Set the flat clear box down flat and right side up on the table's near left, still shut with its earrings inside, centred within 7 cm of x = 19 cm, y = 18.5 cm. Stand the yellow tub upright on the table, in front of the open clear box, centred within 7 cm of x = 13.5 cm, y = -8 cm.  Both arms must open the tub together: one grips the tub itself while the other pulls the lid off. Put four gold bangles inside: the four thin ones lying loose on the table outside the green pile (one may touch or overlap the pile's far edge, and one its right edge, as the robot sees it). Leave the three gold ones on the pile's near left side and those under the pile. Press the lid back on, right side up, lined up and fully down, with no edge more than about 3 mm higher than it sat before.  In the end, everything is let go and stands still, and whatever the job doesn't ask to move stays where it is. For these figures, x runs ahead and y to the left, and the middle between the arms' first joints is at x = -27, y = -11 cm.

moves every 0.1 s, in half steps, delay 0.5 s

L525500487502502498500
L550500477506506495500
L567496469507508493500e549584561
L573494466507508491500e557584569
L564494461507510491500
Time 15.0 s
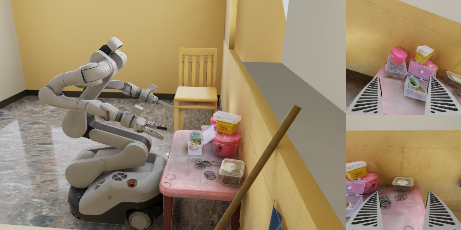C521 R488673625594532490489500401119e329626664 L499679753592537491503468405119e339628759

L565494465507508491500
L569494469507508493500
L567494469507508493500e571564527
L569494469507506491500e573558527
L569496467507508491500
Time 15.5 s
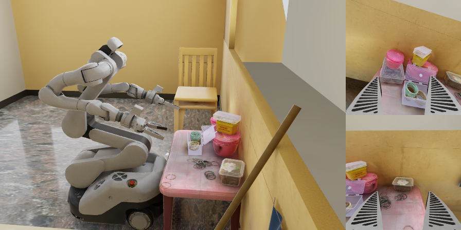C521 R488673625594532490489500401119e329626664 L514679746594533487496474404119e350643767

L565494471507508493500
L567492471507508493500
L571494469507506491500
L567494471507506491500
L567492471507506491500
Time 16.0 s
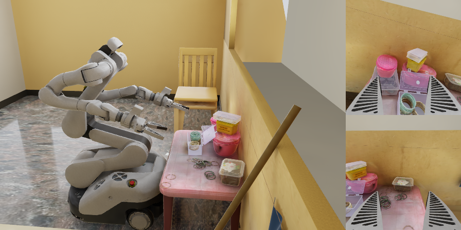C521 R488673625594532490489500401119e329626664 L530679738594528483488480403119e366657771

L569490471509508493500
L566490473507508493500
L542492482505504493500
L533494485504502496500
L533494487504504496500
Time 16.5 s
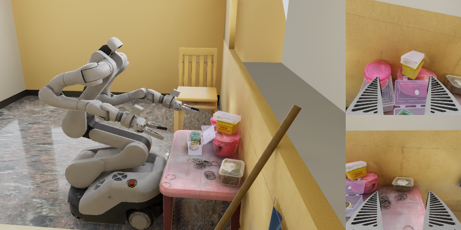C521 R488673625594532490489500401119e329626664 L544679732595525479482486403119e381665773

L533496489504504496500
L527496487
L521494488502502498500
L517494492504502498500
L516498494
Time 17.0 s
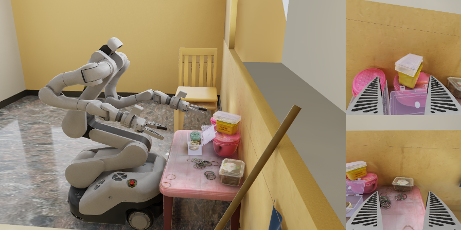C521 R488673625594532490489500401119e329626664 L555678727595522476478491403119e393669774

L514498495
L511498493502502498500
L511500493
L512498495
L508496497
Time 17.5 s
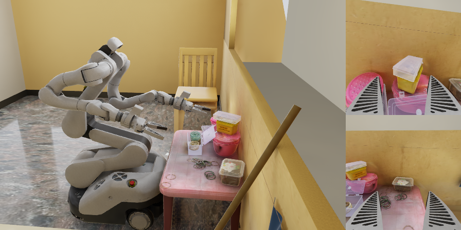C521 R488673625594532490489500401119e329626664 L559678725595521475476493403119e399671774

L504496498
L502496498
L502496498
hold
hold
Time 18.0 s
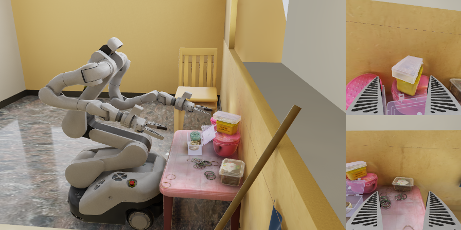C521 R488673625594532490489500401119e329626664 L562678724595521475476494403119e401671774

hold
L521508490
L544516479
L554514480500498498493
L555508486500498498493
L543504492
L534500495
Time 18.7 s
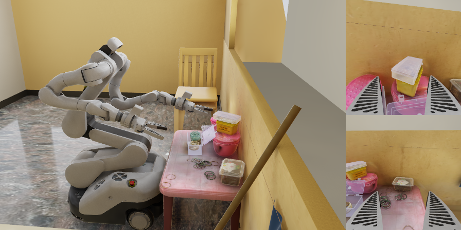C521 R488673625594532490489500401119e329626664 L563679723594521474475494403119e404671774

L522500496500498500493
L516500498500498500493
L508502501500500500486
L502502502500500500486
L500500502500500500486
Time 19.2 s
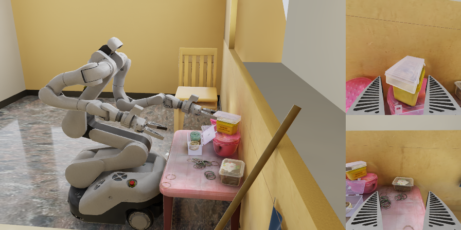C521 R488673625594532490489500401119e329626664 L574682719595520474475494403109e413672771

L500500502500500500486
L500500502500500500486
L500500502500498500493
L500488502500498500493
L500476502500500500493
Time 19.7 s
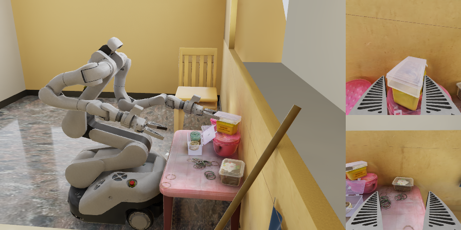C521 R488673625594532490489500401119e329626664 L576682718595520475475495403093e416672770

L500460500
L502450500
L502466500
L500486502
hold
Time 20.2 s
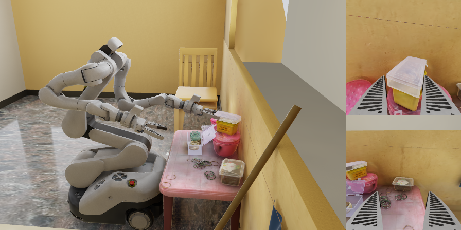C521 R488673625594532490489500401119e329626664 L576679718595520475475495403093e416672770

hold
hold
hold
hold
hold
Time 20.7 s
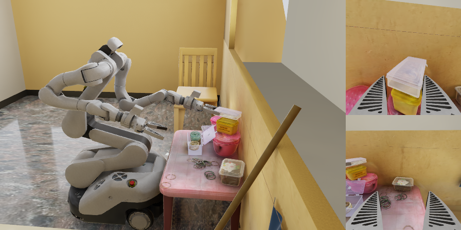C521 R488673625594532490489500401119e329626664 L576674718595520474475495403093e417672771

hold
L480500520500502500490
L460500540500504500490
L444504546502508500490
L440506544502508502490
L444504544502508500490
L444506544502508500490
L444506546504508500490
L444504542504508502490
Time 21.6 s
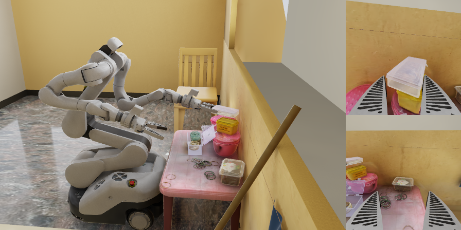C521 R488673625594532490489500401119e329626664 L569673727594520472473495404093e409671776

L442508542502508502490
L442514544502510500490
L444518544502508500490
L444528542502508502490
L444534540502508502490
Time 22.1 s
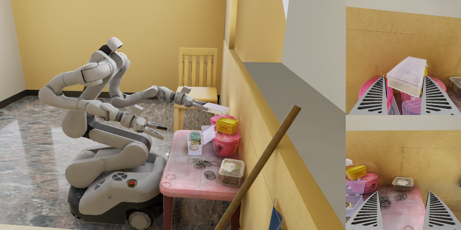C521 R488673625594532490489500401119e329626664 L557673738592520468468496405093e396666784

L446536544502508502490
L448538542500508502490
L450542541502506500490
L452544541502506500490
L452546541502506502490
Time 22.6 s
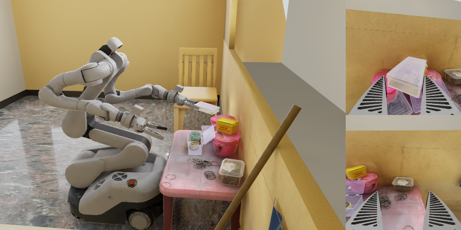C521 R488673625594532490489500401119e329626664 L544676750590520462462498408093e382660790

L452546541500506502490
L452546539500508500490
L458552537502506500490
L463558532502504500490
L465562530502504502490
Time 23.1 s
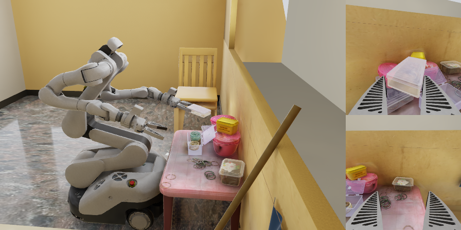C521 R488673625594532490489500401119e329626664 L532685761588521458457499410093e373654792

L472568523
L480572516502504500490
L487570509
L494570505
L498568498
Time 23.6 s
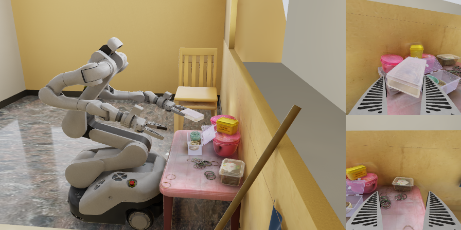C521 R488673625594532490489500401119e329626664 L522699771586522454453499412093e371652793

L500554496
L502544496
L502540496
L502536496
L501522494
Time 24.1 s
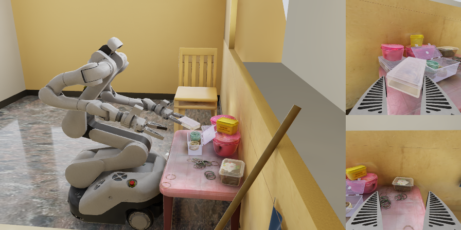C521 R488673625594532490489500401119e329626664 L519717774586522453452500412093e376655792

L501518494
L499520492
L499518492
L499514494
L499510494
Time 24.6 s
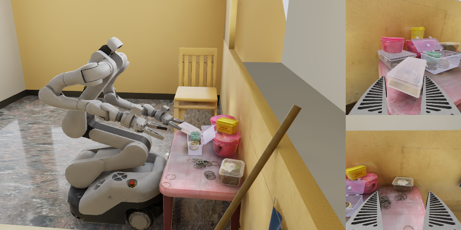C521 R488673625594532490489500401119e329626664 L519725774586522453452500412093e381659791

L499510492
L497512492
L497514492
L499512492
L499506492
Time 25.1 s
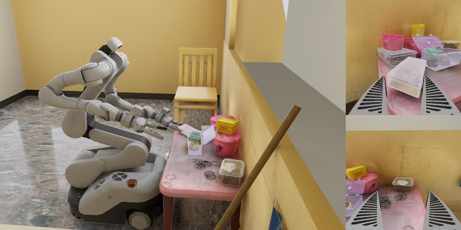C521 R488673625594532490489500401119e329626664 L519728774586522454452500412093e384660791

L499502494
L497502494
L497502494
L499500494
L499500494
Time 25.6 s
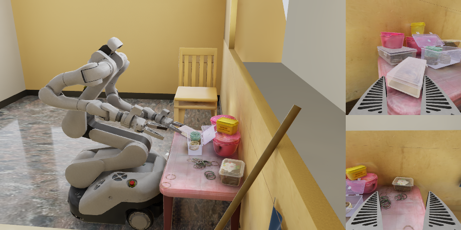C521 R488673625594532490489500401119e329626664 L519730774586522454452500412093e385661791

hold
hold
hold
hold
L500500500500500500523
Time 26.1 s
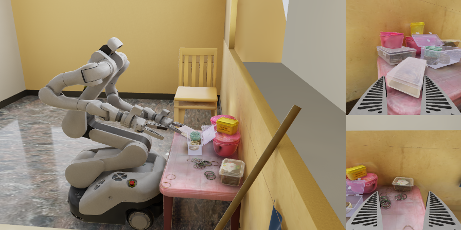C521 R488673625594532490489500401119e329626664 L519731773586522453452500412093e385661791

L500500500500500500523
L500500500500500500517
hold
L490480505
L483462510
L462444526
L449430533
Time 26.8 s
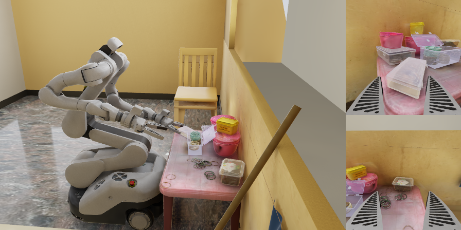C521 R488673625594532490489500401119e329626664 L519731773585522453452500412114e384660791

L480450500
L518476464500496504500
L538484456500494502500
L540480456498494502500
L542480456498492502500
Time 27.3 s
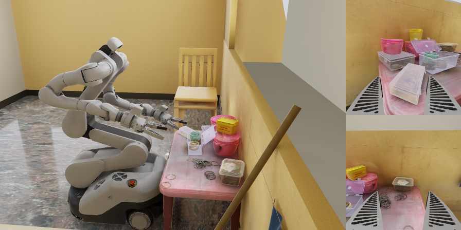C521 R488673625594532490489500401119e329626664 L514717776586521453451501413114e377657791

L542478458500492502500
L544478457500494502505
L548476455500494502505
L546476457500494500500
L546476457500494500500
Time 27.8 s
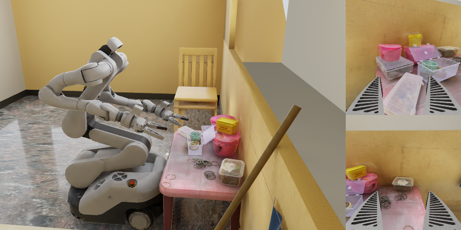C521 R488673625594532490489500401119e329626664 L523711765587522456455500411114e374656789

L548476457500492502500
L546476459500492502500
L546476459500494500500
L548476457500494500500
L546476459500494500500
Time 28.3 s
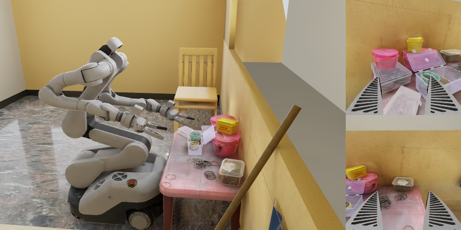C521 R488673625594532490489500401119e329626664 L533706754589523459458500409118e376659786

L548474459498494500500
L550474457500492502500
L548476459500492502500
L548474459500494500500
L548476459500494500500
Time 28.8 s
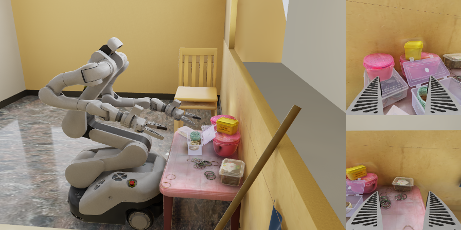C521 R488673625594532490489500401119e329626664 L544700741590524464462501407118e383664781

L544476461500494500500
L528484479
L524486483
L524490481500496502500
L524490481
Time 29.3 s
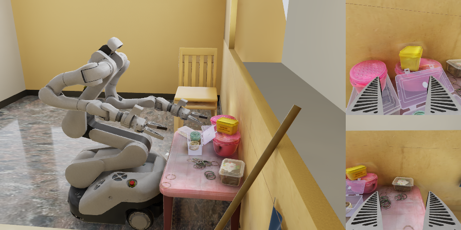C521 R488673625594532490489500401119e329626664 L556694728592524468467501406118e393669775

L519494488
L515496490500496500500
L511500493
L510502495
L510502497
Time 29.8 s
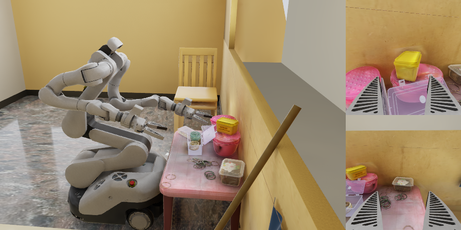C521 R488673625594532490489500401119e329626664 L561691723592525470469501405118e400671771

L508502495
L508502495500496502500
L508504497
L506504499
L502506502
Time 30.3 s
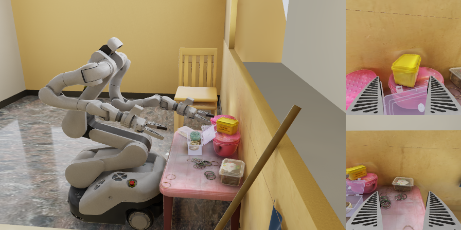C521 R488673625594532490489500401119e329626664 L564689720593524471470501405118e403672769

L500506502
L500508504
L500506504
L500506504
L500504504
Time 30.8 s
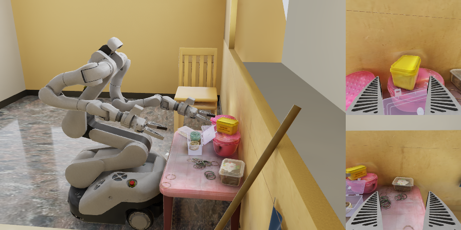C521 R488673625594532490489500401119e329626664 L565688719593524472471501404118e405673768

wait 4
L521514494
L543528488
L552520483498500498493
L552510481498500498493
L543502484498500498486
L533498485500502498490
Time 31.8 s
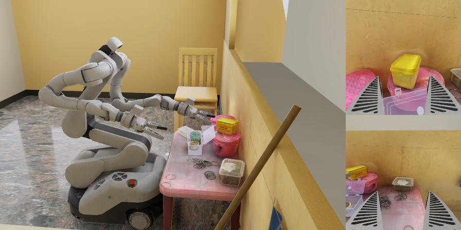C521 R488673625594532490489500401119e329626664 L568692719593526473472500404118e408673767

L521498488500502498486
L515496490500500498486
L507496493500500498486
L504494496498502498486
L500496498500502498486
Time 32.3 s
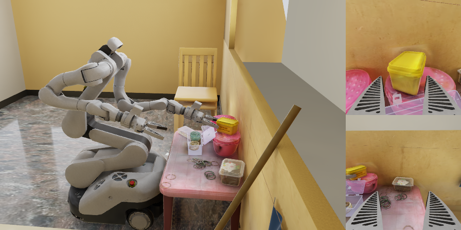C521 R488673625594532490489500401119e329626664 L577696716593526473472500404100e416673765

L500496496500500498486
L500496496500500498493
L500496496500502500493
L498488498500500500493
L500476498
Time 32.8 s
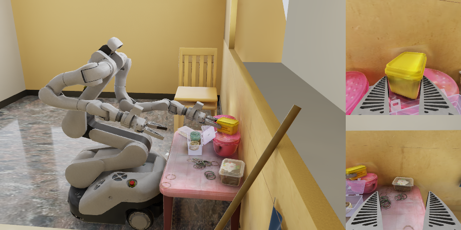C521 R488673625594532490489500401119e329626664 L579696716593525473472500404081e418673765

L500460500
L500452500
L502464498
L502486498
hold
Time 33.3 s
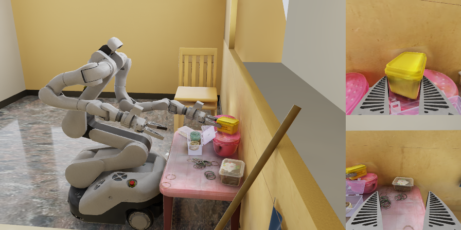C521 R488673625594532490489500401119e329626664 L579693715593525473472500404081e418673765

hold
hold
hold
L473488493500510500490
L446478487500520500490
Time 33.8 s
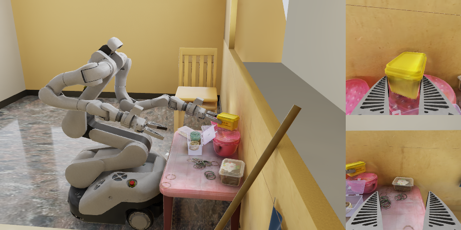C521 R488673625594532490489500401119e329626664 L578687715593524472471500404081e417673767

L431484491500522502490
L425490490502524502490
Re495498486 L426492487502524502490
R503512512500490500485e497512470 L425500490502522502490
R506526523500480500485 L422506488500524502490
R511530529500476498494 L422508486500524502490
R513528529500476498500 L424510488502524500490
R513526527500474498500 L424516486502524500490
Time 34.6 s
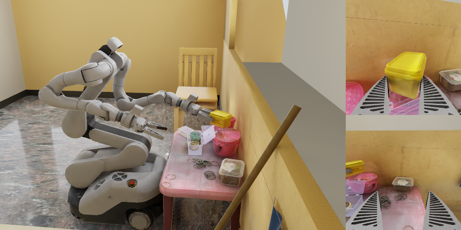C521 R488674625594532491490500400115e329628662 L562682711585525454452501412081e410671775

R515526529502474498500 L424520488502524502490
R515528529502476498500 L424520486500524502490
R515526529500476498500 L426518485500524500490
R513526527500474498500 L426522487500524500490
R513526527500474498500 L425522490502524502490
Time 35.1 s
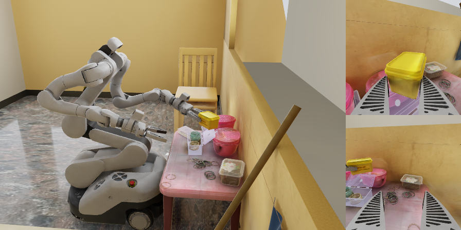C521 R490682632594532511511501401103e331634652 L544684708573526437435501424081e401667786

R515526527500474498500 L425524490502524502490
R515524527500474496500 L426522487500524500490
R515524525500476496500 L431532489500522500490
R515526525500476498500 L435542491500520502490
R515526527500474498500 L439546490500520502490
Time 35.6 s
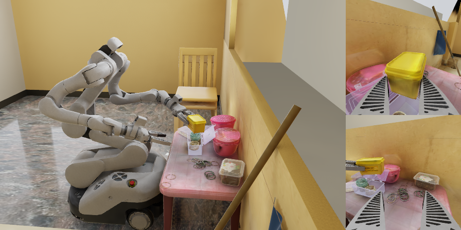C521 R492690639590532529531502405103e336642642 L528687704560526424422501438081e395662793

R515526529500474498500 L453556493500516502490
R515526529500474498500 L465566496500510500490
R515524529500476498500 L474568497500508500490
R517526530502474496500 L486568499
R517530532502470496500 L496570500
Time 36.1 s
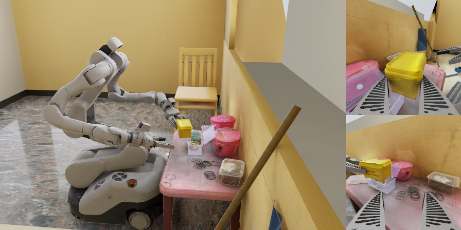C521 R494699646580532550553502415103e346651630 L510697701543527414410501456081e393659798

R516522520500476498500 L500554500
R519524524500474498500 L502548500
R518536536500466498500 L502554500
R520520518500478496500 L502534500
R523514510497482494500 L504520500
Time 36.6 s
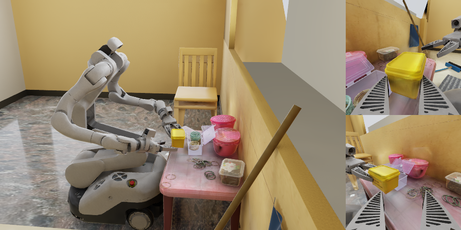C521 R496707654568531567570502428103e358657621 L505713700539527412408500460081e395660797

R512524523500478498500 L502518500
R516524520500478498500 L500522500
R515510507498488496500e543498469 L500512500
R513508505498490496500e535492466 L500506498
R509512505498488498500 L500504498
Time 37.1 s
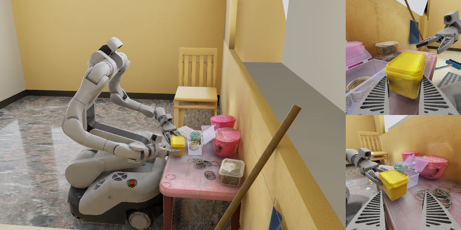C521 R498714660552530580583502445103e374663615 L505723700539527412408500460081e399662794

R513508507500488498500 L500504500
R513504507500492498500 L500504500
R511504505500494498500e528492477 L500504498
R505506508500492498500e525490473 L500504498
R512504495498494496500
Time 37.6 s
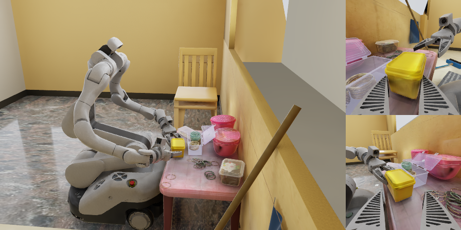C521 R499720665540530587591502458103e386664610 L505727700539527412408500460081e400663793

R512502499500494498500 L500502500
R506504503 L498504500
R506500503e515494486
R502498504e506492483
R507496493
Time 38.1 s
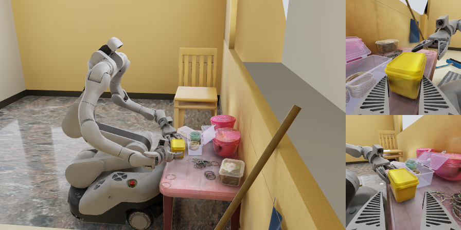C521 R500722667535530589593501463103e392664608 L506727700539527412408500460081e401663793

R506496495
R504496498
R504498500
hold
hold
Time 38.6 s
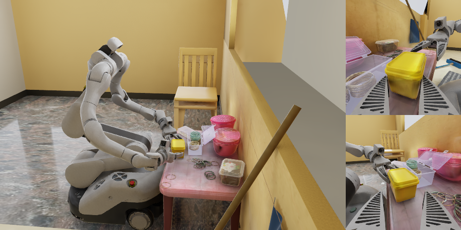C521 R500723667533530590594502465103e395664607 L506728700539527412408500460081e401663793

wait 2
R508512521500498498500 L500500498500500500524
R516524543 L500500498500500500524
R523524552 L502498500500500500517
R523520552
R518514540e519504506 L502486500504500502500
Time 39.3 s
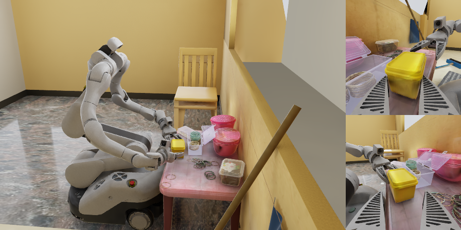C521 R501722667533530590594501465103e396664607 L505728700539527412408500460081e401663793

R513510531e516500500 L502472498506502501500
R513504513498500500495 L500474502506502501500
R507504511500500500495 L500480502506500503500
R503506508500500500494 L500486502506500503495
R500504504498500500494 L500488502504500502495
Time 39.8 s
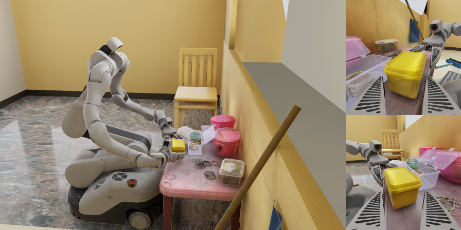C521 R505728679532529590594501466103e400666612 L505726699538528412408500461103e401663794

R498502502498498500494 L500494504502500500494
R496504500498498502494 L500500504500500500494
R496508498500500502494 L500502504500500500494
R496506500500500500494 L500500502500500500494
R498502500500500500494 L500488502500500500495
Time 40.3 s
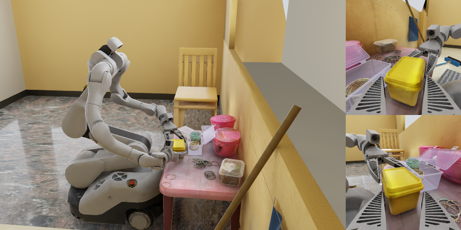C521 R507728681533529590594500466092e402667612 L505721699536532413408500462098e399661796

R500500502500500500494 L500478502500500500495
R500500500500500500495e503494488 L498480500500500500507
R500502500500500500495e503494488 L498484500
R502500496498500500507 L498484500
L498484500
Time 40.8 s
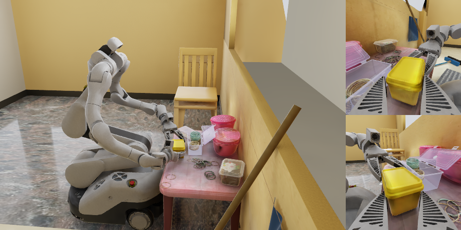C521 R506728681532529590594500466084e402667612 L506721699536533413408501462093e399661796

L498486500
L500488502
L498488502
L498488500
L498492500
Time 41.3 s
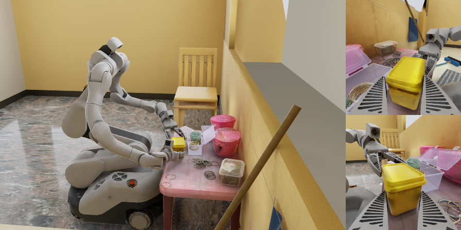C521 R506728682532529590594500466084e402666611 L506717699536533413408501462093e398660797

L498496500
hold
hold
hold
hold
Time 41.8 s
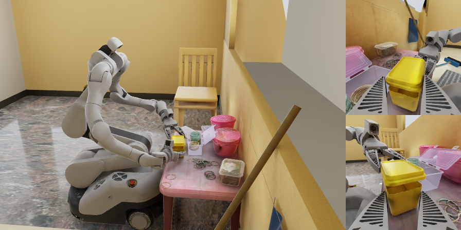C521 R506729681532530590594501466084e402666610 L506714699536533413408501462093e397659798

R500500500500500500523 L499498528
R500498500500500500523 L498498559
R500498500500500500515 L495502571
L493502571
L493502569
R497496488 L493502569e502468536
R494492477 L493502573e506464540
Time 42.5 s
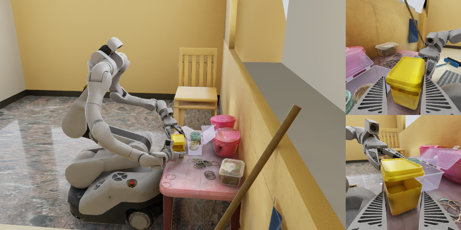C521 R506729681532530590594501466103e402666610 L506713705537532413408500461093e397658800

R489490471 L496504577
R484488463 L494504575
R481484456 L495502573
R481482452 L495502573e516460537
R478490442494508503495e461466454 L498502542e518460536
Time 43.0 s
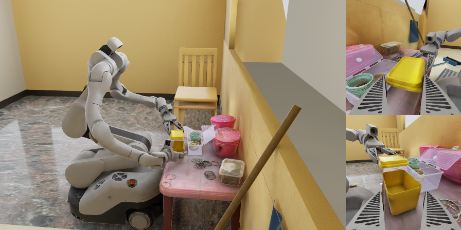C521 R506728679532530590594501466105e401665609 L504713723537532413408500461093e396652806

R477500432491518507495e436452442 L498508518
R474510440489518509494 L498504502
R470512443489518511494
R471508437489522513494 Le512478517
R470512445491518511494 Le514474521
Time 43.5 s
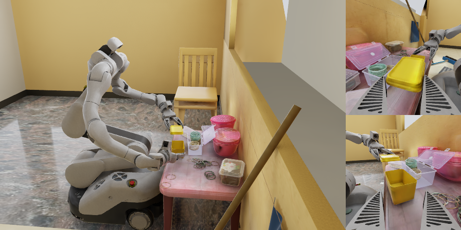C521 R503724668535530589593501463104e396661603 L503713739536532413408500462093e398646812

R464516447489518511494 L499502506
R471510437489522511494
R467512449491516513494
R465516449491518513494
R471510437489522513494e453454491 Le514480515
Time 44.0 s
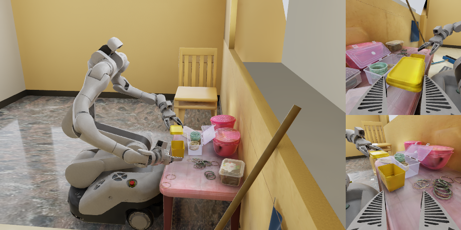C521 R499725653547541578584504447091e383649592 L503713740536533413408501462093e400643815

R465516451491518513494e457464496 Le514478515
R461518454491518513494
R470512439489522513494
R469514451491518513494
R465516451491520513494
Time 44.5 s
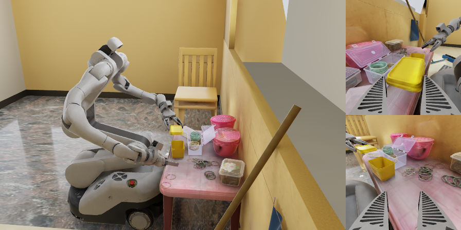C521 R495725635558552562571504430077e372636586 L503713739536532413408500462093e401641817

R472508445491522511494
R471510451493518511494 Le509486509
R479508474497510506494 Le511486509
R487504475496510504494e481500510
R491500471496510504494
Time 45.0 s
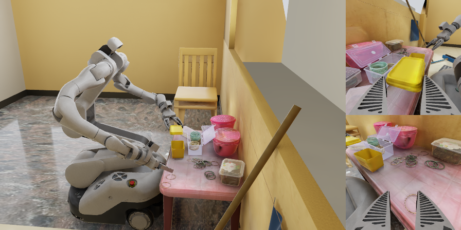C521 R491726622563561548559503419066e364629586 L503713740536533413408501462093e403639818

R491502471494510505494
R492502477496508504494
R492500483498506502494
R494500484498506502494
R495500486496504502494
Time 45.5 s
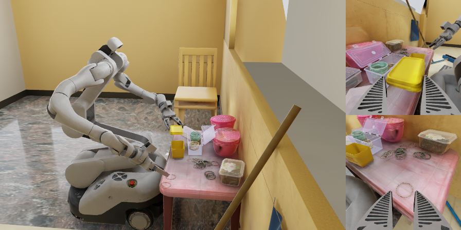C521 R487727613564567538548503413054e359626587 L503713740536533413408501462093e404637819

R497498488496504502494 Le507490505
R497500488498504502494 Le507490505
R497500486498504500494
R499498488498504500494
R499498494500502500494
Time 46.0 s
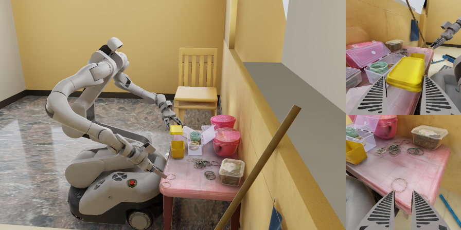C521 R485728608564570532543501410040e357625588 L503713740536532413408501462092e404637819

R500498498500500500494
R500498498500500500494
R500498500500500500494
hold
hold
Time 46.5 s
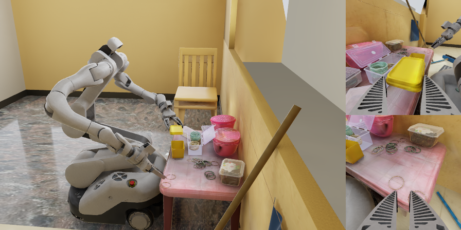C521 R485728607564571530541501409029e356625588 L503713740536533413408501462092e405636820

hold
hold
hold
R521504508
R540508518
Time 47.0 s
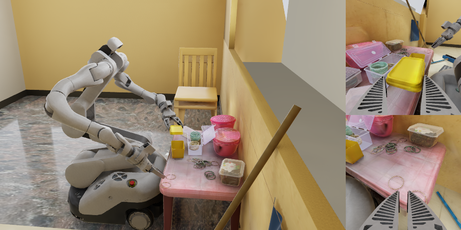C521 R485728606564571529541501409020e357625588 L503713740536533413408501462092e405636820

R556508520
R560506520
R554508515
R545508509
R532508503
R524508500
R516506498
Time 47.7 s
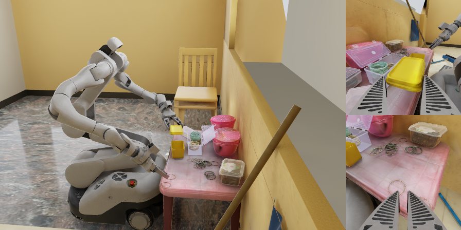C521 R492731611563571530541502409020e362628586 L503713740536533413408501462092e405636820

R514502499
R508502499
R506502499e499512506
R506502499500500498495e499512506
R502504500500500498495
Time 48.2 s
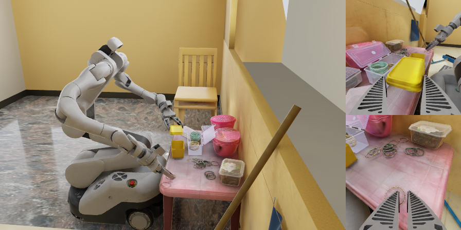C521 R498734613563571530541501409020e369631585 L503713740536533413408501462092e405636820

R502506500498500500492
R502504502500498500494
R504502500500498498495
R502504500500500498495
R502504500498500500495
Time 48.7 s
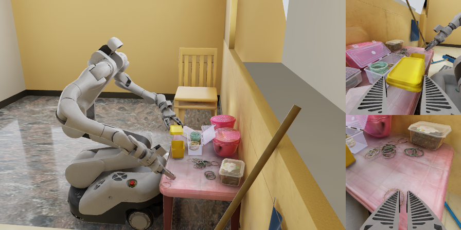C521 R499734613564571530541501409014e369633585 L503713740536533413408501462092e405636820

R500500500
R500490500
R500478500
R490468497500500500506
R479462492
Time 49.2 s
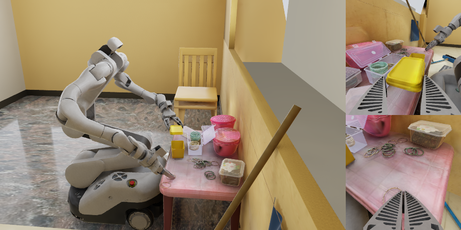C521 R499735613564571530541501409001e369633585 L503713740536533413408501462092e405636820

R463464492
R455466493
R464488498
R478504500
R494504499
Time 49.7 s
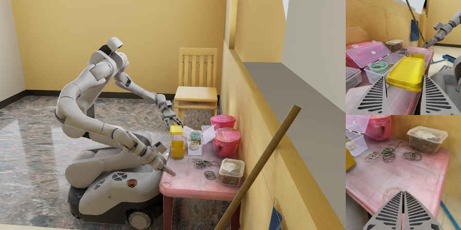C521 R499725611565570529541500409001e366630585 L503713740536533413408501462092e405636820

hold
hold
R506496523
R511492551
R516486573
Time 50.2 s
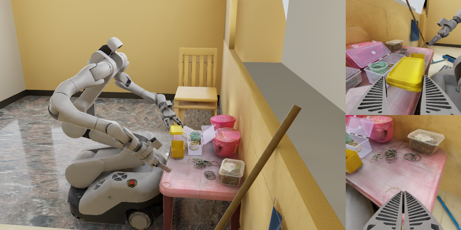C521 R493722610564571530541502409001e362627586 L503713740536533413408501462092e405636820

R518484575
R517484567500498500500
R519484566
R519484570
R519482568498496500500
R521480568
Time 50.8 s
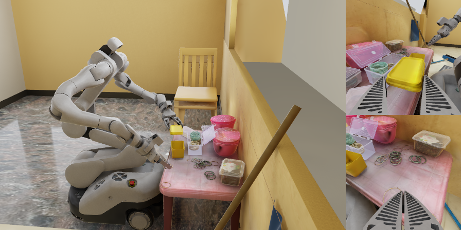C521 R496720624564571529541501409001e365628585 L503713740536533413408501462092e405636820

R523478568e542534502
R527476566e539542508
R531472565
R531472567
R531472563
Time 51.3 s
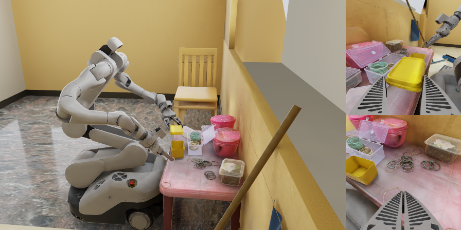C521 R498719639562573530542502409001e372632584 L503713740536533413408501462092e405636820

R535470563500498496500
R533472567
R535470565e553572551
R533470567e552572561
R526476574
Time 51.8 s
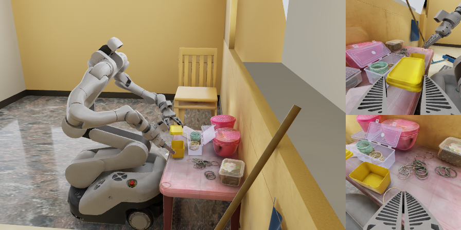C521 R500716657561573530543502410001e383642586 L503713740536533413408501462092e405636820

R525476564500498498500
R524480562
R523484566
R520490562
R517496552
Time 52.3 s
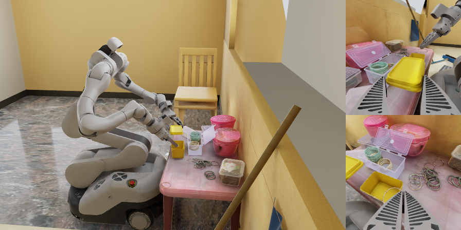C521 R504713673561573530543501410001e394656597 L503713740536533413408501462092e405636820

R512510535e524508518
R510518521e515502505
R514530503498502502500
R506544501497500506500
R506548501497500506500
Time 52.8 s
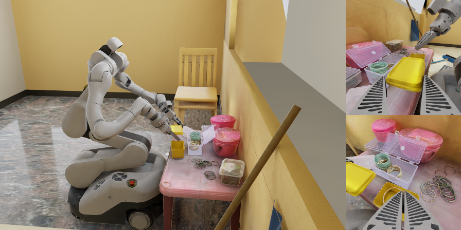C521 R508711688561573531544501410001e403665609 L503713740536533413408501462092e405636820

R504548502497500506500
R504540500499502506500
R506532501498502504500
R504524504
R504516504500500502500
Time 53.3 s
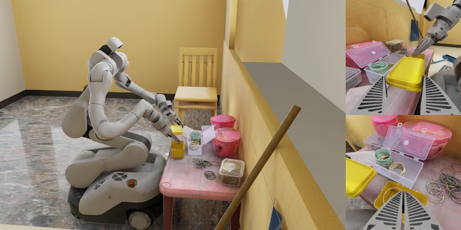C521 R509722690557577529545500411001e406667613 L503713740536533413408501462092e405636820

R504508502500500502514
R504502502500500500514
R500500504500500500511
hold
R500476502502500496500
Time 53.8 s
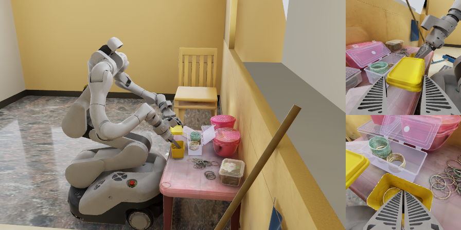C521 R509728690555579528544501410001e407667614 L503713740536533413408501462092e405636820

R500452500503500494500
R500430498505500489500
R498422498505500487500
R496454498503500494500
R496490498
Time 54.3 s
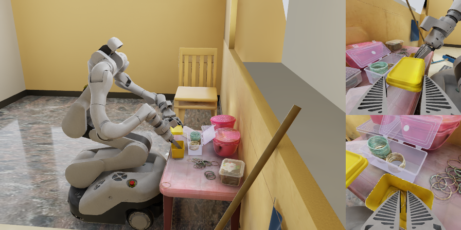C521 R509725691556578528544501410014e407667613 L503713740536533413408501462092e405636820

R498502496
hold
hold
R493494473500496500506
R489486447500494500506
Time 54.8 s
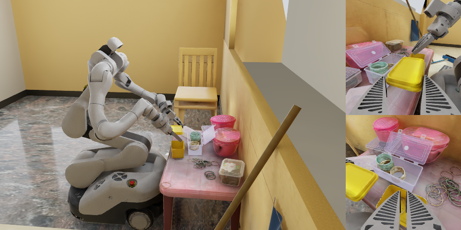C521 R509714691561573531544501410014e405664608 L503713740536533413408501462092e405636820

R483486433500492500500
R481486432500492500500
R481490434500492500500
R479494434500492500500
R479498430498490500500
R475502432498490502500
R475512432498492502500
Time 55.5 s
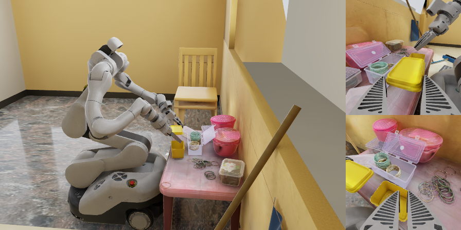C521 R507709677559573535550501413019e401654596 L503713740536533413408501462092e405636820

R473520430500492502500e436450482
R465526435500490504500e430480503
R457536438503492508500
R465534435503492506500
R471530437502492504500
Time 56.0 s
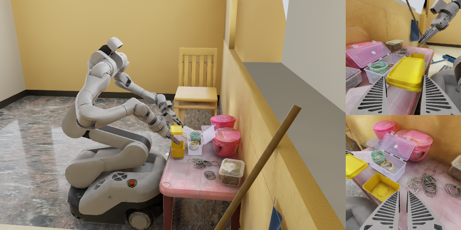C521 R506706661558572538555500417019e392639582 L503713740536533413408501462092e405636820

R474530438502494502500e455500513
R477526436502494500500e459504514
R481520436502494500500
R483520435502492500500
R483520433500490500500
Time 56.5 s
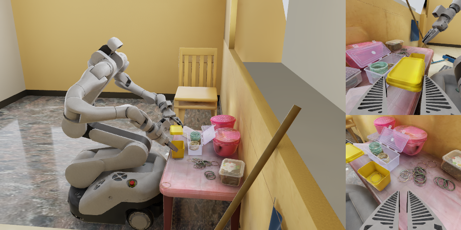C521 R501710644554572543562500422019e379631581 L503713740536533413408501462092e405636820

R485518433500492500500
R487516433500492500500
R487516431500492498500
R489516431500492498500e502510504
R489516433502492498500
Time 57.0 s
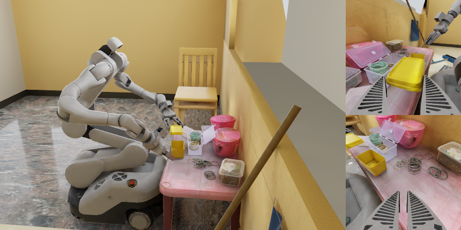C521 R496716626550572548568501427019e372630583 L503713740536533413408501462092e405636820

R491514433502492498500
R493512432500490496500
R493514432500490496500
R493512430500490498500
R495508434498492498500
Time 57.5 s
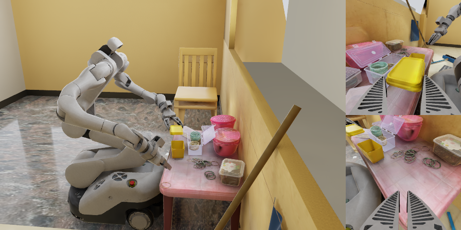C521 R492721611547572552573502431019e373630582 L503713740536533413408501462092e405636820

R504500457498494496500e522518502
R503502468500494496500e521520504
R499506470
R503502468500496498500
R502502476
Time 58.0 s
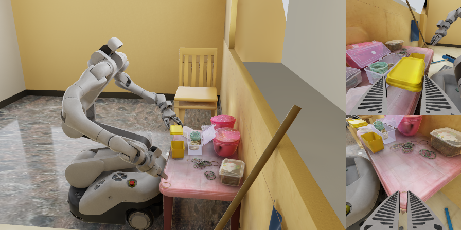C521 R488725593543572555578502437019e379633582 L503713740536533413408501462092e405636820

R504500479498496496500
R500500484
R499502488
R497504490500496500500
R497504490
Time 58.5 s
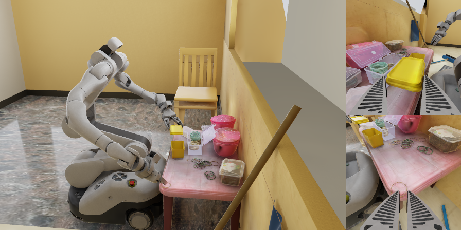C521 R487726586542571557579502439019e383636582 L503713740536533413408501462092e405636820

R503500490e516496494
R501502492e511494493
R503496494
R506496497
hold
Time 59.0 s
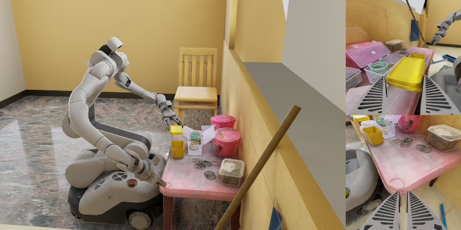C521 R486727583541571557580502441019e386637582 L503713740536533413408501462092e405636820

hold
hold
hold
hold
hold
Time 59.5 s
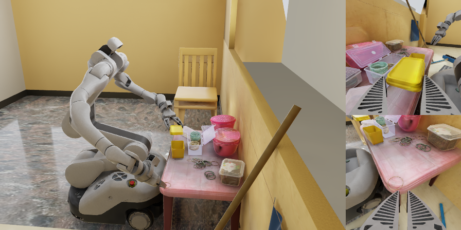C521 R486728582541571557581501441019e387637582 L503713740536533413408501462092e405636820

hold
R515506525
R529512545
R531518551
R531518545
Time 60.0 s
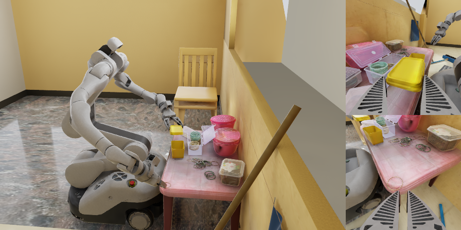C521 R487727583541571557581501441019e388637582 L503713740536533413408501462092e405636820

R525518532
R518518520
R511514509
R508510503
R504508500
R502508498
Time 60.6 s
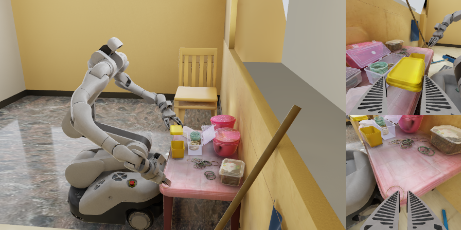C521 R493732593541571558581501442019e388639583 L503713740536533413408501462092e405636820

R498510496500500502495
R498510496500500502495
R502504498500500500493
R500504500500500500495
R498506500498498500495
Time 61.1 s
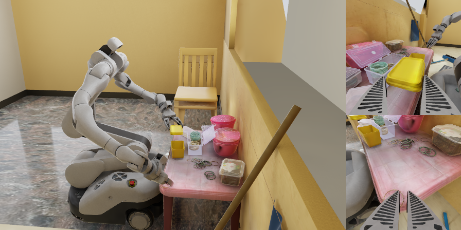C521 R495733595541571558581501442019e390640584 L503713740536533413408501462092e405636820

R496506500498498500495
R496504500
R496504500
R496494500
R496482500
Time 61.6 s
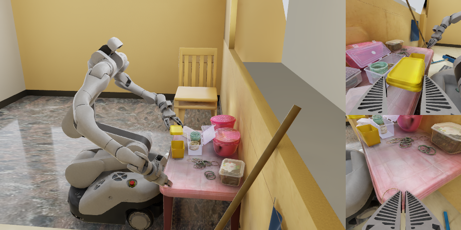C521 R495734594541571558581501441003e390641584 L503713740536533413408501462092e405636820

R493466491
R486460481
R475460474
R469460473
R474480485
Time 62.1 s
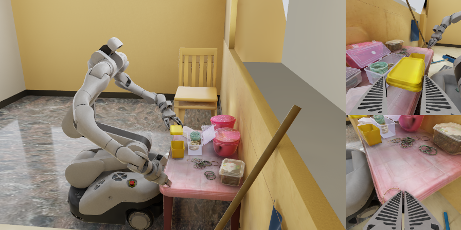C521 R495732595541571558582500442001e390640583 L503713740536533413408501462092e405636820

R484500498
R496502502
hold
hold
R505494530500504500500
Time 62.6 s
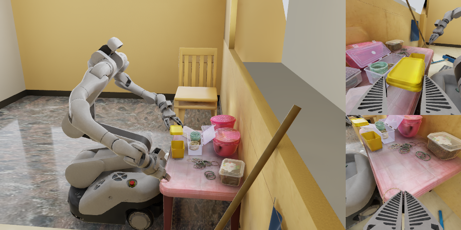C521 R492723589541571557581500442001e386633580 L503713740536533413408501462092e405636820

R510490559500508500500
R495502551500506504500
R489508551501508506500e469510513
R504498560500510502500e467516515
R506498574502512502500
R500502542500508502500
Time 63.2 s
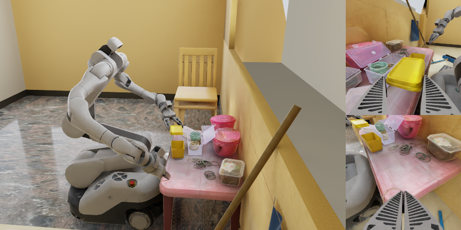C521 R494720596543571556580499440001e383632581 L503713740536533413408501462092e405636820

R500498542500506502500
R508494556498510502500
R509492571500510502500
R502498544500506502500
R504498544500508502500
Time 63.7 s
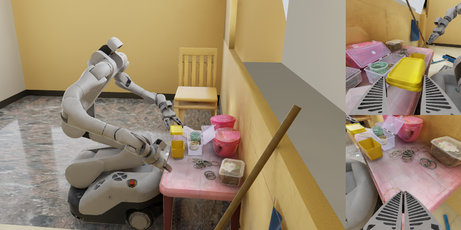C521 R495720609546571554576501435001e377632582 L503713740536533413408501462092e405636820

R506498558500510502500
R506494574500510502500
R506494544498506502500e501518510
R508494543498506502500e505522510
R516492555500510500500
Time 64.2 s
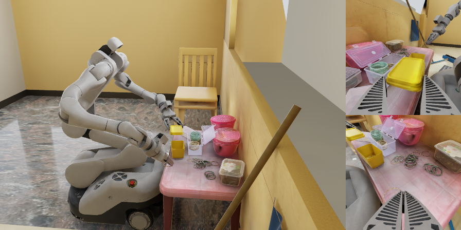C521 R498717621549571550571500430001e375633583 L503713740536533413408501462092e405636820

R515486571500510500500
R512488541498506500500
R514488541498506498500
R514492555500510500500
R517484571500510500500
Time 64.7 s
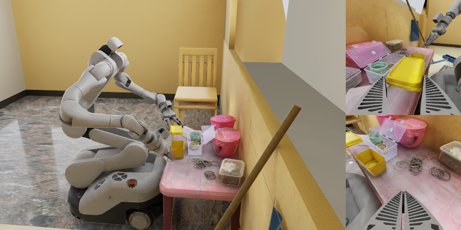C521 R499717637551572547566502425001e375636585 L503713740536533413408501462092e405636820

R518484540498506498500
R520482540498506496500
R514490555498510500500
R519482570500510500500
R522480542500506498500
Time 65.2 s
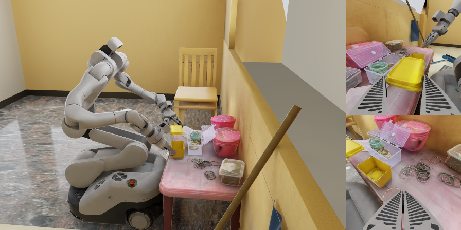C521 R501715652553573543560502420001e380643588 L503713740536533413408501462092e405636820

R522480542500506496500
R516488557500510498500
R517484573502510500500e549552565
R519482572500510500500e553546567
R525484566498510498500
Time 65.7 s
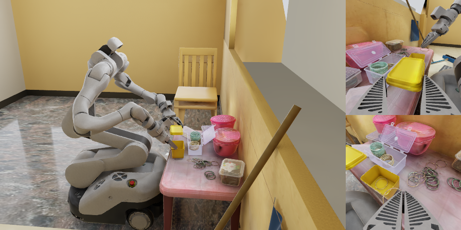C521 R504712665557573538555501416001e389656599 L503713740536533413408501462092e405636820

R521486546500506498500
R514494543502504498500
R510504543500506500500e523512532
R510514535e521504510
R516516518500506498500
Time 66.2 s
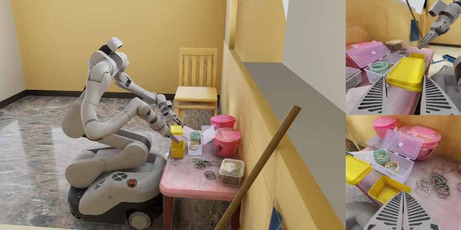C521 R507711682559573533548501412000e397666612 L503713740536533413408501462092e405636820

R510532503496504500500
R506546497494502505500e515494486
R506548497497500506500e520492482
R509548489495502507500
R505542493496502504500
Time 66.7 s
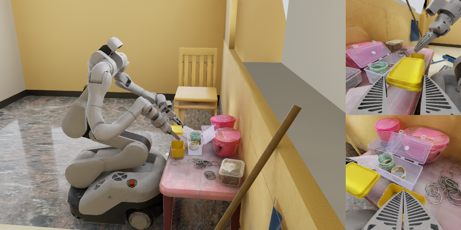C521 R508713690560573532545502411000e402670619 L503713740536533413408501462092e405636820

R506534497496500504500
R504524500e515496490
R504516500e515494486
R505508493498502500515
R505504493498502500515
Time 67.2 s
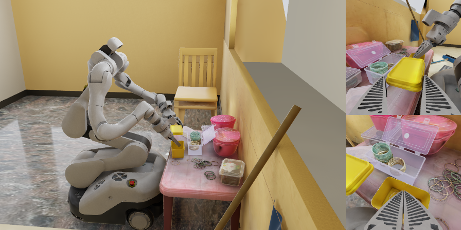C521 R509725690556578529544501410000e404669618 L503713740536533413408501462092e405636820

R502500500500500500511
hold
R500476500502500496500
R502452500503500494500
R502432496505500489500e494492479
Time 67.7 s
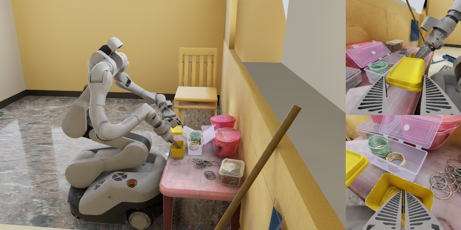C521 R509729690555579528544501410013e405669617 L503713740536533413408501462092e405636820

R498424496505500487500e491490475
R498452496503500492500
R498486496
hold
hold
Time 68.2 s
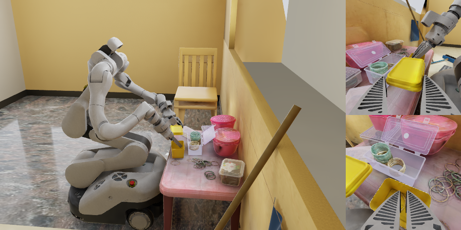C521 R509720691558576530545501410013e405668616 L503713740536533413408501462092e405636820

hold
hold
hold
hold
R520488480500504500507
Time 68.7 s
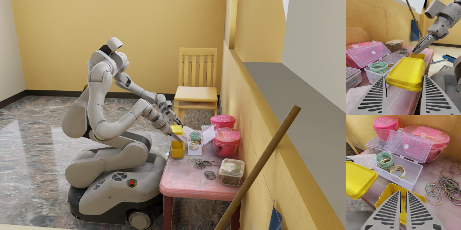C521 R510714689561573531544501410015e405666612 L503713740536533413408501462092e405636820

R538476462500506500507
R547482449498506500505
R551490445498506498500
R547494447500506498500e525480467
R549504447500508498500e521478466
R553512444500508498500
R553518444498508498500
R551522445498508498500
R553526446500508498500
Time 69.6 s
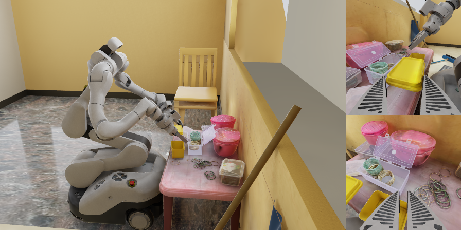C521 R521711678563573528539501408019e409664609 L503713740536533413408501462092e405636820

R549530449500506500500
R547532449500506500500
R547530449500508498500
R543530453500508498500
R527520471
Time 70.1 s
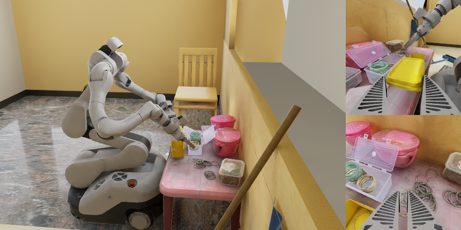C521 R532716666566572524533501406019e412661604 L503713740536533413408501462092e405636820

R524516477
R522516478500502500500
R524514475
R518512482500502500500
R515508486
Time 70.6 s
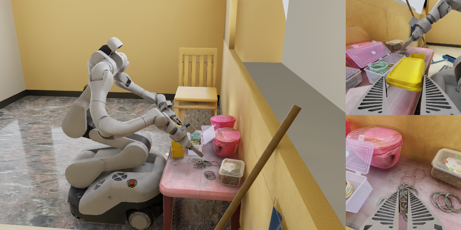C521 R542723655567571520528501404019e414660602 L503713740536533413408501462092e405636820

R511508489498502500500
R511508491e503506510
R509506493
R507506493500502500500
R505508491
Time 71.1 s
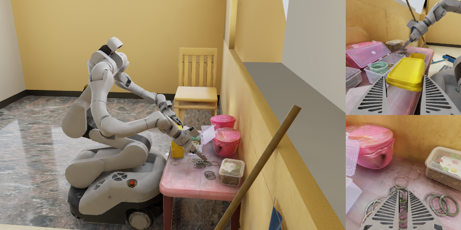C521 R546726650568571520526502404019e416660602 L503713740536533413408501462092e405636820

R507506493
R506504497
hold
hold
hold
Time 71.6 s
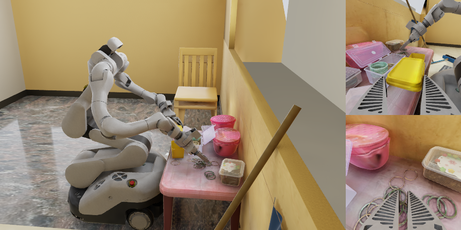C521 R549727647568571518525501403019e416660603 L503713740536533413408501462092e405636820

hold
hold
hold
hold
R521504506
R541510512
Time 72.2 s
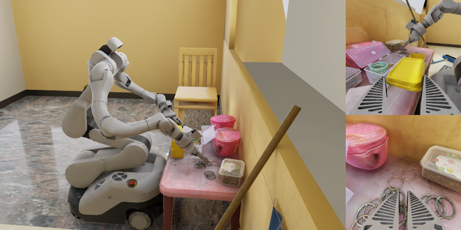C521 R549728647568571518525501403019e418660605 L503713740536533413408501462092e405636820

R556508514
R558506514
R550508513
R539510510
R527510507
R517508504
R510506503
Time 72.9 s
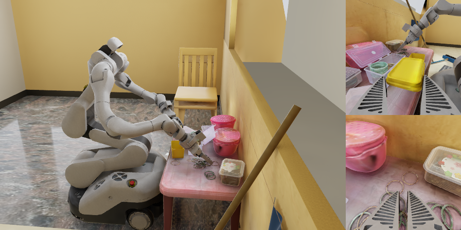C521 R559731650568571518525500403019e424661609 L503713740536533413408501462092e405636820

R506506501
R504504500
R500504500
R500504500500500500495
R500506500500500500495
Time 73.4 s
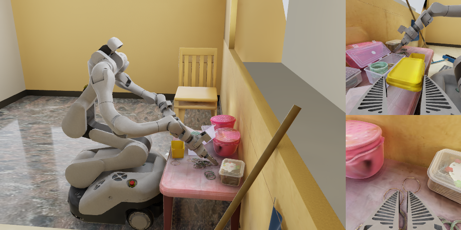C521 R564734651568571518525501403019e429661612 L503713740536533413408501462092e405636820

R498506500500500500492
R498506500500500500494
R498506500500500500495
R498506500500500502495
R496504500
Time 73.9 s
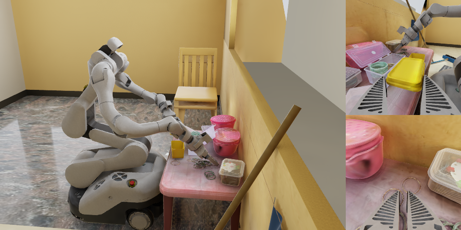C521 R564735651568571518525501403014e430661613 L503713740536533413408501462092e405636820

R496504502
R496494500
R496482500
R491464495
R483454490
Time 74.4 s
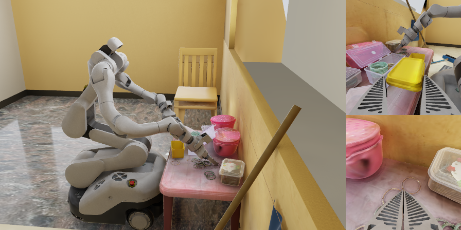C521 R565735651568571518525501403000e430661612 L503713740536533413408501462092e405636820

R469456487
R458460486e468504485
R471480489e477506494
R482504498
R492508497
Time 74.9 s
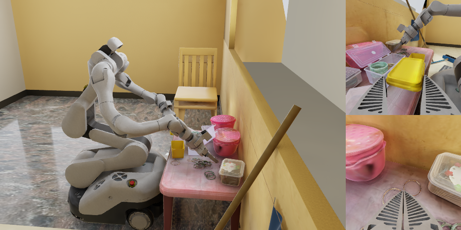C521 R563727652568571518525501403000e429661611 L503713740536533413408501462092e405636820

R496504496
R496504496
R496504496
R496504496
R498502498
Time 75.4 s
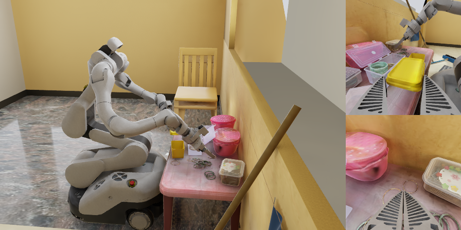C521 R559723650568571518525501403000e426661609 L503713740536533413408501462092e405636820

R500500498
hold
hold
R480488516500498500500
R459476532500496500500
R446476544500494500500
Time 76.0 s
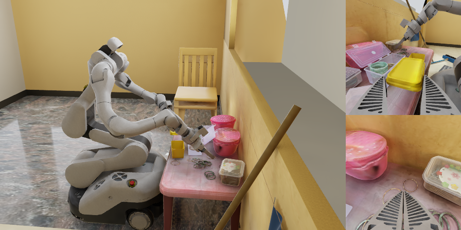C521 R558723650568571518525501403000e425661609 L503713740536533413408501462092e405636820

R442478546500492502500
R442480544500492502500
R444482542498492502500
R442486546498494502500
R443486548500494500500
R441488550502492502500e476504496
R441490548500492502500e481500492
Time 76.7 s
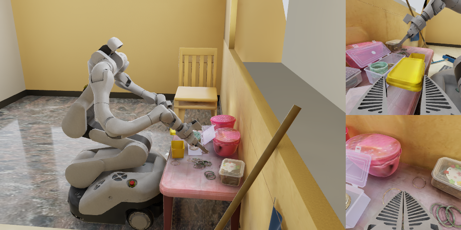C521 R547716660567571521529501404000e420662609 L503713740536533413408501462092e405636820

R442492546498492500500
R441492548500492502500
R437494551500492502500
R444494546500494502500
R443496550500492502500e488502499
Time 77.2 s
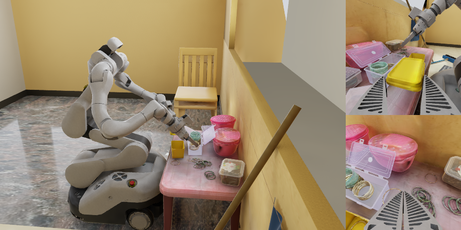C521 R533712671565572525535501406000e415664610 L503713740536533413408501462092e405636820

R441496552500492502500e489500495
R467494530
R476498525500498500500
R469506529500496500500
R469514529e485500495
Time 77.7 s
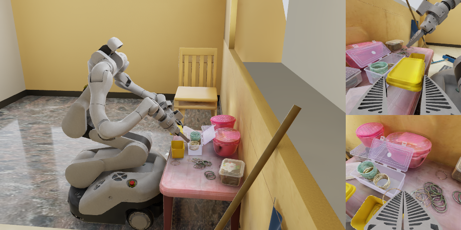C521 R518710682562573528541501409000e410666611 L503713740536533413408501462092e405636820

R482522518
R493536507500500504500
R496548504499500506500
R502554502497500506500
R504550504499500506500
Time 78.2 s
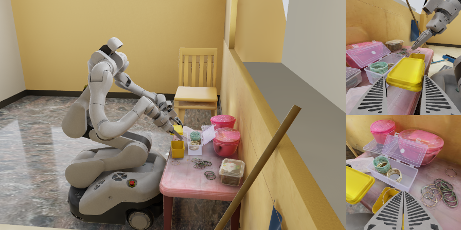C521 R510712689561573530544500410000e408666611 L503713740536533413408501462092e405636820

R506540503499500506500
R504534504
R505524506498500502500
R504518504e505506512
R504508504500500502515
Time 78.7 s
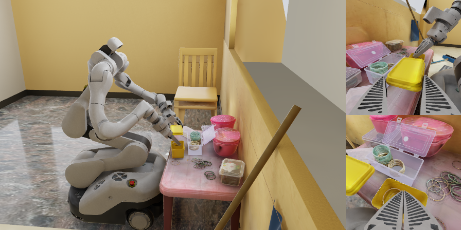C521 R509724689556578529544501410000e407666612 L503713740536533413408501462092e405636820

R500504504500500502515
R500500504500500500512
hold
R502474500502500496500
R504448500503500492500
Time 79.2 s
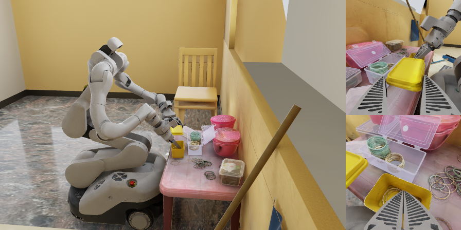C521 R509729689555579528544501410003e408667613 L503713740536533413408501462092e405636820

R500430500505500489500
R496424502507500489500
R494454501503500494500
R494488501
hold
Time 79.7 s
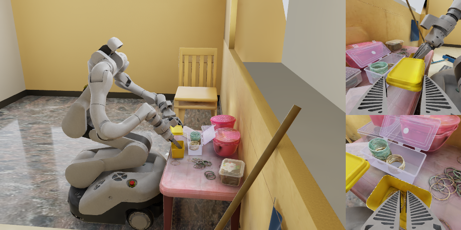C521 R510722690558576529544501410014e407667613 L503713740536533413408501462092e405636820

hold
hold
hold
hold
R488492477500500500507
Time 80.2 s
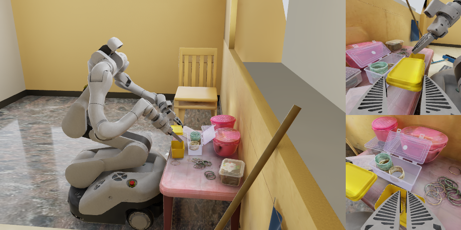C521 R510714690561573530544501410014e405665609 L503713740536533413408501462092e405636820

R475482450502500498507
R469484435
R463492433500502500500
R463494435
R462510440
R462524440500502500500e424436449
R461530436e421432456
R456544446
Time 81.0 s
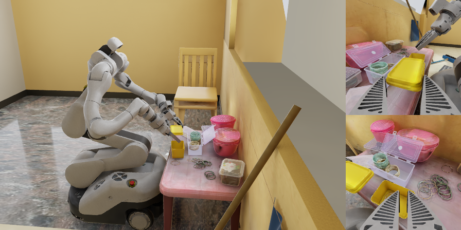C521 R505710678562572530543500410019e397658600 L503713740536533413408501462092e405636820

R461556450
R467554455502500502500
R477536470
R480530478e466486503
R488524477e471494507
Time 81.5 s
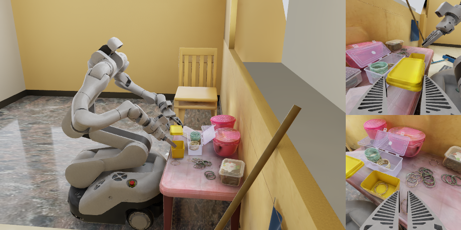C521 R499713662564571529542500409019e383645588 L503713740536533413408501462092e405636820

R490524479
R492518483502502498500
R496512484
R497510488
R499506490
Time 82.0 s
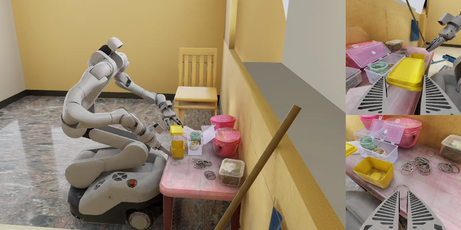C521 R493722654563572530542501409019e374637586 L503713740536533413408501462092e405636820

R501504492
R501506492
R501504492
R501504492
R504500496
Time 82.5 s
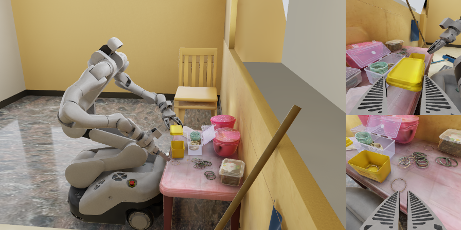C521 R491726650563571530541501409019e370635586 L503713740536533413408501462092e405636820

R506496497
R506494499
R506496501
R506496501
R506496501
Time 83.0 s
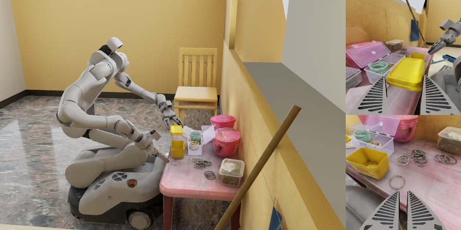C521 R490728649563572530541501409019e368634586 L503713740536533413408501462092e405636820

R504496502
hold
hold
R521504510
R540512518
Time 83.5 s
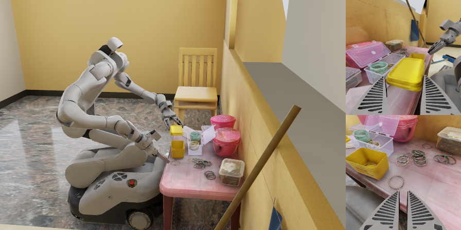C521 R491728649564571530541501409019e369635586 L503713740536533413408501462092e405636820

R560510512
R566508511
R555510510
R547510507
R530510503
R518510502
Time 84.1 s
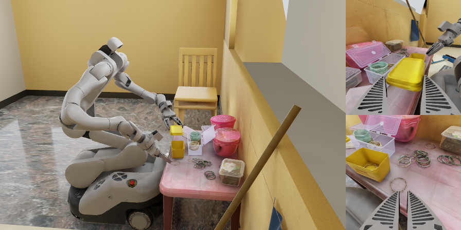C521 R497731653563571531542502409019e374641588 L503713740536533413408501462092e405636820

R508512503
R504510502
R500508500
R496510500
R496510500498500502495
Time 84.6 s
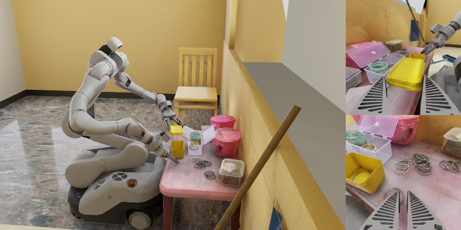C521 R505733655564570530541501409019e380648591 L503713740536533413408501462092e405636820

R496508500500500500495
R498508498500502500492
R494508501500502502494
R496508500500500502495
R496508498500500502495
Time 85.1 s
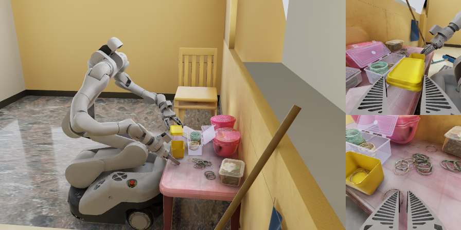C521 R506735655564571530541501409016e381649592 L503713740536533413408501462092e405636820

R496506500
R496504500
R496492500
R496480500
R487468495
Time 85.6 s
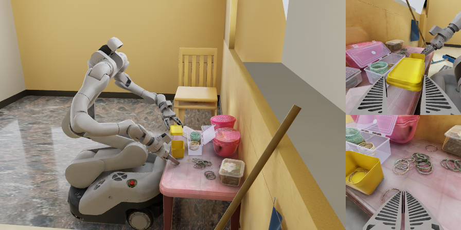C521 R506736655564571530541501409000e381650593 L503713740536533413408501462092e405636820

R477464490
R463462488
R452464487e466464483
R461488494e473480495
R470510503
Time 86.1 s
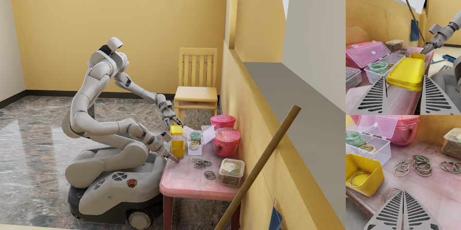C521 R506731655565570530541501409000e380648591 L503713740536533413408501462092e405636820

R486508501
R492506501
R492504501
R494504501
R496504500
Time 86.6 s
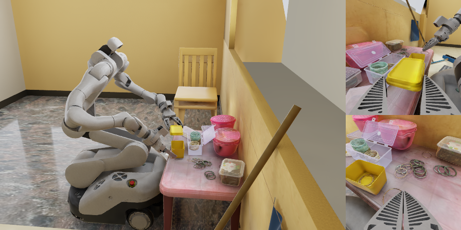C521 R501723652565570530541501409000e376642588 L503713740536533413408501462092e405636820

hold
hold
hold
R500474502
R501448506
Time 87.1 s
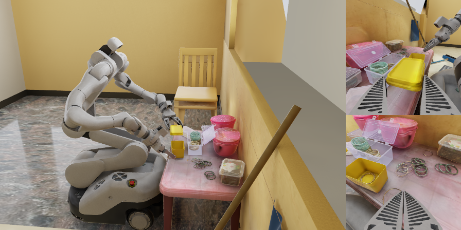C521 R500724652564571530541501409000e376642588 L503713740536533413408501462092e405636820

R505432530
R507432552498498502500
R523446566
R533464569498496496500
R536470561
R538472560e564564556
R533482569500498498500e565564566
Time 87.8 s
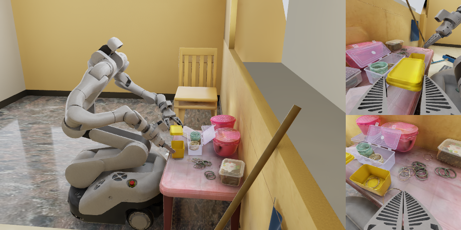C521 R499713658562572530541503409000e380645589 L503713740536533413408501462092e405636820

R528486557
R532486553
R524496560498500498500
R524498556e550524541
R523500546500498500500e543512526
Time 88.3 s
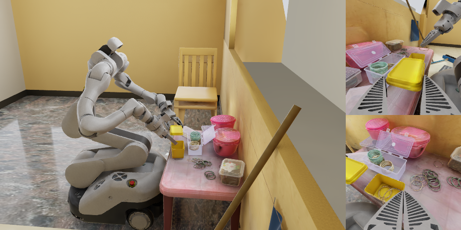C521 R503710675561573531543502410000e394657599 L503713740536533413408501462092e405636820

R523508526
R516516518
R507532507500500502500
R504542504498502504500
R506550497496502504500
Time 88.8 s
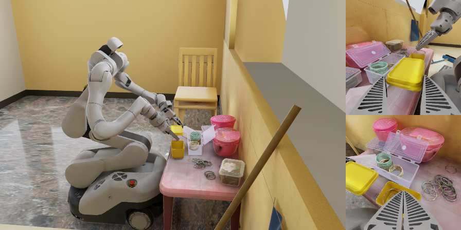C521 R507711688560574530544501410000e404666610 L503713740536533413408501462092e405636820

R506548501497502506500
R508540499
R508532499498500504500
R504524500
R506518499498500502500
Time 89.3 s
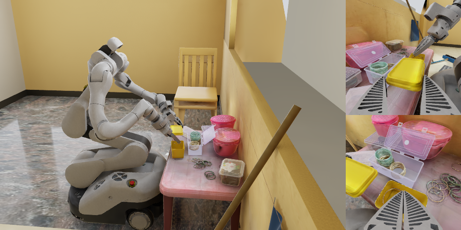C521 R508720690558576529545501411000e406667612 L503713740536533413408501462092e405636820

R504508502498502500515
R506500501500502498515
R502500500500500498512
hold
R500474500502500496500
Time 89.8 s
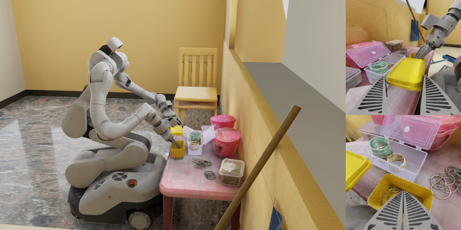C521 R508728690554579528545501410000e407667614 L503713740536533413408501462092e405636820

R502450502503500492500
R502428498505500489500
R500420496507500489500
R498454496503500494500
R496488496
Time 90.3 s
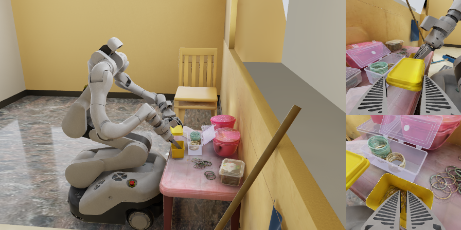C521 R509727691555578528545501410013e407667614 L503713740536533413408501462092e405636820

R498502496
hold
hold
hold
hold
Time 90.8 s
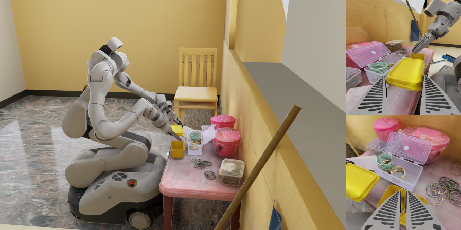C521 R509713691560573531544502410013e406666611 L503713740536533413408501462092e405636820

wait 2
R522498482500500498507
R541496466500502498507
R557494452500502498505
R562492453
R558492456
R560494456500504496500
R564494453
R560494456
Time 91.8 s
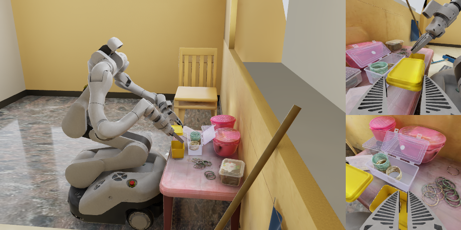C521 R514714685560574531544501410019e408664608 L503713740536533413408501462092e405636820

R562498453
R563504451502502496500
R558506456
R554514458
R558518458502502498500
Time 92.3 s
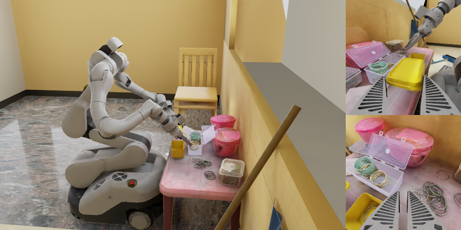C521 R528714673561573530544501410019e415660603 L503713740536533413408501462092e405636820

R554516458
R552520460
R554522462
R553518464500502496500
R536506478
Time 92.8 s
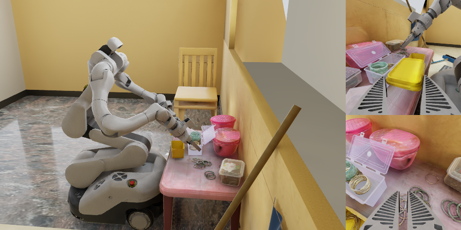C521 R540718663562572530543501410019e419656599 L503713740536533413408501462092e405636820

R527506487
R527510487
R529508487
R525504491
R521502494502502498500
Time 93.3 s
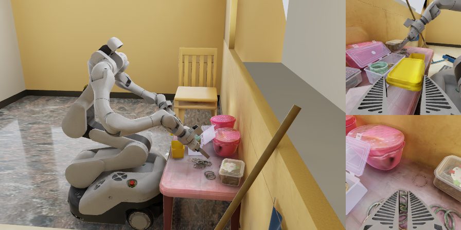C521 R551724653563572529542500409019e424655599 L503713740536533413408501462092e405636820

R518500496
R514500499
R514500499
R514502499
R514500499
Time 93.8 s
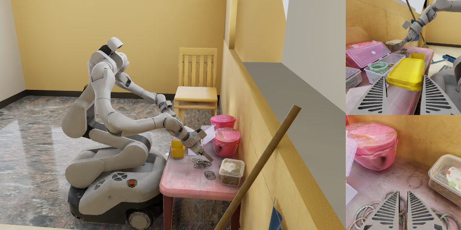C521 R555727650563572529541500409019e426654599 L503713740536533413408501462092e405636820

R512498501
R509496505
R507496507
R505498506
R505498506
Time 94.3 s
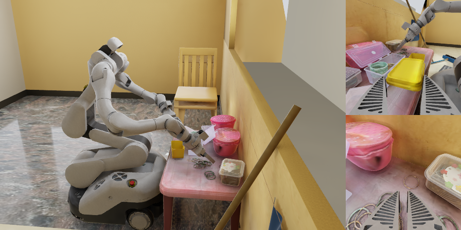C521 R557728648564572529540501409019e427654600 L503713740536533413408501462092e405636820

R505496506
R504496504
hold
hold
hold
hold
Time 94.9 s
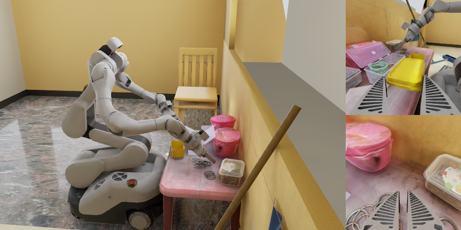C521 R558728648564571529541501409019e427654600 L503713740536533413408501462092e405636820

R519506508
R538510518
R551508523
R555506525
R546508519
R536508516
R523510512
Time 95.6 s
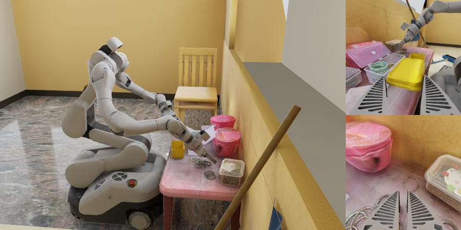C521 R563730650564572529541500409019e431655604 L503713740536533413408501462092e405636820

R515508509
R509506505
R506506503
R504504502
R502504500
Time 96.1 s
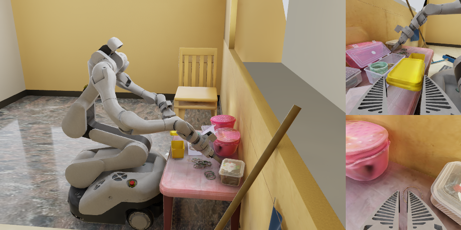C521 R571733653564571529541500409019e438655610 L503713740536533413408501462092e405636820

R500504500502500500495
R500506500500500500495
R498506498500500500492
R498506500500500500494
R498506498500500500495
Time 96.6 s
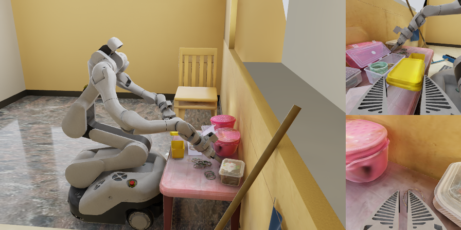C521 R572734654564571529541501409019e440655612 L503713740536533413408501462092e405636820

R496508498500500500495
R496506500
R496506498
R496494498
R496484498
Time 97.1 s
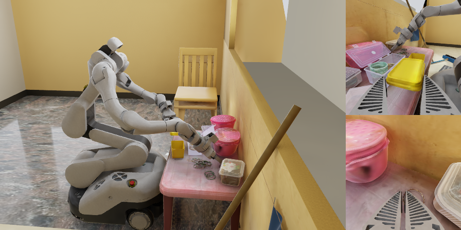C521 R573735654564571529541501409002e440655612 L503713740536533413408501462092e405636820

R489468493
R482458486
R470456481
R462460478
R472480483e483502488
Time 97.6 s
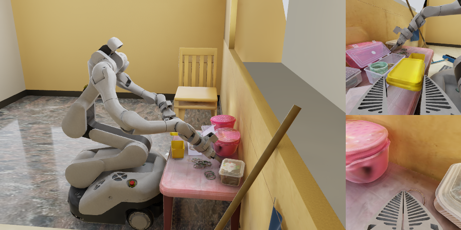C521 R572732655565570530542501409000e438655610 L503713740536533413408501462092e405636820

R487500489e492506503
R490510499
R496504500
R498502496
R498500496
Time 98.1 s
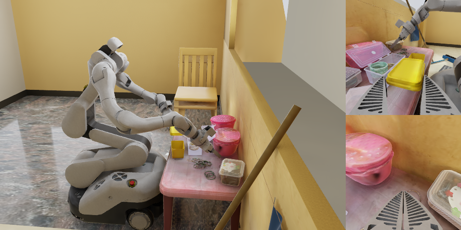C521 R568722652565570530541500409000e436654605 L503713740536533413408501462092e405636820

hold
hold
hold
hold
R487508493500500502520
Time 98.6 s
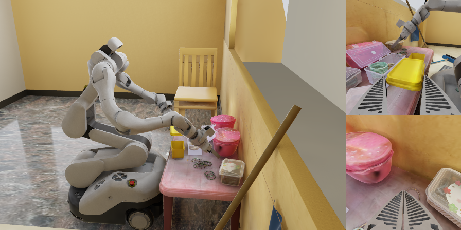C521 R567723652564571530541501409000e434655605 L503713740536533413408501462092e405636820

R479516490500500502520
R479514492500500500515
R483510496
R487508495
R489508493
R491504495
R492504497
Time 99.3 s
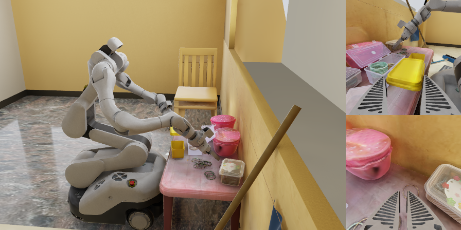C521 R563726650564571529541501409019e432655604 L503713740536533413408501462092e405636820

R494504497
R494504497
R494502497
hold
hold
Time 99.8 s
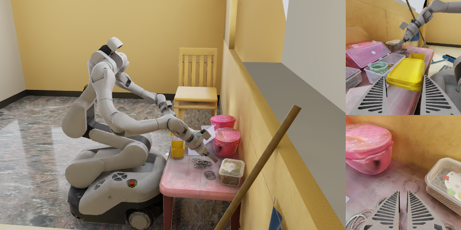C521 R560728649564571529541501409019e429655603 L503713740536533413408501462092e405636820

R504496502
R504494502
R502496500
hold
hold
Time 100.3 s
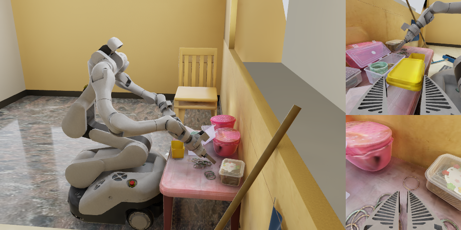C521 R559729648564571529541501409019e427656602 L503713740536533413408501462092e405636820

hold
R525506511
R550512521
R559510530
R559506530
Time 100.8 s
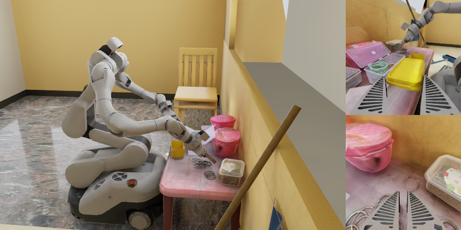C521 R559728648564571529541501409019e429656603 L503713740536533413408501462092e405636820

R543510524
R528510517
R515510511
R509508509
R505506508
R503504506
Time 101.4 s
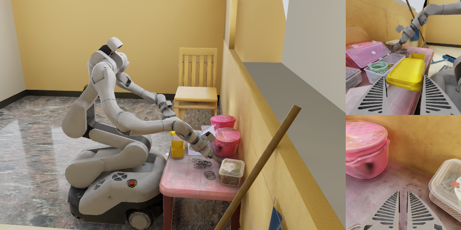C521 R570733653564571529540501409019e436656609 L503713740536533413408501462092e405636820

R500504504500498500495
R500504504500498500495
R500506504498498500492
R500506504498498500494
R500502504500498500495
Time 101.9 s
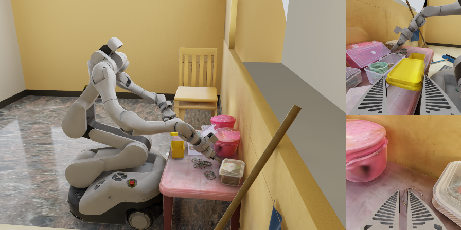C521 R572735654564571529540501409018e439656612 L503713740536533413408501462092e405636820

R500502504500498500495
hold
hold
R498490504
R498480502
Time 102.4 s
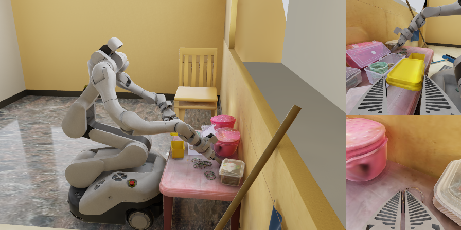C521 R572736654564571530541501409003e439656613 L503713740536533413408501462092e405636820

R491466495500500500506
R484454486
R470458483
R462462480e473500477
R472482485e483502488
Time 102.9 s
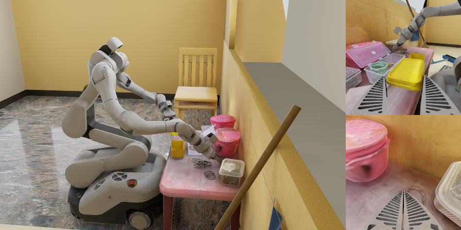C521 R572734655564571530542501409000e438656611 L503713740536533413408501462092e405636820

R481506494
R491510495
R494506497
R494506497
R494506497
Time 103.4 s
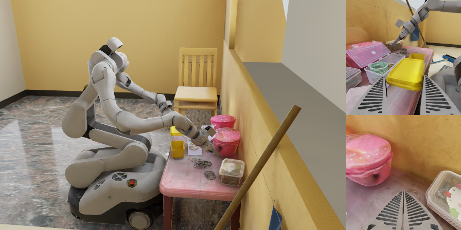C521 R568722652565570530542501409000e435655607 L503713740536533413408501462092e405636820

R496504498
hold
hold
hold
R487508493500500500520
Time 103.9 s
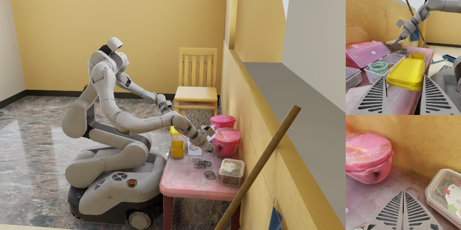C521 R567723652564570530541501409000e434655606 L503713740536533413408501462092e405636820

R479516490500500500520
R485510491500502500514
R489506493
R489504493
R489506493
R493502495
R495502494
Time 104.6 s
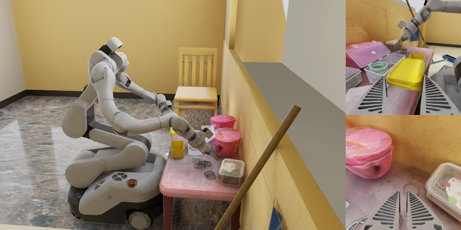C521 R563726650564571529541501409019e431656605 L503713740536533413408501462092e405636820

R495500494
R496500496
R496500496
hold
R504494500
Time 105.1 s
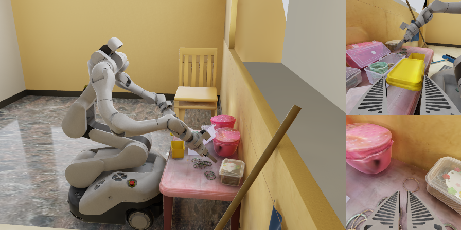C521 R560728649563572529541501409019e428656604 L503713740536533413408501462092e405636820

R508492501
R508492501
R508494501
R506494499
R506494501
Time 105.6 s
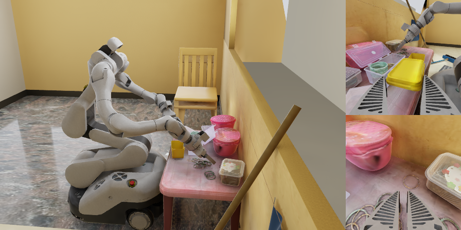C521 R558729648563572529541501409019e427657603 L503713740536533413408501462092e405636820

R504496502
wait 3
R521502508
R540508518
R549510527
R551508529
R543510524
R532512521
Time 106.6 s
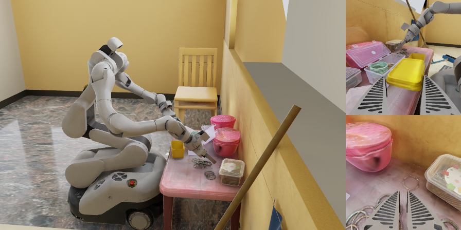C521 R561729649564571529540501408019e430657605 L503713740536533413408501462092e405636820

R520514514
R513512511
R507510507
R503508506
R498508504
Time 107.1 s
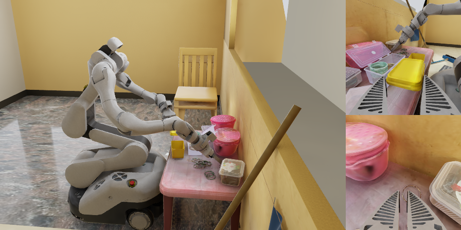C521 R571732653564571529540501408019e437657611 L503713740536533413408501462092e405636820

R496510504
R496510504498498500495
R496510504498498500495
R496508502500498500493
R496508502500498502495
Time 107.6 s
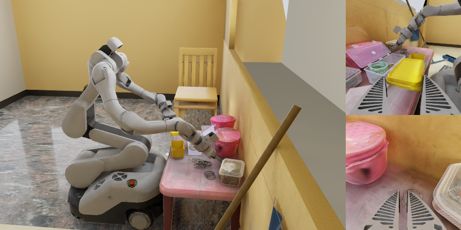C521 R573734654564571529540501408019e439657614 L503713740536533413408501462092e405636820

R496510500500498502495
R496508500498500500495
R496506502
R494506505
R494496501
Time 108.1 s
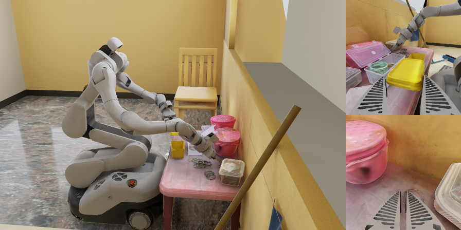C521 R573735654564571530541501409006e439657614 L503713740536533413408501462092e405636820

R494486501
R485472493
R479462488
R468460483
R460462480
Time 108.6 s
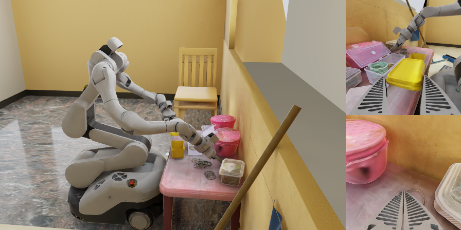C521 R574734655565570529541500409000e439657613 L503713740536533413408501462092e405636820

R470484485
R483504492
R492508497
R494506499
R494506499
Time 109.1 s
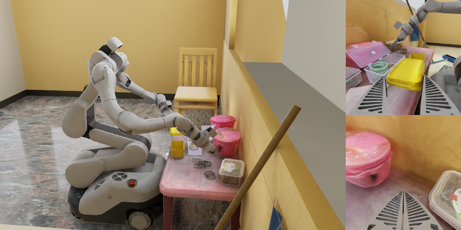C521 R569723653565570530541500409000e437656609 L503713740536533413408501462092e405636820

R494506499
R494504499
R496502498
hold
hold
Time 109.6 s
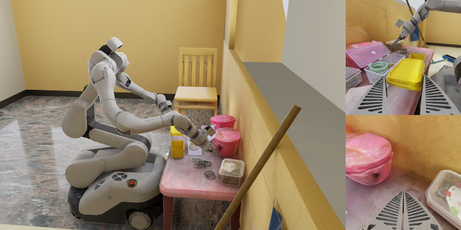C521 R568723652565570529541500409000e435656608 L503713740536533413408501462092e405636820

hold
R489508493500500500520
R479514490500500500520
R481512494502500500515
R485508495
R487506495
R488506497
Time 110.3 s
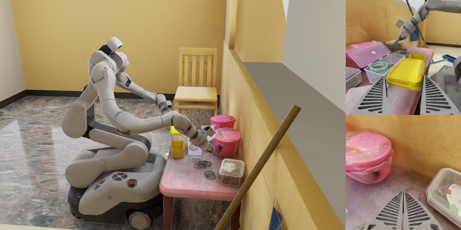C521 R566725651564571529541500409011e434656607 L503713740536533413408501462092e405636820

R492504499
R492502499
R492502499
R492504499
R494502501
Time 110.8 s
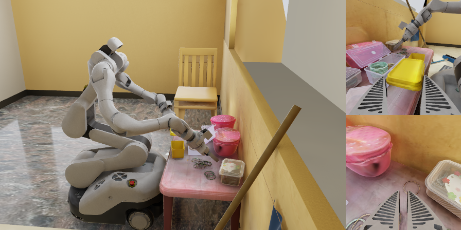C521 R562727650564571529541501409019e430656605 L503713740536533413408501462092e405636820

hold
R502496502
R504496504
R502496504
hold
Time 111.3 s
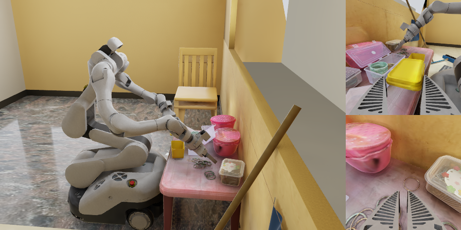C521 R559729648564571529541501409019e428657604 L503713740536533413408501462092e405636820

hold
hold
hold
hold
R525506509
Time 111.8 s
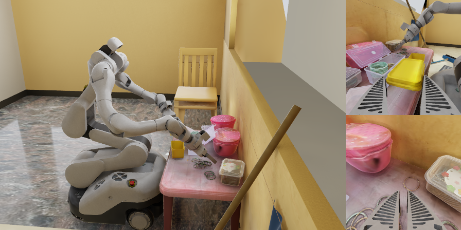C521 R560728649564571529541501409019e429657605 L503713740536533413408501462091e405636820

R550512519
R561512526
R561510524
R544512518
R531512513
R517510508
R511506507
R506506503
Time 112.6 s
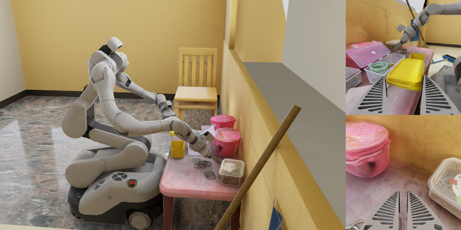C521 R570733652564571530540502409019e435657610 L503713740536533413408501462091e405636820

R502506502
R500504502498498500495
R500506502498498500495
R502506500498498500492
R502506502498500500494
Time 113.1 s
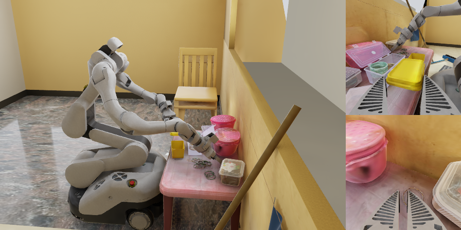C521 R573735654564571530540502409019e439657614 L503713740536533413408501462091e405636820

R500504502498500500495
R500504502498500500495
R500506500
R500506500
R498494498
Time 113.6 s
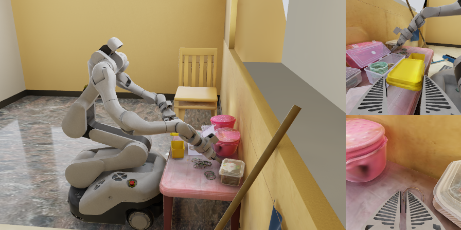C521 R573735654564571530541502409005e439657614 L503713740536533413408501462091e405636820

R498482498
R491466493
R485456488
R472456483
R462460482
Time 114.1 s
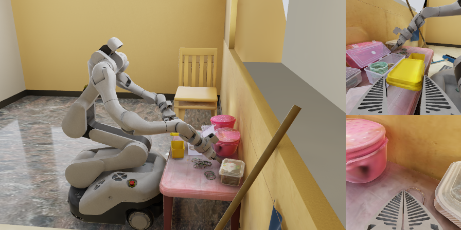C521 R573735654564571530541501409000e439657614 L503713740536533413408501462091e405636820

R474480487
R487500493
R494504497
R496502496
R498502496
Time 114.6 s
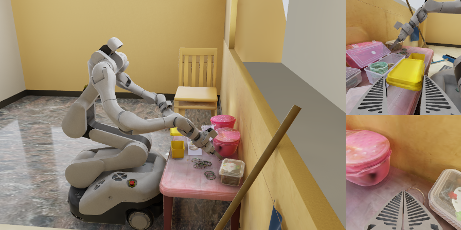C521 R569724653565570530541501409000e437656610 L503713740536533413408501462091e405636820

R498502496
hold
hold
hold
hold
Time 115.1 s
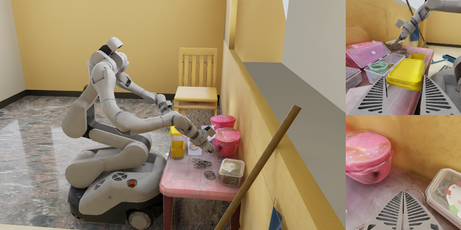C521 R568724652564571529541501409000e435656607 L503713740536533413408501462091e405636820

R475494515504500502500
R451486531506502503500
R458494526
R455498529504500504500
R447488534506502503500
R438490541506502503500
R436492543506502503500
R434490545506502503500
R432490545507502505500
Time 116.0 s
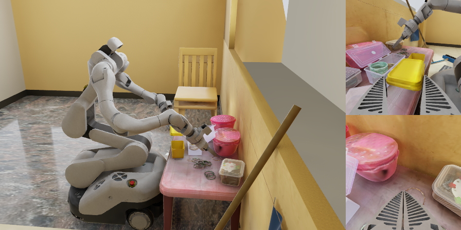C521 R560721656563571531539505408000e430658607 L503713740536533413408501462091e405636820

R432490547509502505500
R434488547509502505500
R432488547509502505500
R434486545508502503500
R434486545508502503500
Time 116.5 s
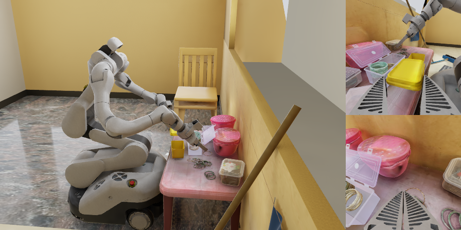C521 R546717665563571533536511407000e421662608 L503713740536533413408501462091e405636820

R434488545507502505500
R434486547507504505500e462506506
R436484547508504503500e460502498
R446484538508502501500
R444488540508502503500
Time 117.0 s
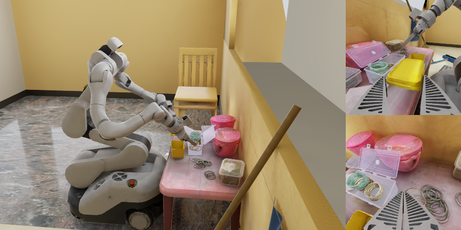C521 R530712675561570536533518408000e411666612 L503713740536533413408501462091e405636820

R442486540508504503500
R463490530506504501500
R470496525506504501500
R467498528506502501500
R468510525
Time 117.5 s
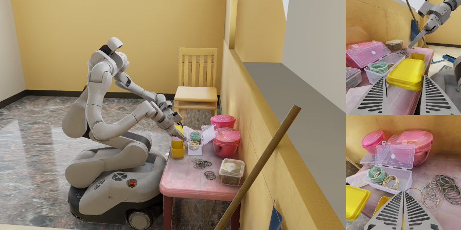C521 R513709686560570539530525408000e401668614 L503713740536533413408501462091e405636820

R480520516504502502500
R491532511
R497544506
R498550502
R498548502
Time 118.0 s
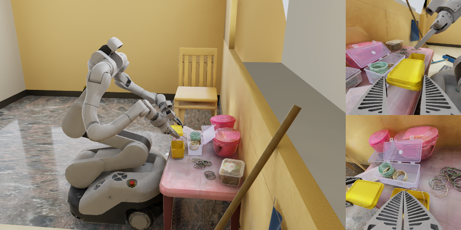C521 R506709691559570540528528408000e394668616 L503713740536533413408501462091e405636820

R498538502
R500530504
R500522504
R500518504
R500510504500500500515
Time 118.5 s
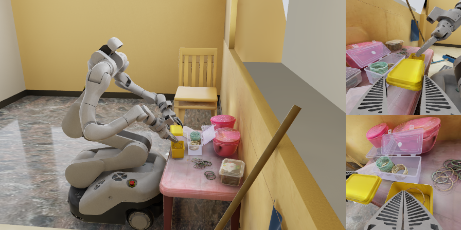C521 R505720692559570540528529409000e388667616 L503713740536533413408501462091e405636820

R502502504500500500515
R502498504500500498512
R500498504
R502476504
R503454506
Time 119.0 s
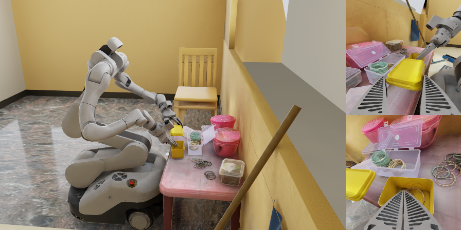C521 R504725692559570540527530408003e387667615 L503713740536533413408501462091e405636820

R502434502
R504424502
R504450504e515512525
R506480503e504508520
R502496502
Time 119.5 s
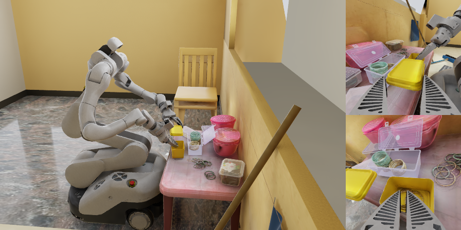C521 R504720692559570540527529408014e388668616 L503713740536533413408501462091e405636820

hold
hold
hold
hold
hold
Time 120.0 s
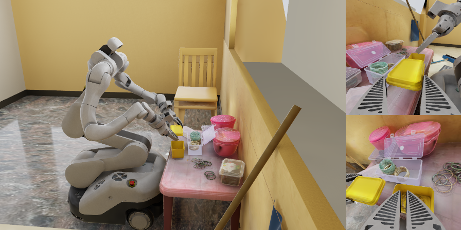C521 R504712693559570540528530409014e390669618 L503713740536533413408501462091e405636820

hold
R495496470498496496500 L501502472
R490494443495494490500 L502504443498500498500
R483498429493492487500 L503504427496500498500
R479498430493492489500 L509500427494498497500
R477500432493492491500 L509500429494500497500
R477500434493492489500 L509500429
R475502434493492489500 L511498431496500496500
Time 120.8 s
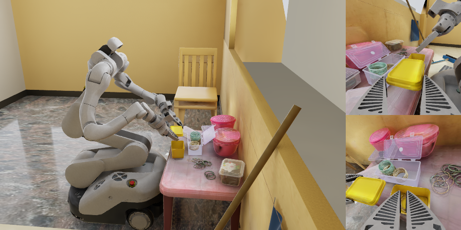C521 R505710685562567540532526409014e385664612 L503714733536532412408501462091e405638819

R471504437495490490500 L509498429496500496500
R471504437495490490500 L509500427496498496500
R469506435495492490500e436442488 L511498427494498497500
R472506443495492492500e443454498 L509498433494500497500
R478508464 L510498459
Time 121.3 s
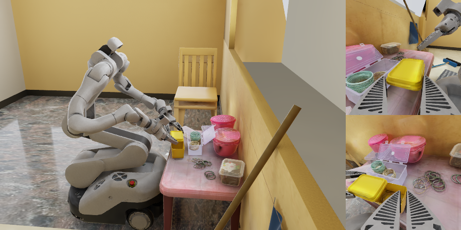C521 R502707666568562540540515410014e372650597 L504715715537528411408501462091e406645814

R485504469498498496500 L509498485
R491496467497496492500 L506500497
R491498471499496494500 L502502498
R492500477500498496500
R496498480
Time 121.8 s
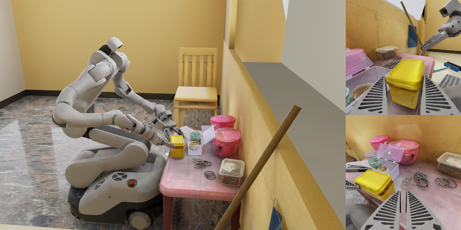C521 R498707652569559542547507412014e360638593 L505715700537523410408501462091e408651809

R496498484500498496500
R499496486
R499496488
R499496490500500496500
R499496490
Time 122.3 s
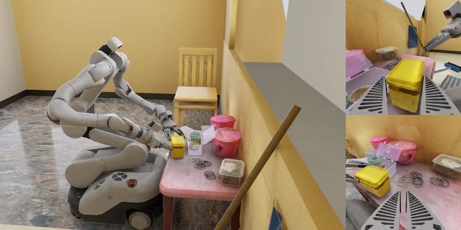C521 R496707645571557542549504413014e356634593 L505715700538523410408501462091e408652809

R499496490500498496500
R501498494
hold
hold
R502496502
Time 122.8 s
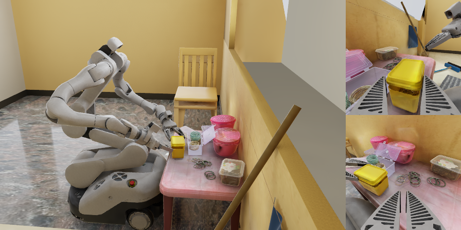C521 R496706642572555542550501413014e354633594 L505715700538523410408501462091e408652808

R502496502
hold
hold
hold
L502506500
L502514498500500502500
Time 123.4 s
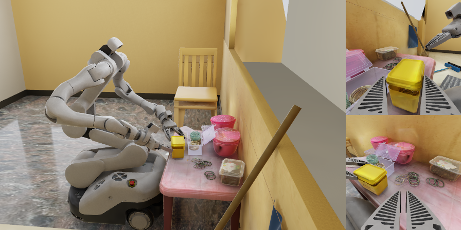C521 R496706641572555543551501414014e354632594 L505715700538523410408501462091e408652808

L502516500
L500512500
L498508500
L498506498
L498506498
L498504498
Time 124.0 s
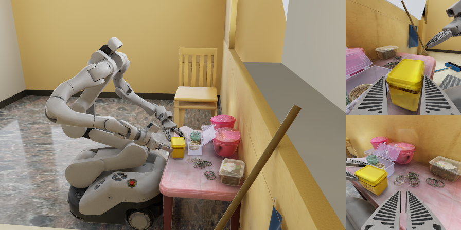C521 R496706641572555543551501414014e354632594 L506718700538524411408500461091e409653808

L498504500
L498504500
L498504500
hold
hold
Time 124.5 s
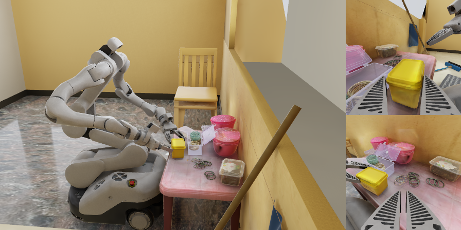C521 R496706641572555543551501414014e354632594 L506720700538524411408500461091e409654807

hold
hold
hold
hold
hold
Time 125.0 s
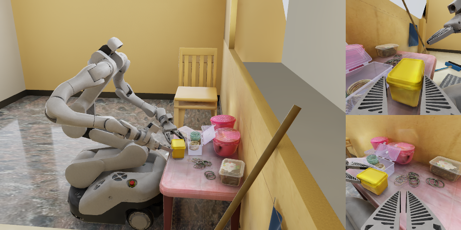C521 R496706641572555543551501414014e354632594 L506721700538524411408500461091e410654806

L500496500
L500492500
L500490500502500502500
L498492502506500503500
L500496502
hold
L500502504
hold
L500502504
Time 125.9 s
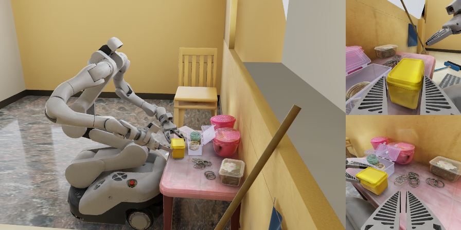C521 R496706641572555543551501414014e354632594 L505719699537526411407501462091e409653807

hold
hold
hold
hold
L502502500
L502504502498498500500
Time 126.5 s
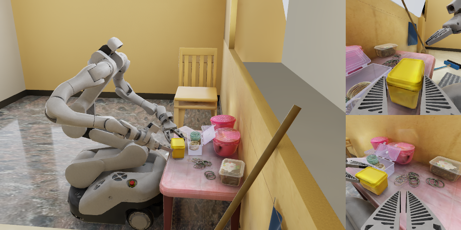C521 R496706641572555543551501414014e354632594 L505719700537527411408500462091e409652808

L502504502
L502502498
L500502496
L502502496
L502504498
L502504498
hold
L498500496
L498500496
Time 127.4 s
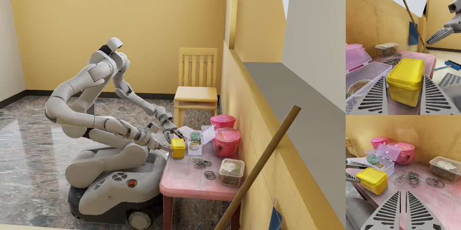C521 R496706641572555543551501414014e354632594 L505720700538526411408500461091e409653808

L498500496
hold
hold
hold
hold
L500502500
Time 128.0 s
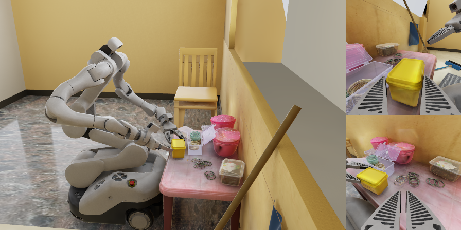C521 R496706641572555543551501414014e354632594 L506721700538526411408500461091e409653807

L500504500
hold
L500504500
L500502500500500500515
L500502500500500500515
L500502500500500500509
hold
L495486511
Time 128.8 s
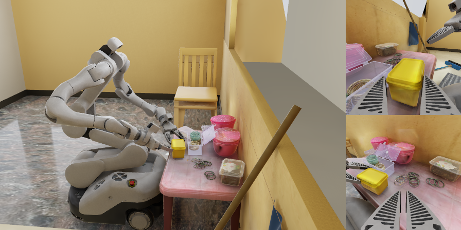C521 R496706641572555543551501414014e354632594 L506721700538526411408500461094e410654807

L490472523
L484452536
L476442543
L470432545
L467428548
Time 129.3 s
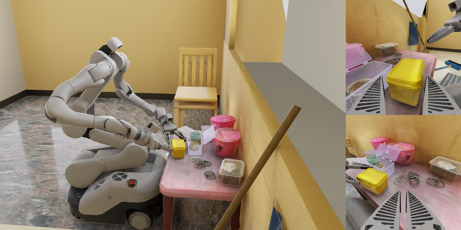C521 R496706641572555543551501414014e354632594 L506719701538525411408501461104e408651809

L473460527
L479498506
L492506501
hold
hold
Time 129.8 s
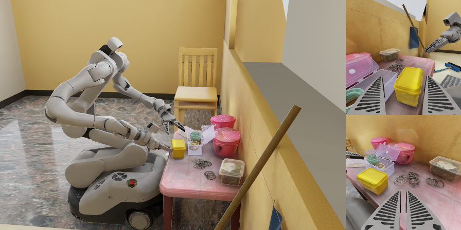C521 R496706641572555543551501414014e354632594 L503703712539525411408502460104e403643815

hold
hold
hold
hold
hold
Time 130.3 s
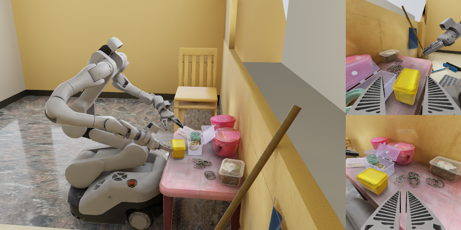C521 R496706641572555543551501414014e354632594 L501702712538526411408501461105e401639818

hold
hold
hold
hold
hold
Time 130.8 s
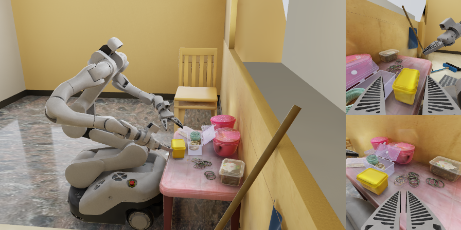C521 R496706641572555543551501414014e354632594 L501702712538526411408500461105e401639818

done
